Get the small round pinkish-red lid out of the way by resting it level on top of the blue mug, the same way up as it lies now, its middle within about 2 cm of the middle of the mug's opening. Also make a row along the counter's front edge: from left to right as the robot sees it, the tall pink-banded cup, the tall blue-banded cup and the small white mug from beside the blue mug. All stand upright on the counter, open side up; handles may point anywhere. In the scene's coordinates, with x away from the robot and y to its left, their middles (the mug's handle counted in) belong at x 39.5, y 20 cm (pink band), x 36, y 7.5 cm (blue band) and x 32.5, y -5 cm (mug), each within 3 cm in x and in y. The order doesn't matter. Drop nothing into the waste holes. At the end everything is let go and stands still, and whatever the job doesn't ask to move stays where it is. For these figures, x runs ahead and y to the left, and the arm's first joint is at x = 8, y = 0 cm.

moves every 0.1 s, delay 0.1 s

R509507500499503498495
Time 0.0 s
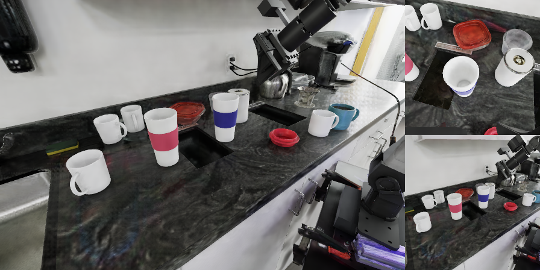C530 R541533380446569548566500575074

R519513500497505497495
R536528499494510494490
R551545500490514491493
R558559499486517488486
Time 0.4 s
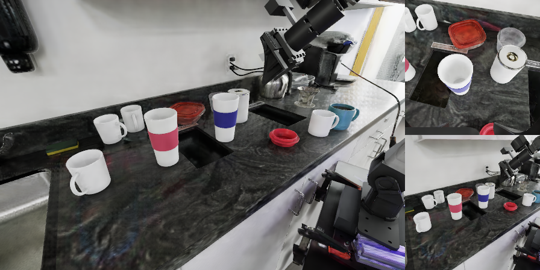C530 R547534380448569551570500571060

R561564498484518487494
R559565496484518488486
R558563495484518489494
R548555494486515491490
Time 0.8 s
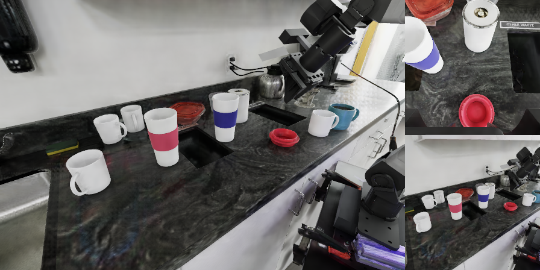C530 R565550382467580550583501555041

R539548494488512493500
R523533494492506495500
R512521494494502497500
R505514495496500498500
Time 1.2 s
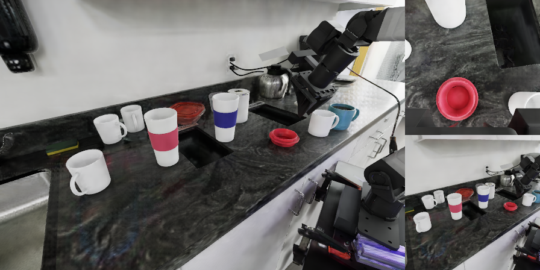C530 R576561383478586546590500543035

R505513495496500498500
R504513495496500498500
R504513495496500498500
R504511495497500498500
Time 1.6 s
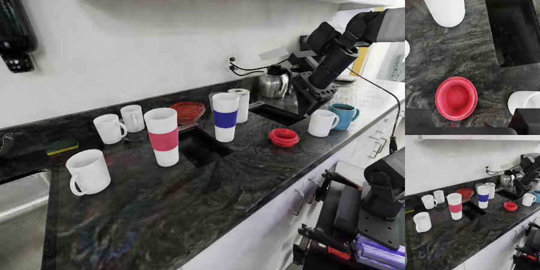C530 R576562382478587545590500543035

R503508497
R501504498
hold
hold
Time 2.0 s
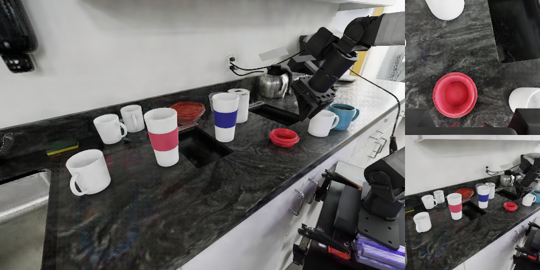C530 R577564381479588543590500543035

hold
R497509508
R494517515
R493526518
R495532516496501498500
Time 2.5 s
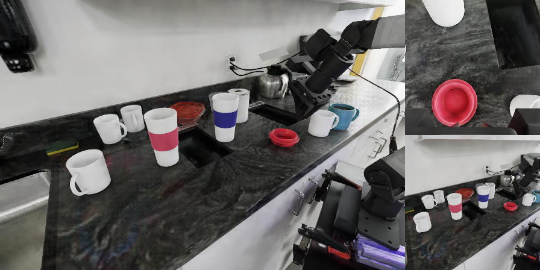C530 R575566385478586546590500543035

R497529512496501498500
R498524508496501499500
R498520506497501499500
R499519505
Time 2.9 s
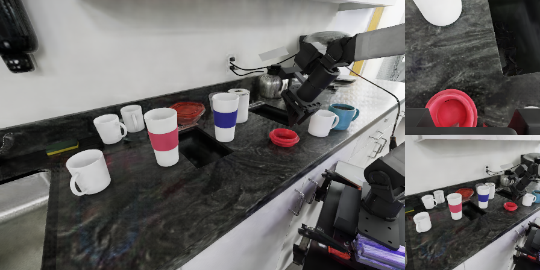C530 R574574390479587545590500543035

R500515502497500499500
R500513501497500499500
R500512501
R499514502
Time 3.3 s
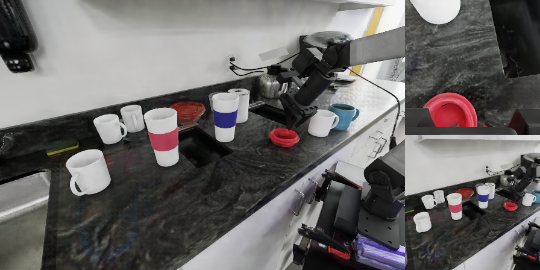C530 R573577391479587545590500543035

R500515501497500499500
R500515501497500499500
R500513500
R500510499
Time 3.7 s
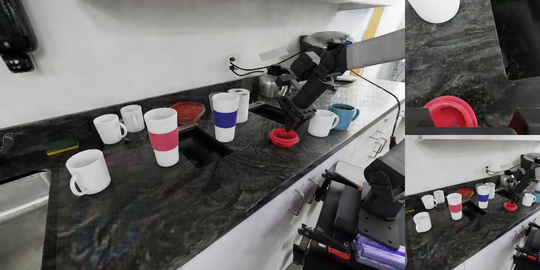C530 R573580392479587545591500543035

R500508499
R500506500
R500506500
R500506499
R500506499
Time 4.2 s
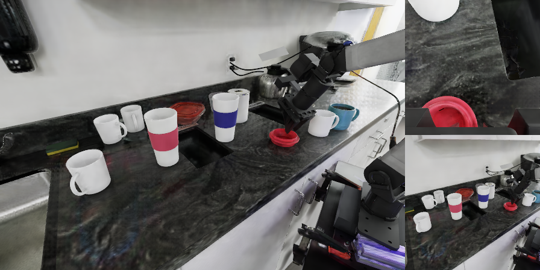C530 R573581392479587545591500543035

R500505500
R500503500
hold
hold
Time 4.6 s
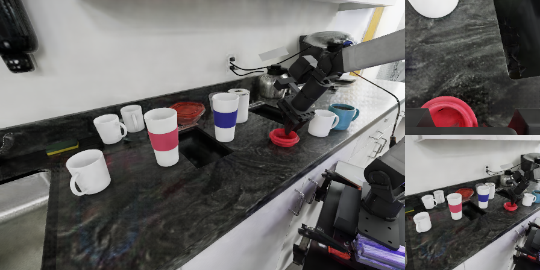C530 R573582391479588543590500543035

hold
R500500500500500500464
R500500500500500500464
R500500500500500500479
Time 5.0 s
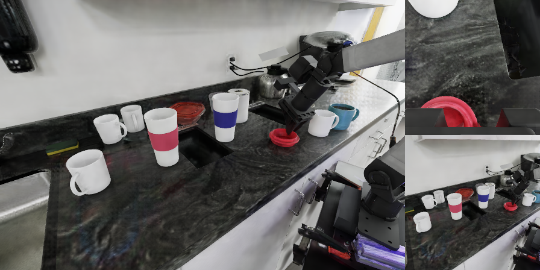C530 R573582391479588543590501543018

R500500500500500500485
R500500500500500500485
R500500500500500500485
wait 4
R502489499
R503479499
R511462495501507500490
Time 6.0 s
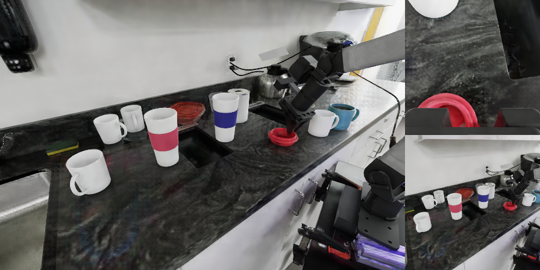C530 R573582391479588543590501543015

R517445497504513501490
R524429499508520502490
R530420501511525502490
R543428502511528502490
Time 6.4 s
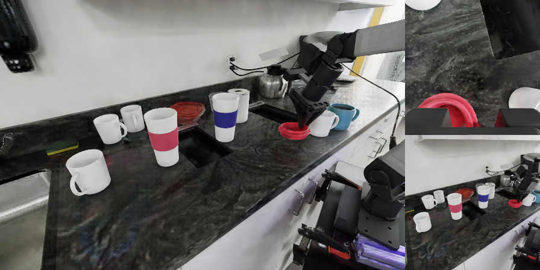C530 R580571386487592537595501532015

R552437503510530501490
R562455505508529500490
R566466507507527500490
R568477508506524499490
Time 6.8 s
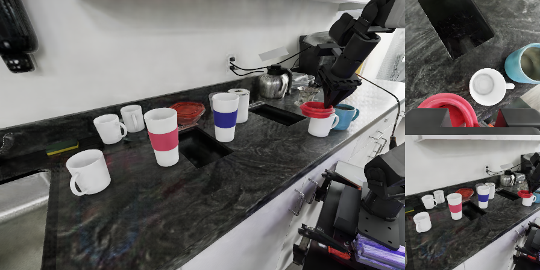C530 R595556387498590543600501504015

R565483508505520499490
R551487509504514499490
R541489510504510499490
R521487509505504499490
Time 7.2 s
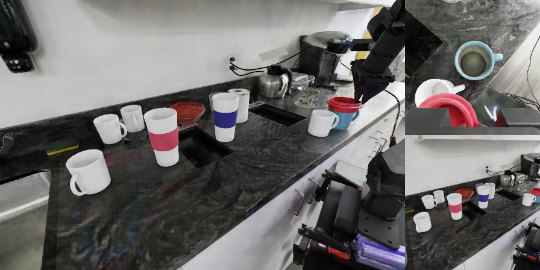C530 R621555389513590542596499472015

R509485508506500499490
R501484507505498499490
R501484507506499499490
R501485507505499499490
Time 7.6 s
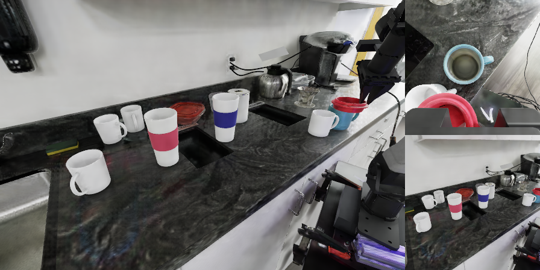C530 R624555390513590541595500470015

R501486506505500499490
R501488505504500499490
R500493502
R500497500
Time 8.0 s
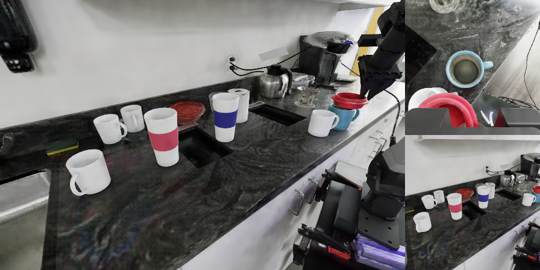C530 R625552392514588545596500470015

hold
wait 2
R506500509
R512502518500502500490
R519504530500503500490
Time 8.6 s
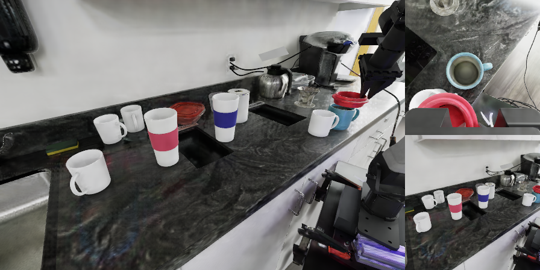C530 R626551393514588546595500470015

R522507535499503500490
R522507534499503500490
R520508529499503500490
R516509524
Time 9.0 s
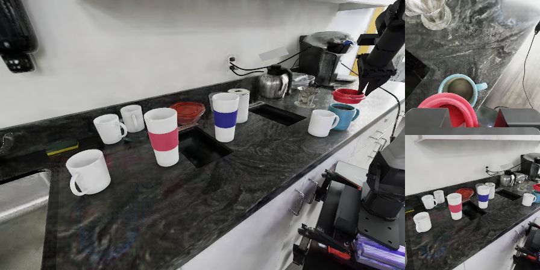C530 R633552404516588545594500466015

R513510520500502500490
R509508513
R506510508
R504511506
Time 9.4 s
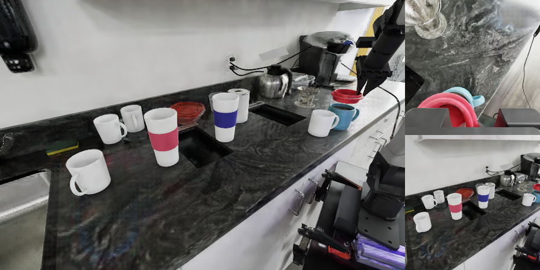C530 R636555410517588545594500465015

R504513506
R502515502497501501490
R501519499496501502490
R500521498496500502490
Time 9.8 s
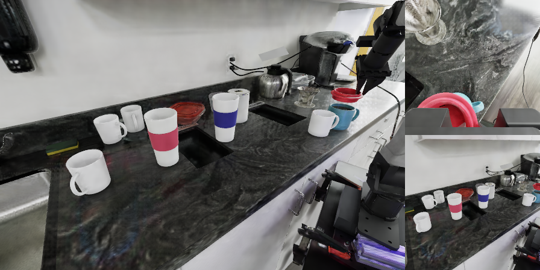C530 R638554412518586548593500464015

R500523497496500502490
R499526495494500502490
R498523495494500502490
R498520495495500501490
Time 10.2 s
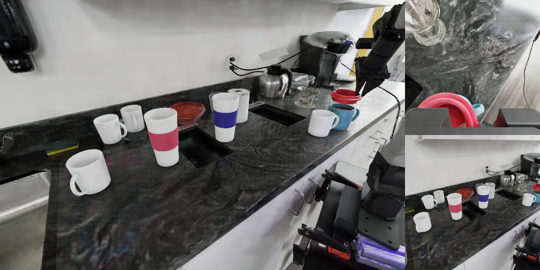C530 R638556413518586548593501464015

R498519495495500501490
R498518494495500501490
R498517495495500502490
R498516495495500501490
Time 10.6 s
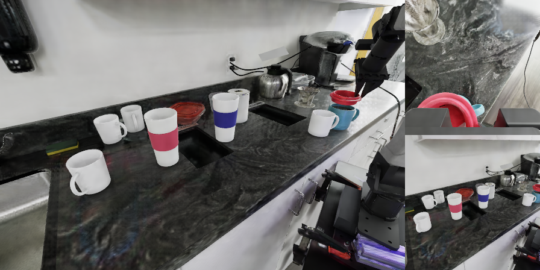C530 R638557413518586548593501464015

R499513496496500501490
R499509497
R499505499
R500502500
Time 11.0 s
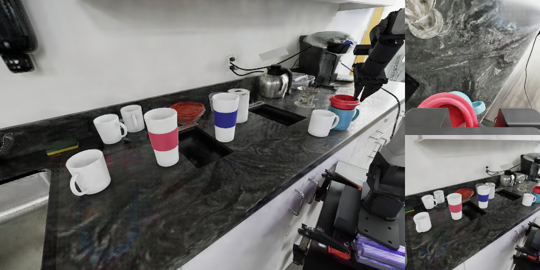C530 R638561411516588545593501464015

hold
hold
R500501500500500500521
R500500500500500500521
R500500500500500500519
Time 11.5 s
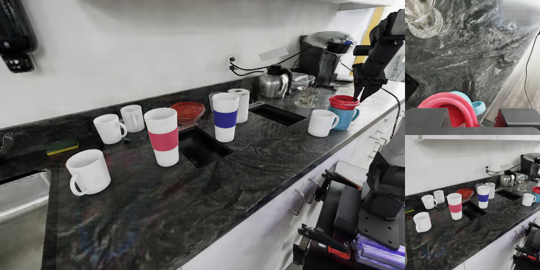C530 R638561411516588545593501464026

hold
hold
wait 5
R500489500
R500478500500498500500
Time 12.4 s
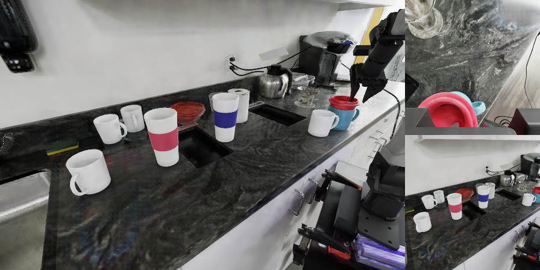C530 R637561411516588544593501464036

R491468498501491500500
R484459500505483499500
R464469490505480499500
R446478483506479499500
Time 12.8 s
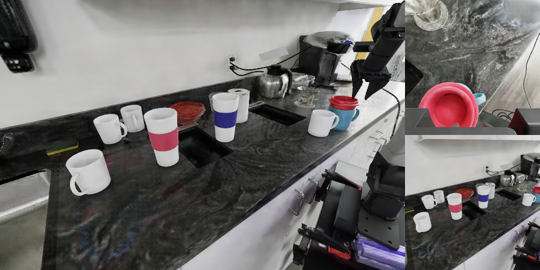C530 R636557409513590541595500469036

R432486474506478499500
R431495468504479500500
R435501468503481500500
R439503470502483501500
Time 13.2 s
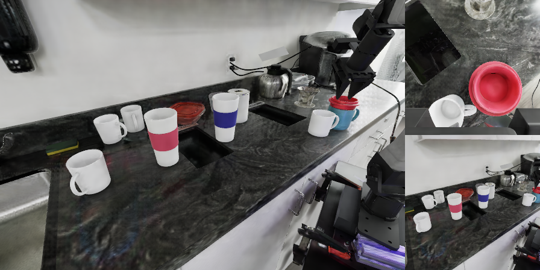C530 R613555400501589546600500497036

R450502476503487501500
R462499481503491500500
R481497489503497500500
R494495494
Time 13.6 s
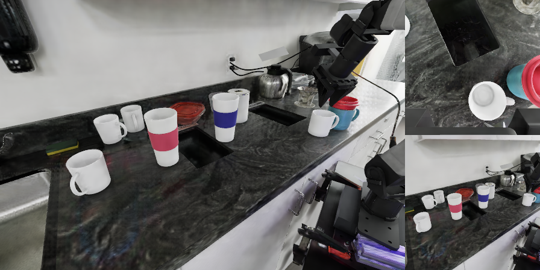C530 R595557391492589545599501516036

R501495497503503500500
R501494498503502500500
R501494498503502500500
R501494498503502500500
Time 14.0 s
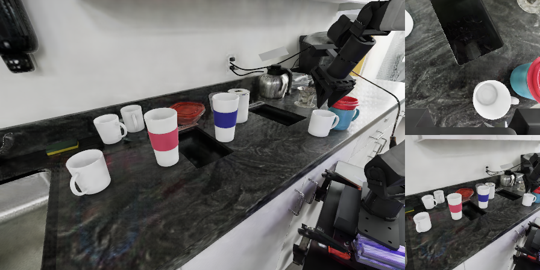C530 R594557391492589545599501516036

R501495499503501500500
R500497499
hold
hold
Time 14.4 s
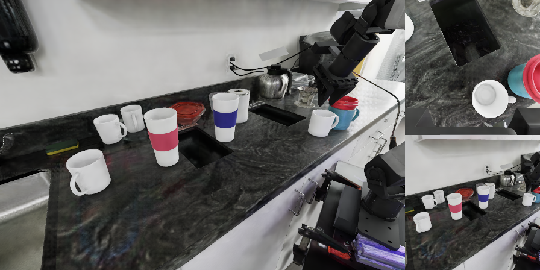C530 R595556390492588547599501515036

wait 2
R499506508
R499512516
R499520521499501500500
R499528521496501499500
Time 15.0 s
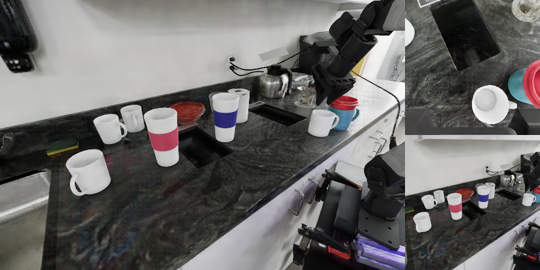C530 R594557394492586550599501515036

R500523512495501499500
R501521508496501499500
R501519507
R501517505
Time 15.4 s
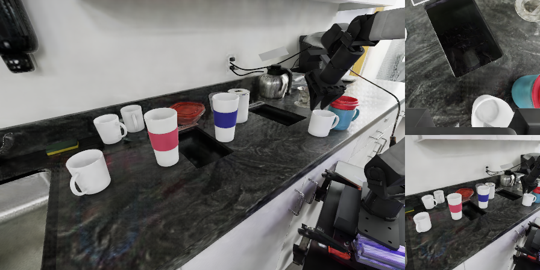C530 R594563399493587549599500514036

R501519503496500500500
R501518503497500500500
R501519503
R501515501497500500500
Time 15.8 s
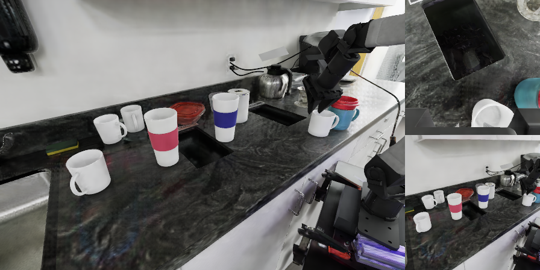C530 R594566400493587550599500514036

R501514501497500500500
R501513502
R501514502497500500500
R501515502497500500500
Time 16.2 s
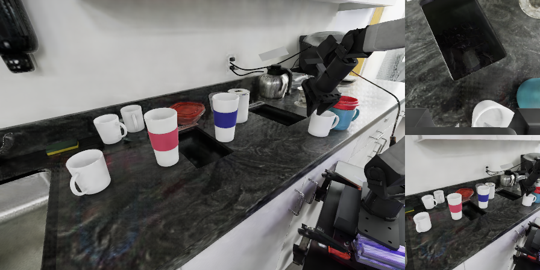C530 R594570400493587550599500514036

R501515502497500500500
R501513501497500500500
R501510500497500500500
R501507500497500500500
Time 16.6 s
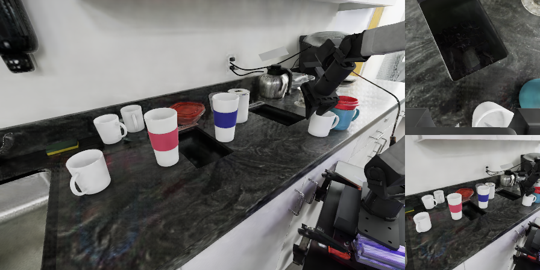C530 R594572400493587549599500514036

R501506501
R501506501
R501506501
R500504501
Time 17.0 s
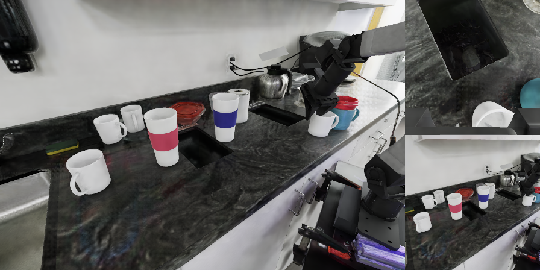C530 R594573400493587548599500514036

hold
hold
hold
R500499501500500500464
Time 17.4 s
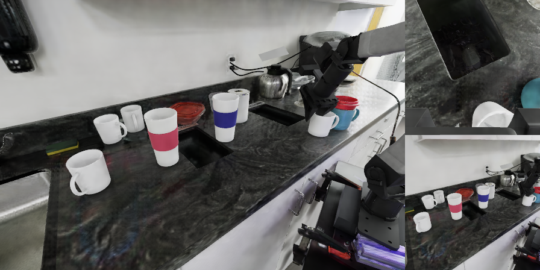C530 R594574400493588547599500514036

R500499501500500500464
R500499501500500500479
R500498501500500500492
R500498501500500500492
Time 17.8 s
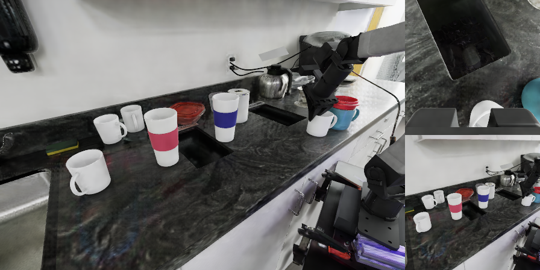C530 R593574400493588547599500514008

R500498501501500500492
R500490500
R500482499
R500473499501500499492
R500465504503500499492
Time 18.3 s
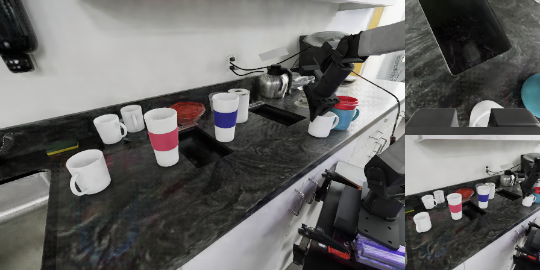C530 R594573398493590543599501514008

R499470508505500500492
R499480509506500500492
R500489505504500499492
R500492504503500499492
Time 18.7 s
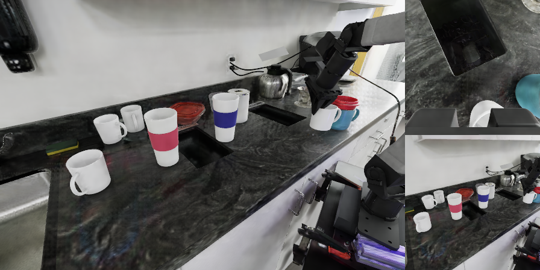C530 R594567399493590544599500514008

R500492504503500499492
R500491504504500499492
R501491504504500499492
R501493503503501499492
R501494502
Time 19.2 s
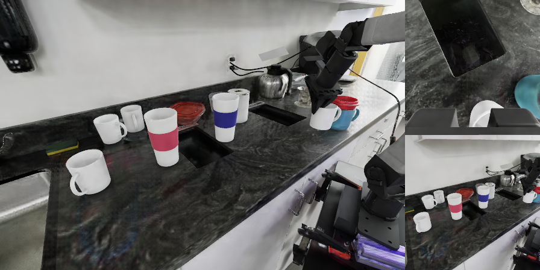C530 R594566399494589545599500514008

R500496501
R500497500
R499497500
R499497500
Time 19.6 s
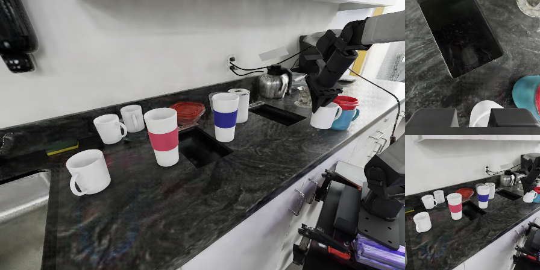C530 R594566400495589546599499514008

R499497500
R499498500
hold
hold
hold
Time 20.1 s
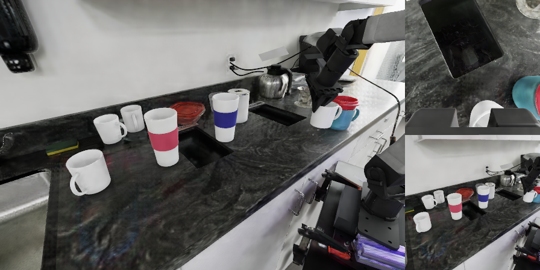C530 R594565400495588546599499514008

hold
R490500492500495500492
R480500483500490500492
R471501474500486501492
R469506467498484500492
R470514462495484499492
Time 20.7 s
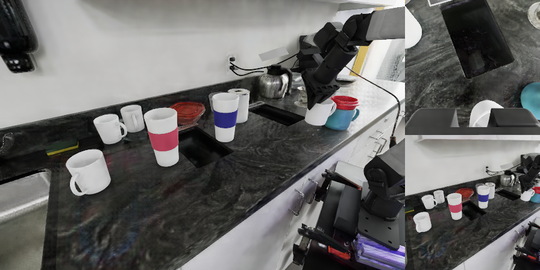C530 R586561396488585551597499524008

R471518461494483498492
R472518462494482498492
R477517467495485498492
R477516467495483498492
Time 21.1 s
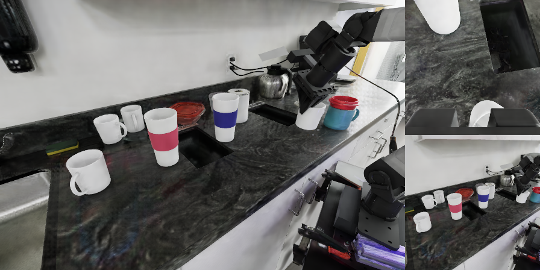C530 R575561385478585548590499543008

R476517465494480497492
R484517472494485497492
R484519472494484496492
R483520472494484496492
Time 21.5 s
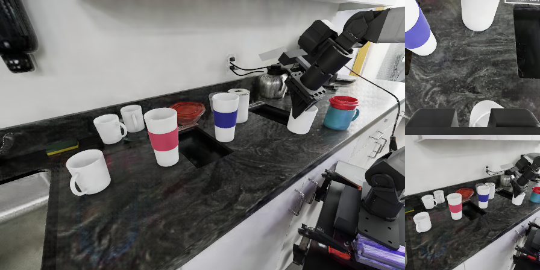C530 R566560377469584544581499559008

R483520471495484496492
R488524476495487496492
R493527481495490496492
R495528485496492496492
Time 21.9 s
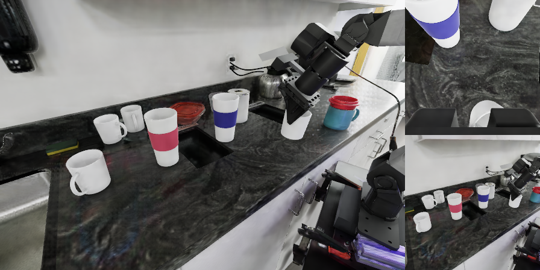C530 R560562370464585538571499570008

R499525488496494496492
R501524490496496496492
R503523492496498496492
R504524492496498496492
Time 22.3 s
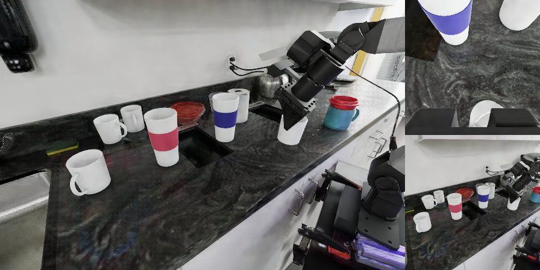C530 R558566368462585536568499573008

R505525493496499496492
R505525493496499496492
R505523493496499496492
R506520493496499496492
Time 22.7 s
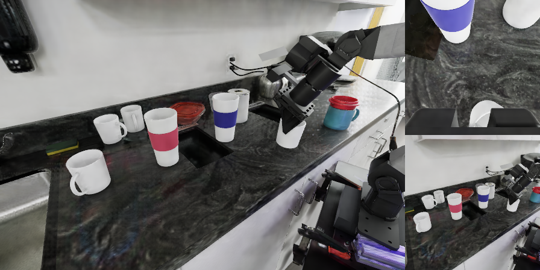C530 R557569367462585536568499574008

R506518493496499497492
R506517493497499497492
R506516493496499497492
R506515494496499496492
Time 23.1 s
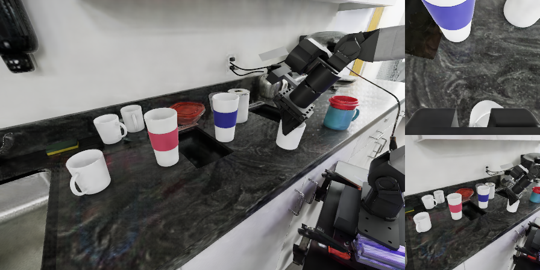C530 R557570367462585536567499574008

R505515494496499496492
R504513495497499497492
R503510496497499498492
R501506498
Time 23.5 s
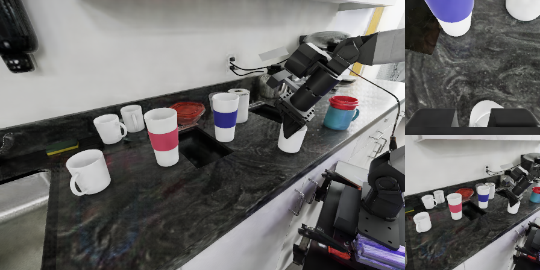C530 R559572366464587534567499574008

R499502499
R500502500
hold
hold
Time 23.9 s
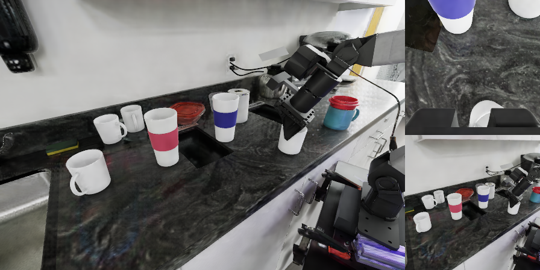C530 R559573365464587533567500575008

hold
R500500500500500499528
R500500500500501500528
R500500500500501500524
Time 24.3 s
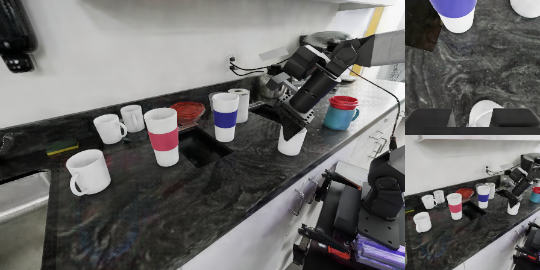C530 R558573365464587532566500575022

hold
hold
hold
hold
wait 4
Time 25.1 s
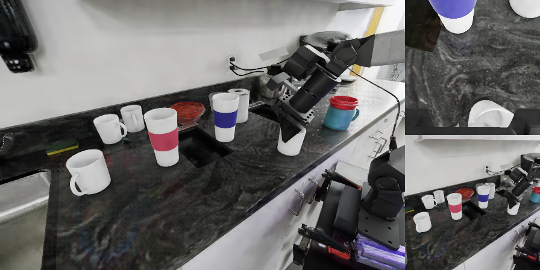C530 R558573365464587533567500575036

hold
R498490502
R496479505
R493456506501499501500
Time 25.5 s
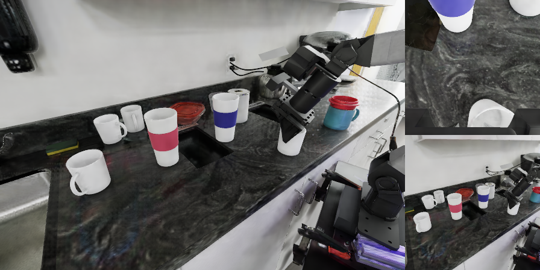C530 R559573365466589531567500574036

R489435509504497504500
R485424511505495506500
R481424511505493506500
R464439514504492505500
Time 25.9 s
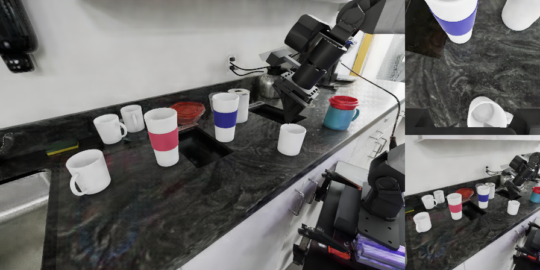C530 R558558366466589531567499575036

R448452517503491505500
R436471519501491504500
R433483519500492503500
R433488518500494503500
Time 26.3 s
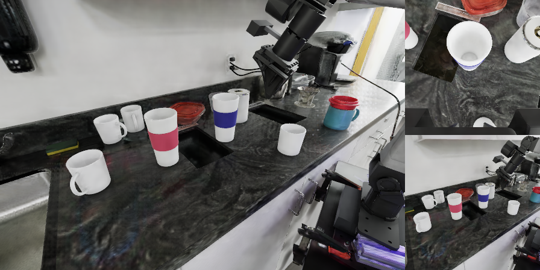C530 R541541374460586531560499580036

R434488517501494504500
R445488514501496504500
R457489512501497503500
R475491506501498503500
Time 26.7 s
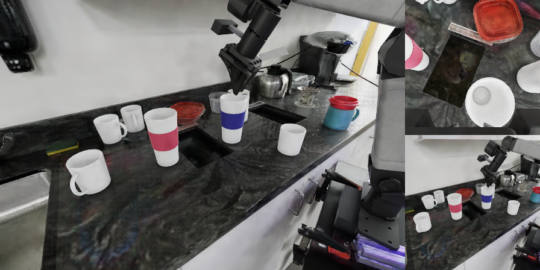C530 R521540380457586529556500583036

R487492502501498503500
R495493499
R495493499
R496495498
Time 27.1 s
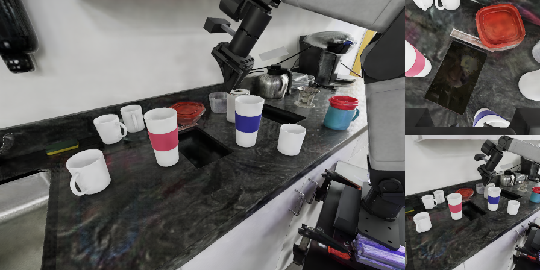C530 R517539381456585529555500583036

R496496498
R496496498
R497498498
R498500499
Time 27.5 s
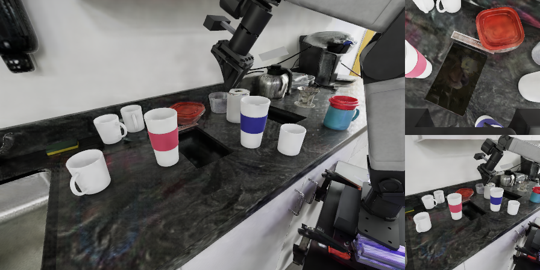C530 R517538381455584529555500584036

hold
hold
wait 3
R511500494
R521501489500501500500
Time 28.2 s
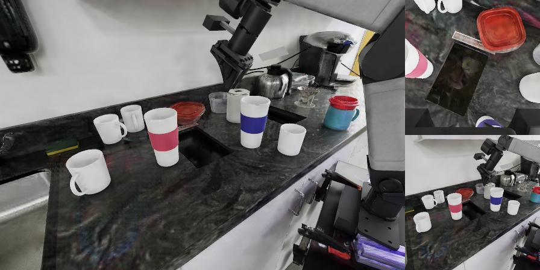C530 R516538381455584529554500584036

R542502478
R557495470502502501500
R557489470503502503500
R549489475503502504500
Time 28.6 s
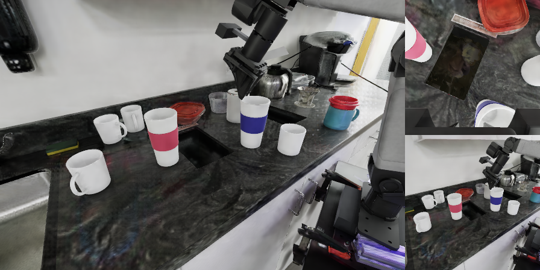C530 R528541373458586527554501584036

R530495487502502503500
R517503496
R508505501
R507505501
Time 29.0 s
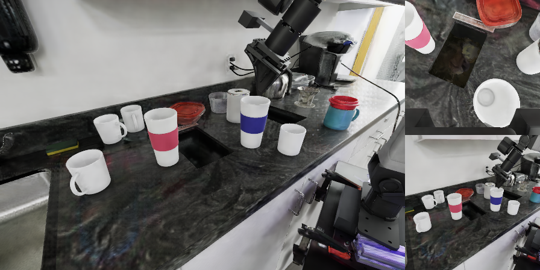C530 R536537368455584529555501584036

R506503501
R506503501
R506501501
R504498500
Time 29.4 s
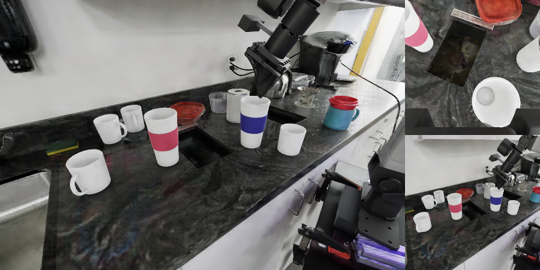C530 R537539368456585529556501583036

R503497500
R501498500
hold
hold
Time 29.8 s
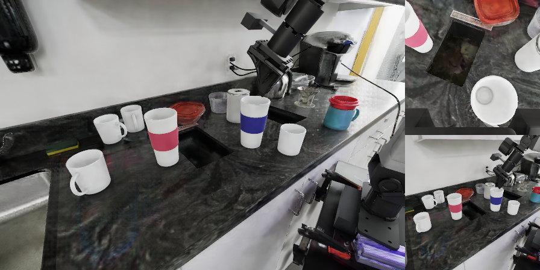C530 R538538368455584530556501583036

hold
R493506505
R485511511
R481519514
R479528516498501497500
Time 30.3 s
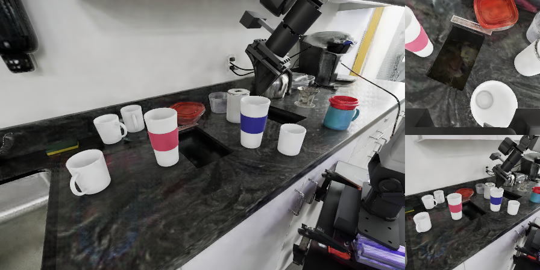C530 R535538370453582532556500583036

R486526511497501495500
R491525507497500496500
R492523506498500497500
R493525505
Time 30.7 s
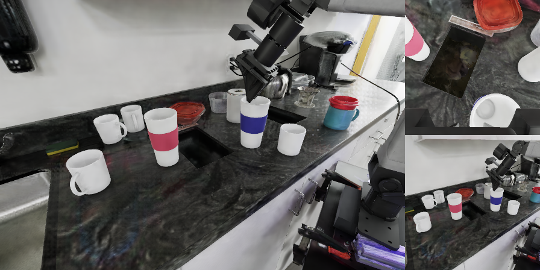C530 R531544374454583531556500583036

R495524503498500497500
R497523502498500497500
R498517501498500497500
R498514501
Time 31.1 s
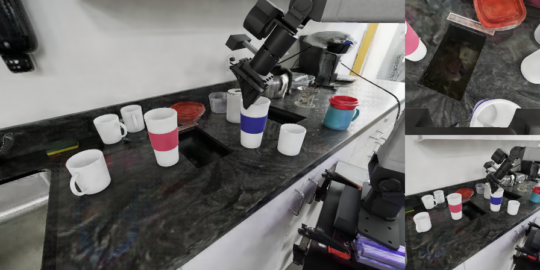C530 R530550375454583531556500583036

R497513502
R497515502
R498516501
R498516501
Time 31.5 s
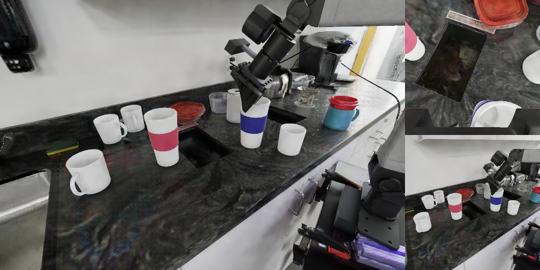C530 R529552375454583531556500583036

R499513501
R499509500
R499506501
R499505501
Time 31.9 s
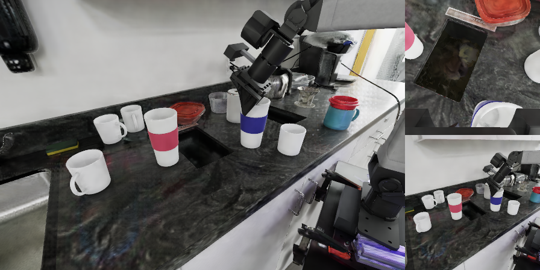C530 R529554375455584530556500583036

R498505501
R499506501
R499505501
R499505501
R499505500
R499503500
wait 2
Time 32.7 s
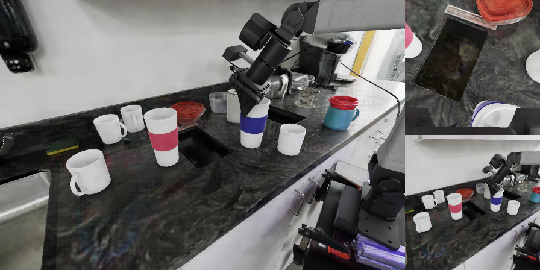C530 R529556375456585530556500583036

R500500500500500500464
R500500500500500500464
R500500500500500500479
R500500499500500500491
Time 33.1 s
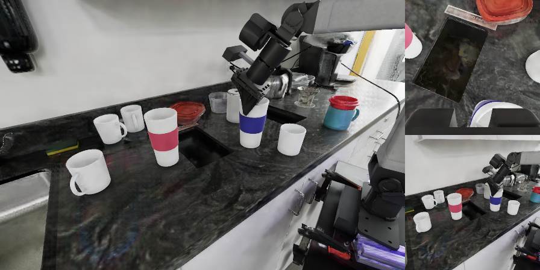C530 R529556375455585530556500583009

R500500499500500500491
R500500499500500500491
R501492499501500498491
R502483498502500496491
R502474499503501494491
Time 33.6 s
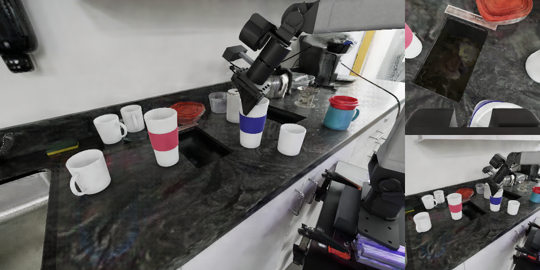C530 R529556375457585529556500583009

R500465502506501495491
R496466506508501500491
R494468509509501504491
R496474508508501504491
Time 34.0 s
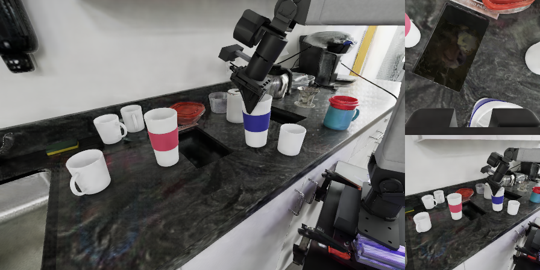C530 R530553373465590526555497583009

R497478507507501504491
R497479506507501504491
R497479506507501504491
R497481505506501504491
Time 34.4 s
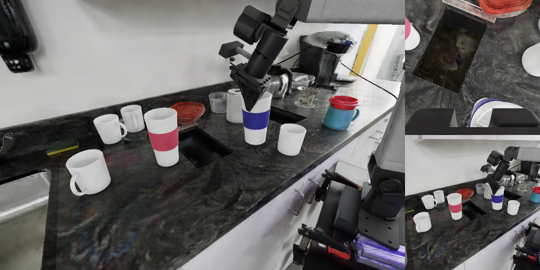C530 R530552374464589528556496583009

R499486503504501503491
R500491501
R501494500
R501495499
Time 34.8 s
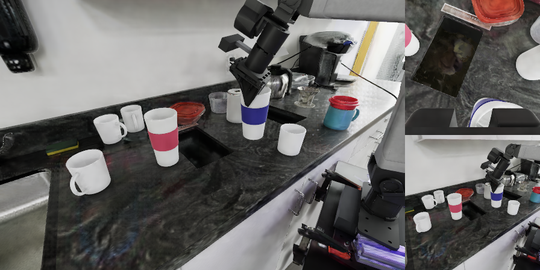C530 R529549375463587532556494582009

R501496499
R501497499
R501497499
R501497499
R501497499
R501498499
hold
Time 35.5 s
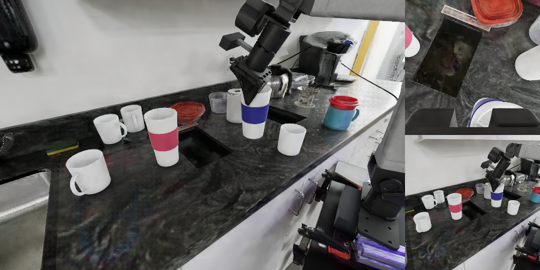C530 R529548375462587533556494582009

hold
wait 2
R502501487500497500491
R504501475499494500491
R507503461499490500491
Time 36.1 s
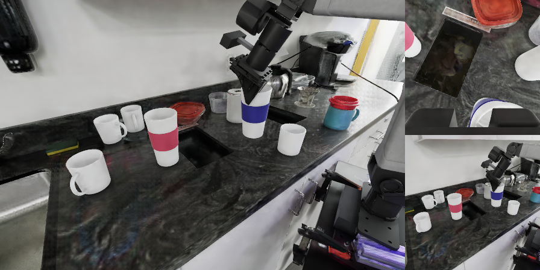C530 R529546374461586533555494583009

R510507456498488499491
R510512455498488497491
R507514469497491497491
R507517469497490496491
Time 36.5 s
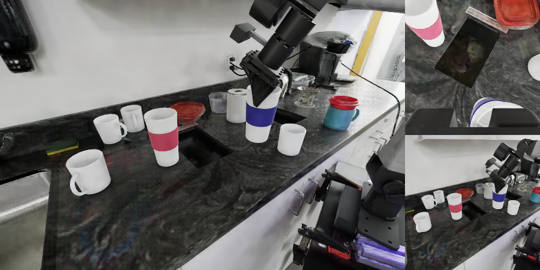C530 R532544359454584529545494589009

R508519469498490495491
R508518467498488495491
R506515476499491496491
R506520484499494496491
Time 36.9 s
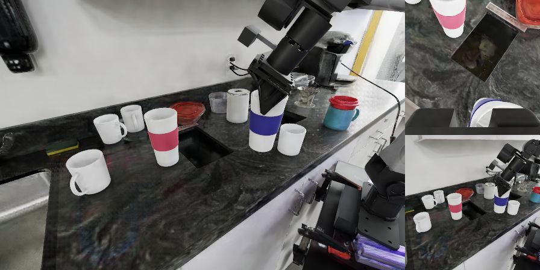C530 R534545349452585523535495594009

R505525488499496495491
R504527490499497495491
R502523494499498496491
R502521497499499497491
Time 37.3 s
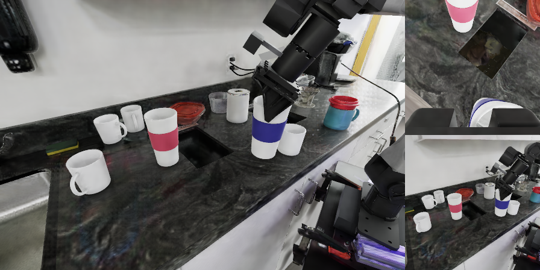C530 R535548345451585520530495595009

R502520498499500497491
R502521498499500496491
R502522497499500496491
R502523498499500496491
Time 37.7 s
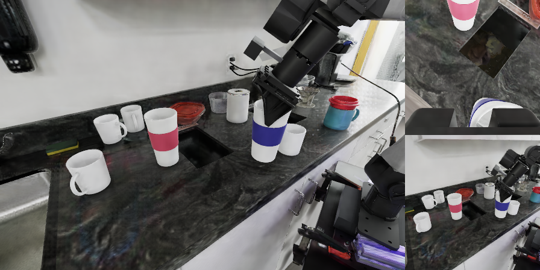C530 R536550344451585520530495595009

R502521498499500496491
R503518499500500496491
R502515499500500497491
R502514500500500497491
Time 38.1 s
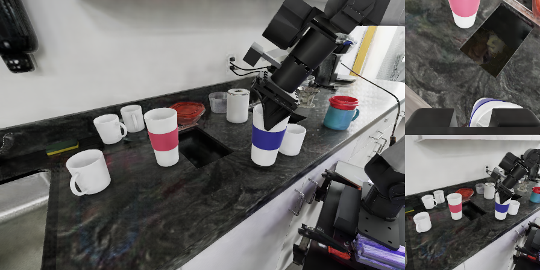C530 R535553344451585519530495595009

R502513500500500497491
R502514500500500496491
R503512500500500496491
R501508501
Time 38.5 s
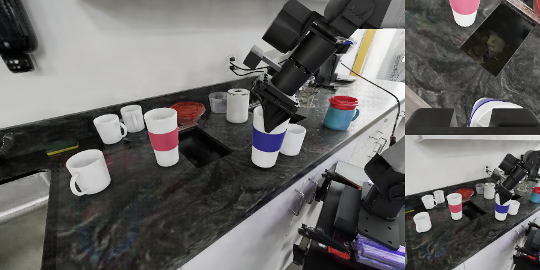C530 R536554343452586520529495595009

R500505501
R499503501
R499503500
R499503500
R499503500
R499503500
R500502500
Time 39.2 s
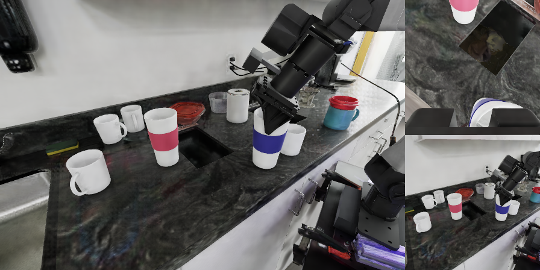C530 R536556344453586520530494595009

hold
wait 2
R500500500500500500527
R500500500500500500527
R500500500499500500524
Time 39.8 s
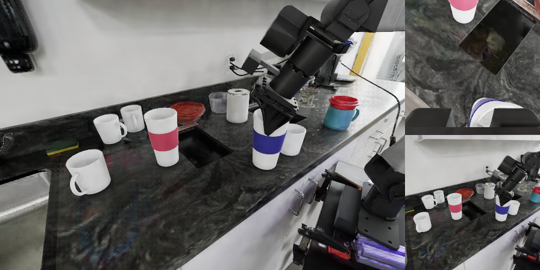C530 R536556344454586521530493595023

R501501498
R500501498
R500501498
R500501498
R500500498
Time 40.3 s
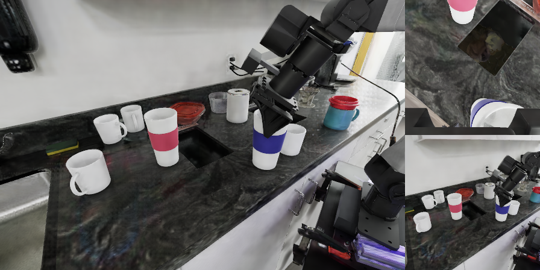C530 R536556344453586521530493595037

R500500498
hold
hold
hold
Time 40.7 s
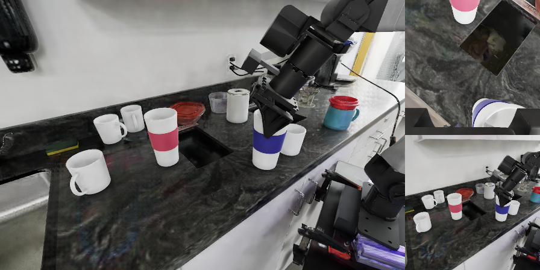C530 R536556344453586520529494595037

hold
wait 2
R497489501
R493478502
R486458503501499506500
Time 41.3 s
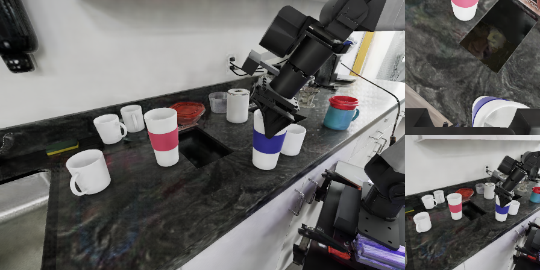C530 R536555343456588519529494595037

R481444504502498512500
R463451504502496514500
R445466505502496514500
R433486505501496511500
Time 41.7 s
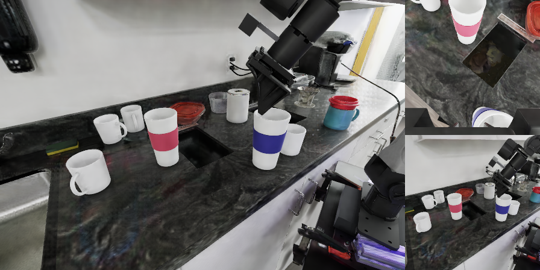C530 R528539345445581520528496596037

R429496505501496509500
R429495502501496510500
R429491502501496512500
R431489502501496513500
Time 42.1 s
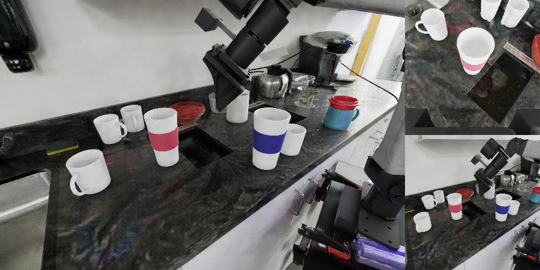C530 R505539348437575519525497597037

R433490502500496513500
R444492500500496510500
R455494499500497508500
R473494498500498506500
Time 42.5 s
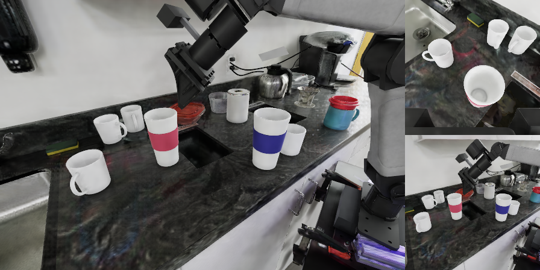C530 R484537350428567517522499598037

R485493497500498505500
R493493497500499503500
R494492498501499503500
R495494498
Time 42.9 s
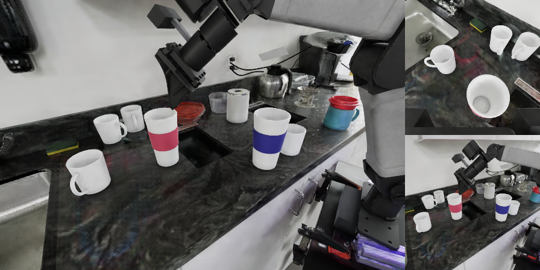C530 R481537350426566516521500598037

R495497498
R496498498
R497498499
hold
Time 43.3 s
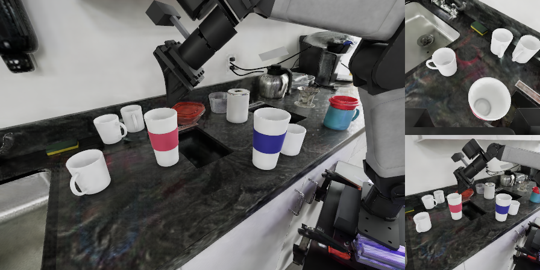C530 R480536349425565516520500598037

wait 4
R490505502
R480510504
R470519505
R468525505
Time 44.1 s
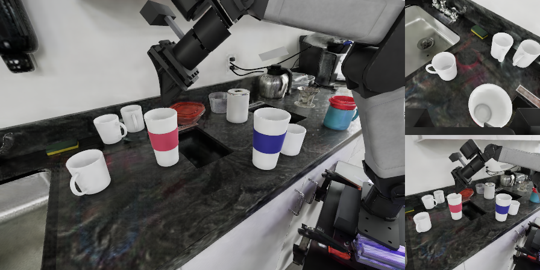C530 R475537350424563516520499598037

R475521504
R482517503
R486512503
R491506502
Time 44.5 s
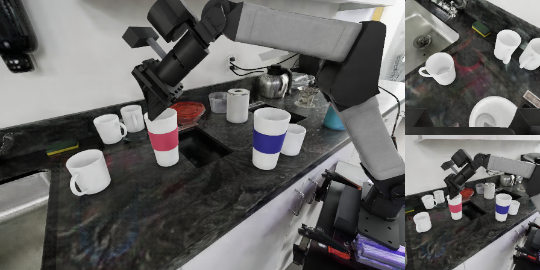C530 R466545351425565515519500598037

R494509502
R495512502
R496516501
R499520501499500497500
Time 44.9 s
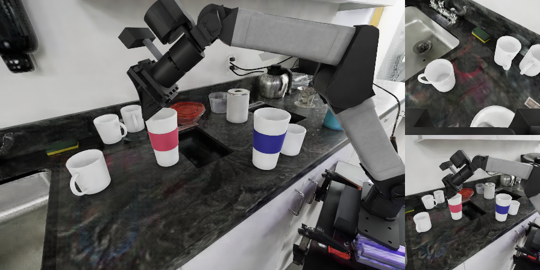C530 R463545352423562516520499598037

R502525500498500495500
R502526500498500494500
R502525500499500495500
R501526501499501495500
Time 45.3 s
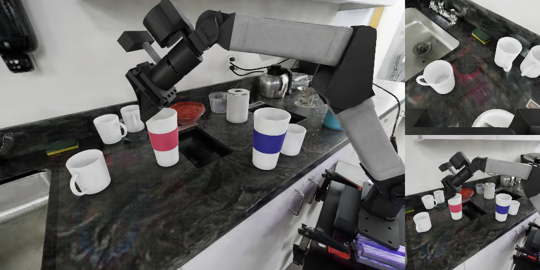C530 R461546352422560516520499598037

R502527501499501494500
R503524501499500495500
R503521500499500495500
R505520500498500495500
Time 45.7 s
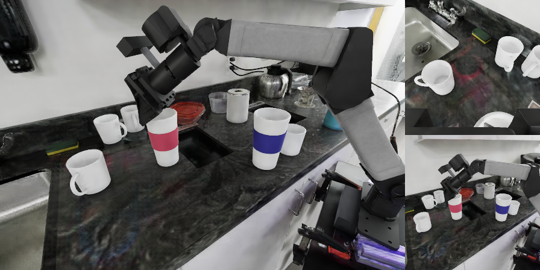C530 R460549353422560516519499598037

R505517500498500495500
R505518499499500495500
R505517500499501495500
R505516500499501495500
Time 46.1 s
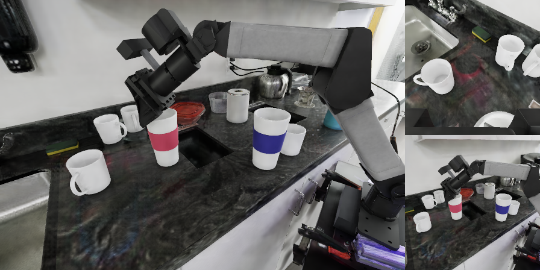C530 R461550353423562516519499598037

R503508500
R502504500
R502504500
R501503500
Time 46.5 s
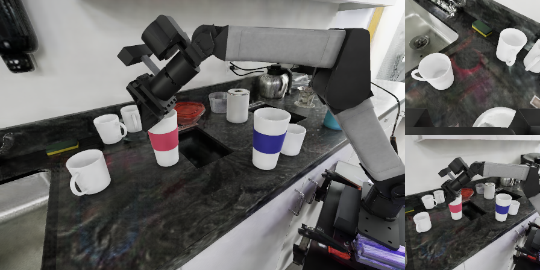C530 R461553352424564515519499598037

hold
hold
R500499500500500500463
R500499500500500500463
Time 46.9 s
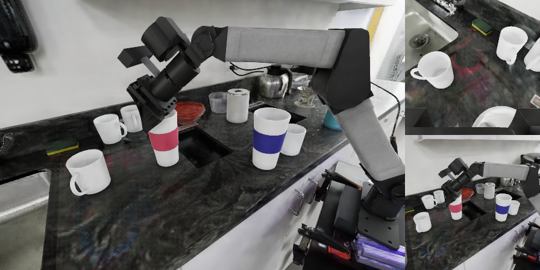C530 R461553352425564515519499598029

R500499500500500500478
R499499500499500501489
R499499500499500501489
R500499499499500501489
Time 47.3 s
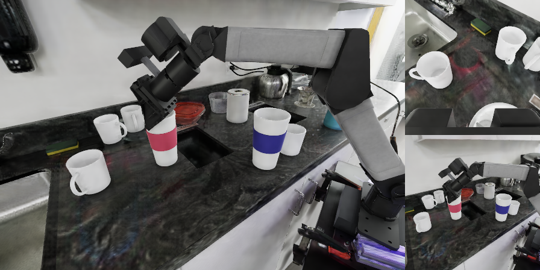C530 R462553353425564516520499598011

R501489499503500501490
R501478499507500502490
R502466500510501504490
R501455499513500506490
R498456500511500508490
R496459503509500509490
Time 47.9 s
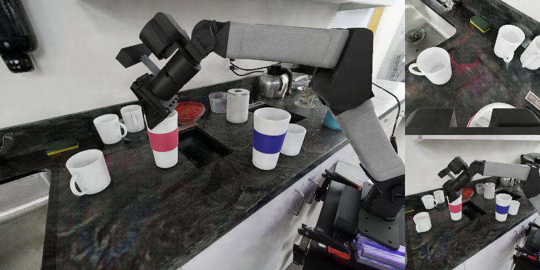C530 R463552351427566519519494598009

R496462506508501509491
R497462509508502509491
R497462509507501509491
R497462508507501509491
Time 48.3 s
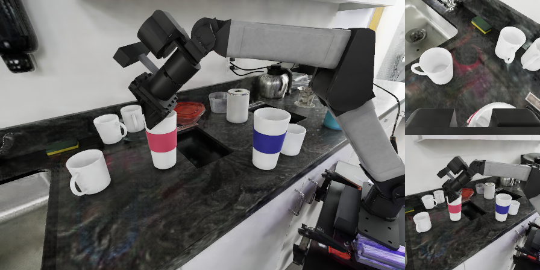C530 R463552350427566520519492598009

R497466506506501508491
R499475505504501506491
R500484502502500504491
R501489500
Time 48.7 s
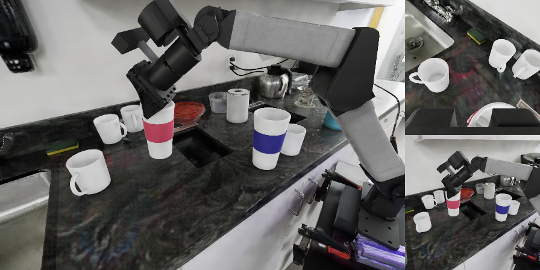C530 R462546352424561523520488597009

R502491499
R501491499
R502492499
R503493499
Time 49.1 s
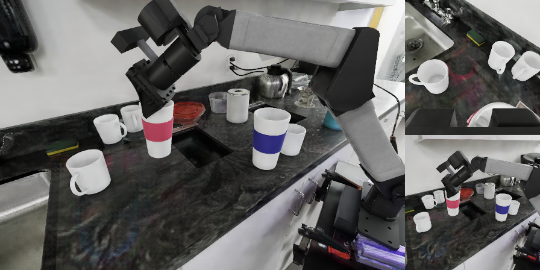C530 R462545352424560524520488597009

R503493499
R503493499
R502495499
R502498499
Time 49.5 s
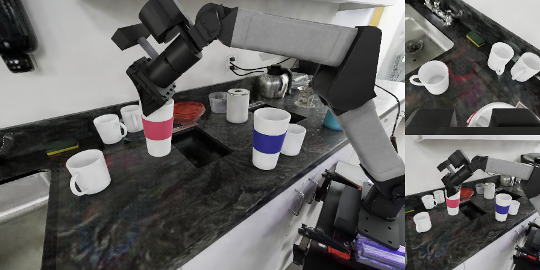C530 R462544352423559524521488597009

R501502499
R500505499
R499506499
R500506500
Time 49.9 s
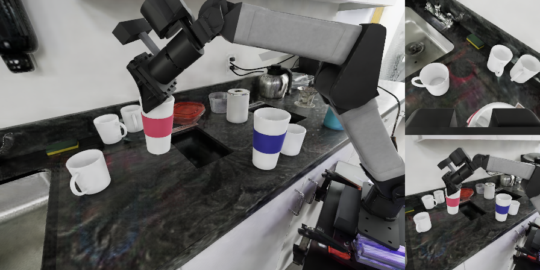C530 R462542352422558524520488597009

R500506500
R500506500
R500506500
R499505500
R499504500
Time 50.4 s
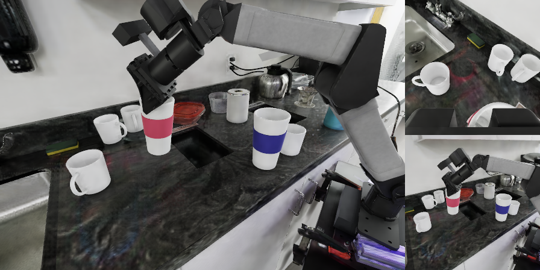C530 R462542352422559523520488597009

R499503500
R507504492500500498491
R515504483500499496491
R525502473500498495491
R531493467500497496491
R533485467500498498491
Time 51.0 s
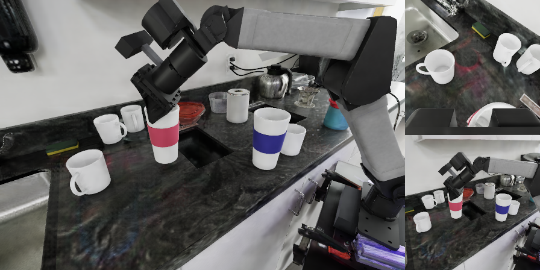C530 R467548347426565520517488598009

R535483472501499498491
R538488476501499496491
R539495478501500494491
R526500486501501495491
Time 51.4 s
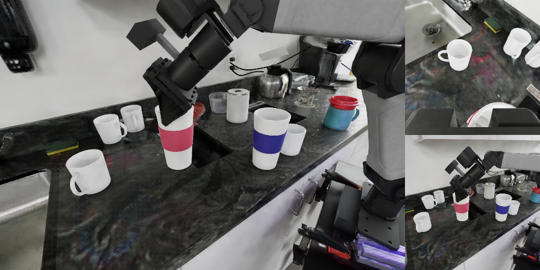C530 R479543336427567516511488599009

R527501489501500497491
R533502489501499498491
R541501487501499498491
R527495490
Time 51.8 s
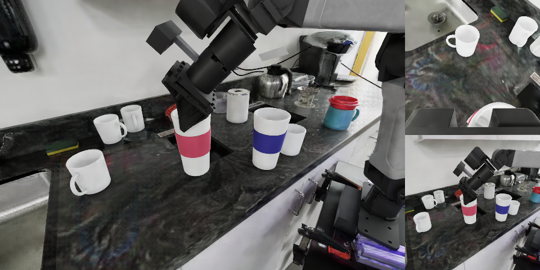C530 R489545330431571514508488599009

R527494493502499501491
R532499496502499501491
R541504497502498498491
R537508496502497499491
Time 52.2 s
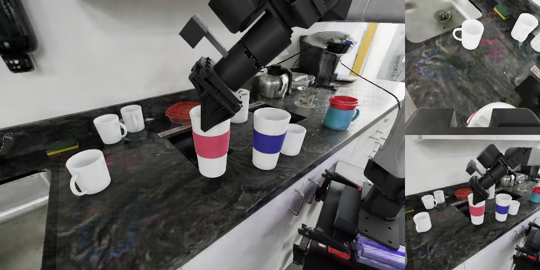C530 R500543327429570512506488599009

R529511497502497500491
R519513497501497499491
R511518497501498497491
R505519497
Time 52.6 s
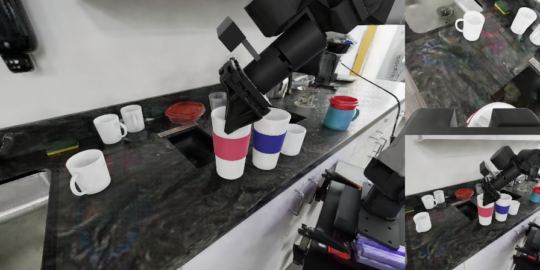C530 R510545326428569512504488599009

R504519497
R503514498
R501510499
R500509499
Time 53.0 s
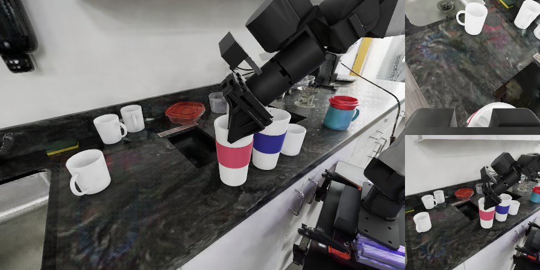C530 R512550326429570511503488599009

R500510499
R501512499
R501513499
R500511499
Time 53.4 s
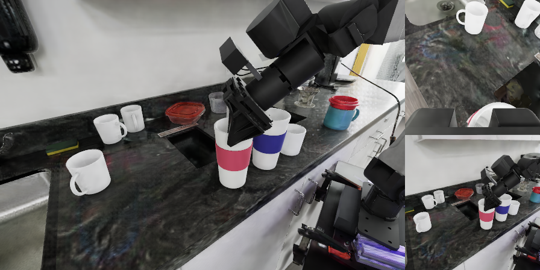C530 R512552326429569511503488599009

R500508499
R500505499
R500503499
R500503499
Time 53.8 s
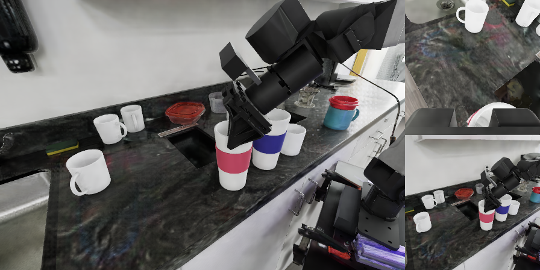C530 R512554326429570511503488599009

R500503499
R500503499
R500503499
R500503500
R500503501
R500503501
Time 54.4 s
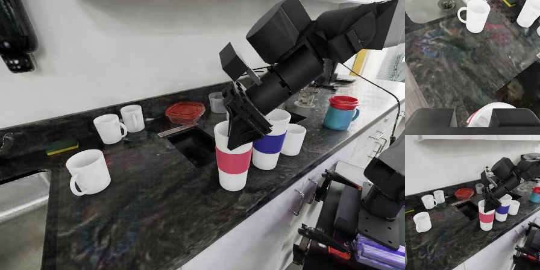C530 R512554326429570511503487599009

R500503501
R500503501
R500503501
R500503501
R500503501
R500502501
R500502501
R500502501
R500502501
R500502500
R500502500
R500502500
R500502500
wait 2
R500502500500500500527
R500502500500500500527
R500502500500500500524
R501503498
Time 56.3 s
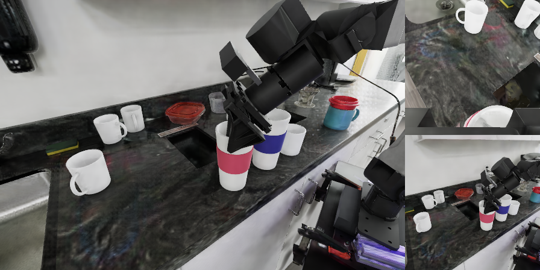C530 R512553326429569512503485599035

R501503497
R501503497
R501502497
R500501498
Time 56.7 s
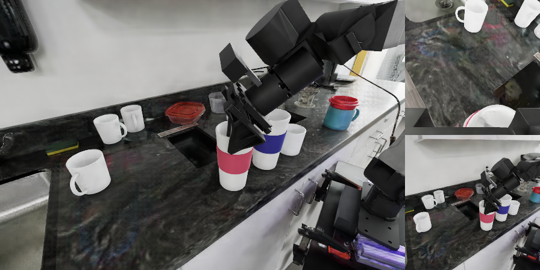C530 R512554326429569513503485599036

R500500498
R500500498
R500500498
hold
R498486499
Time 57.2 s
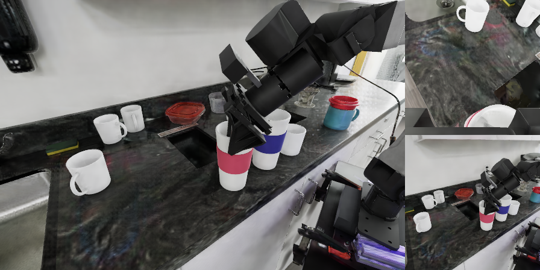C530 R512554326429570512503486599036

R496472500
R502448500
R505427499500500505500
R515430499500500506500
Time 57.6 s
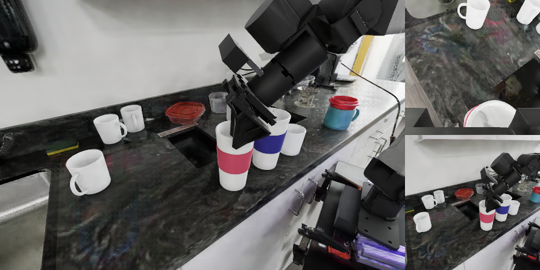C530 R515548326433573511501486599036

R520442499500500506500
R516466499500501504500
R508476500500501505500
R502481500500501505500
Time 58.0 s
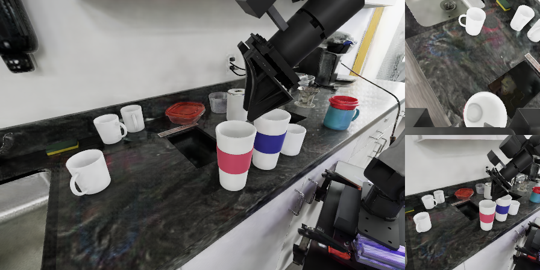C530 R520535325432572511501486599036

R502483502500501504500
R502483502500501504500
R501483502500501504500
R500486502500501504500
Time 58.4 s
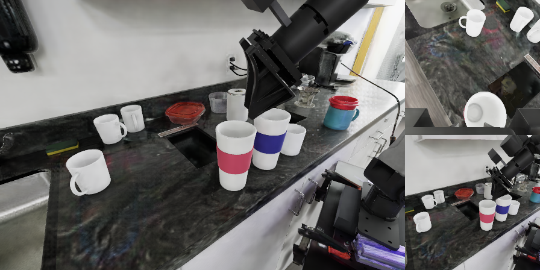C530 R520534325432572511501487599036

R501492502
R502496502
R501498501
R501498501
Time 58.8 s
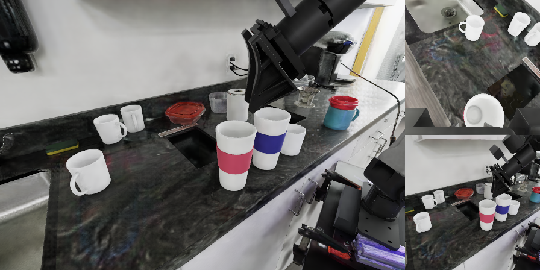C530 R520531325429570510502487599036

hold
hold
hold
hold
hold
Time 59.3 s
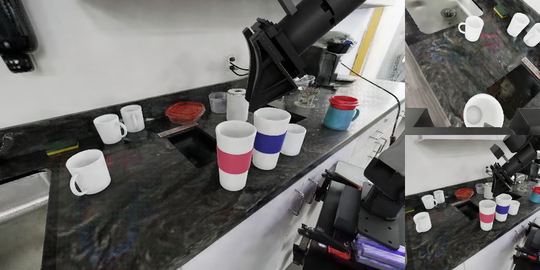C530 R520530325429570511502487599036

hold
hold
hold
hold
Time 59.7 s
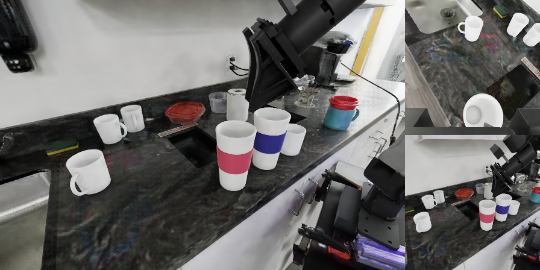C530 R520530325429570511502487599036

hold
hold
hold
hold
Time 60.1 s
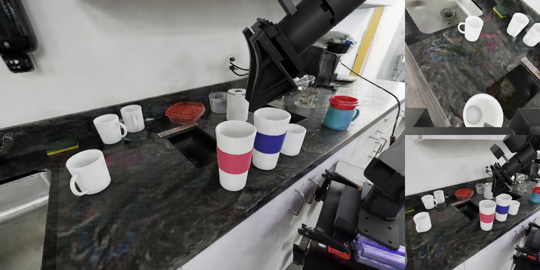C530 R520530325429570511502487599036

hold
hold
hold
hold
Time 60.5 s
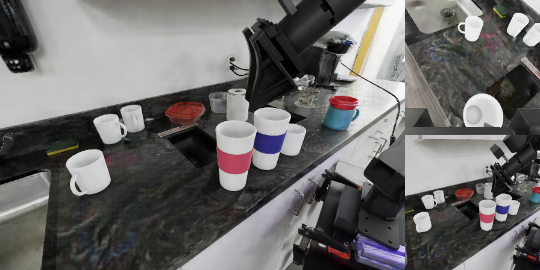C530 R520530325429570511502487599036

done
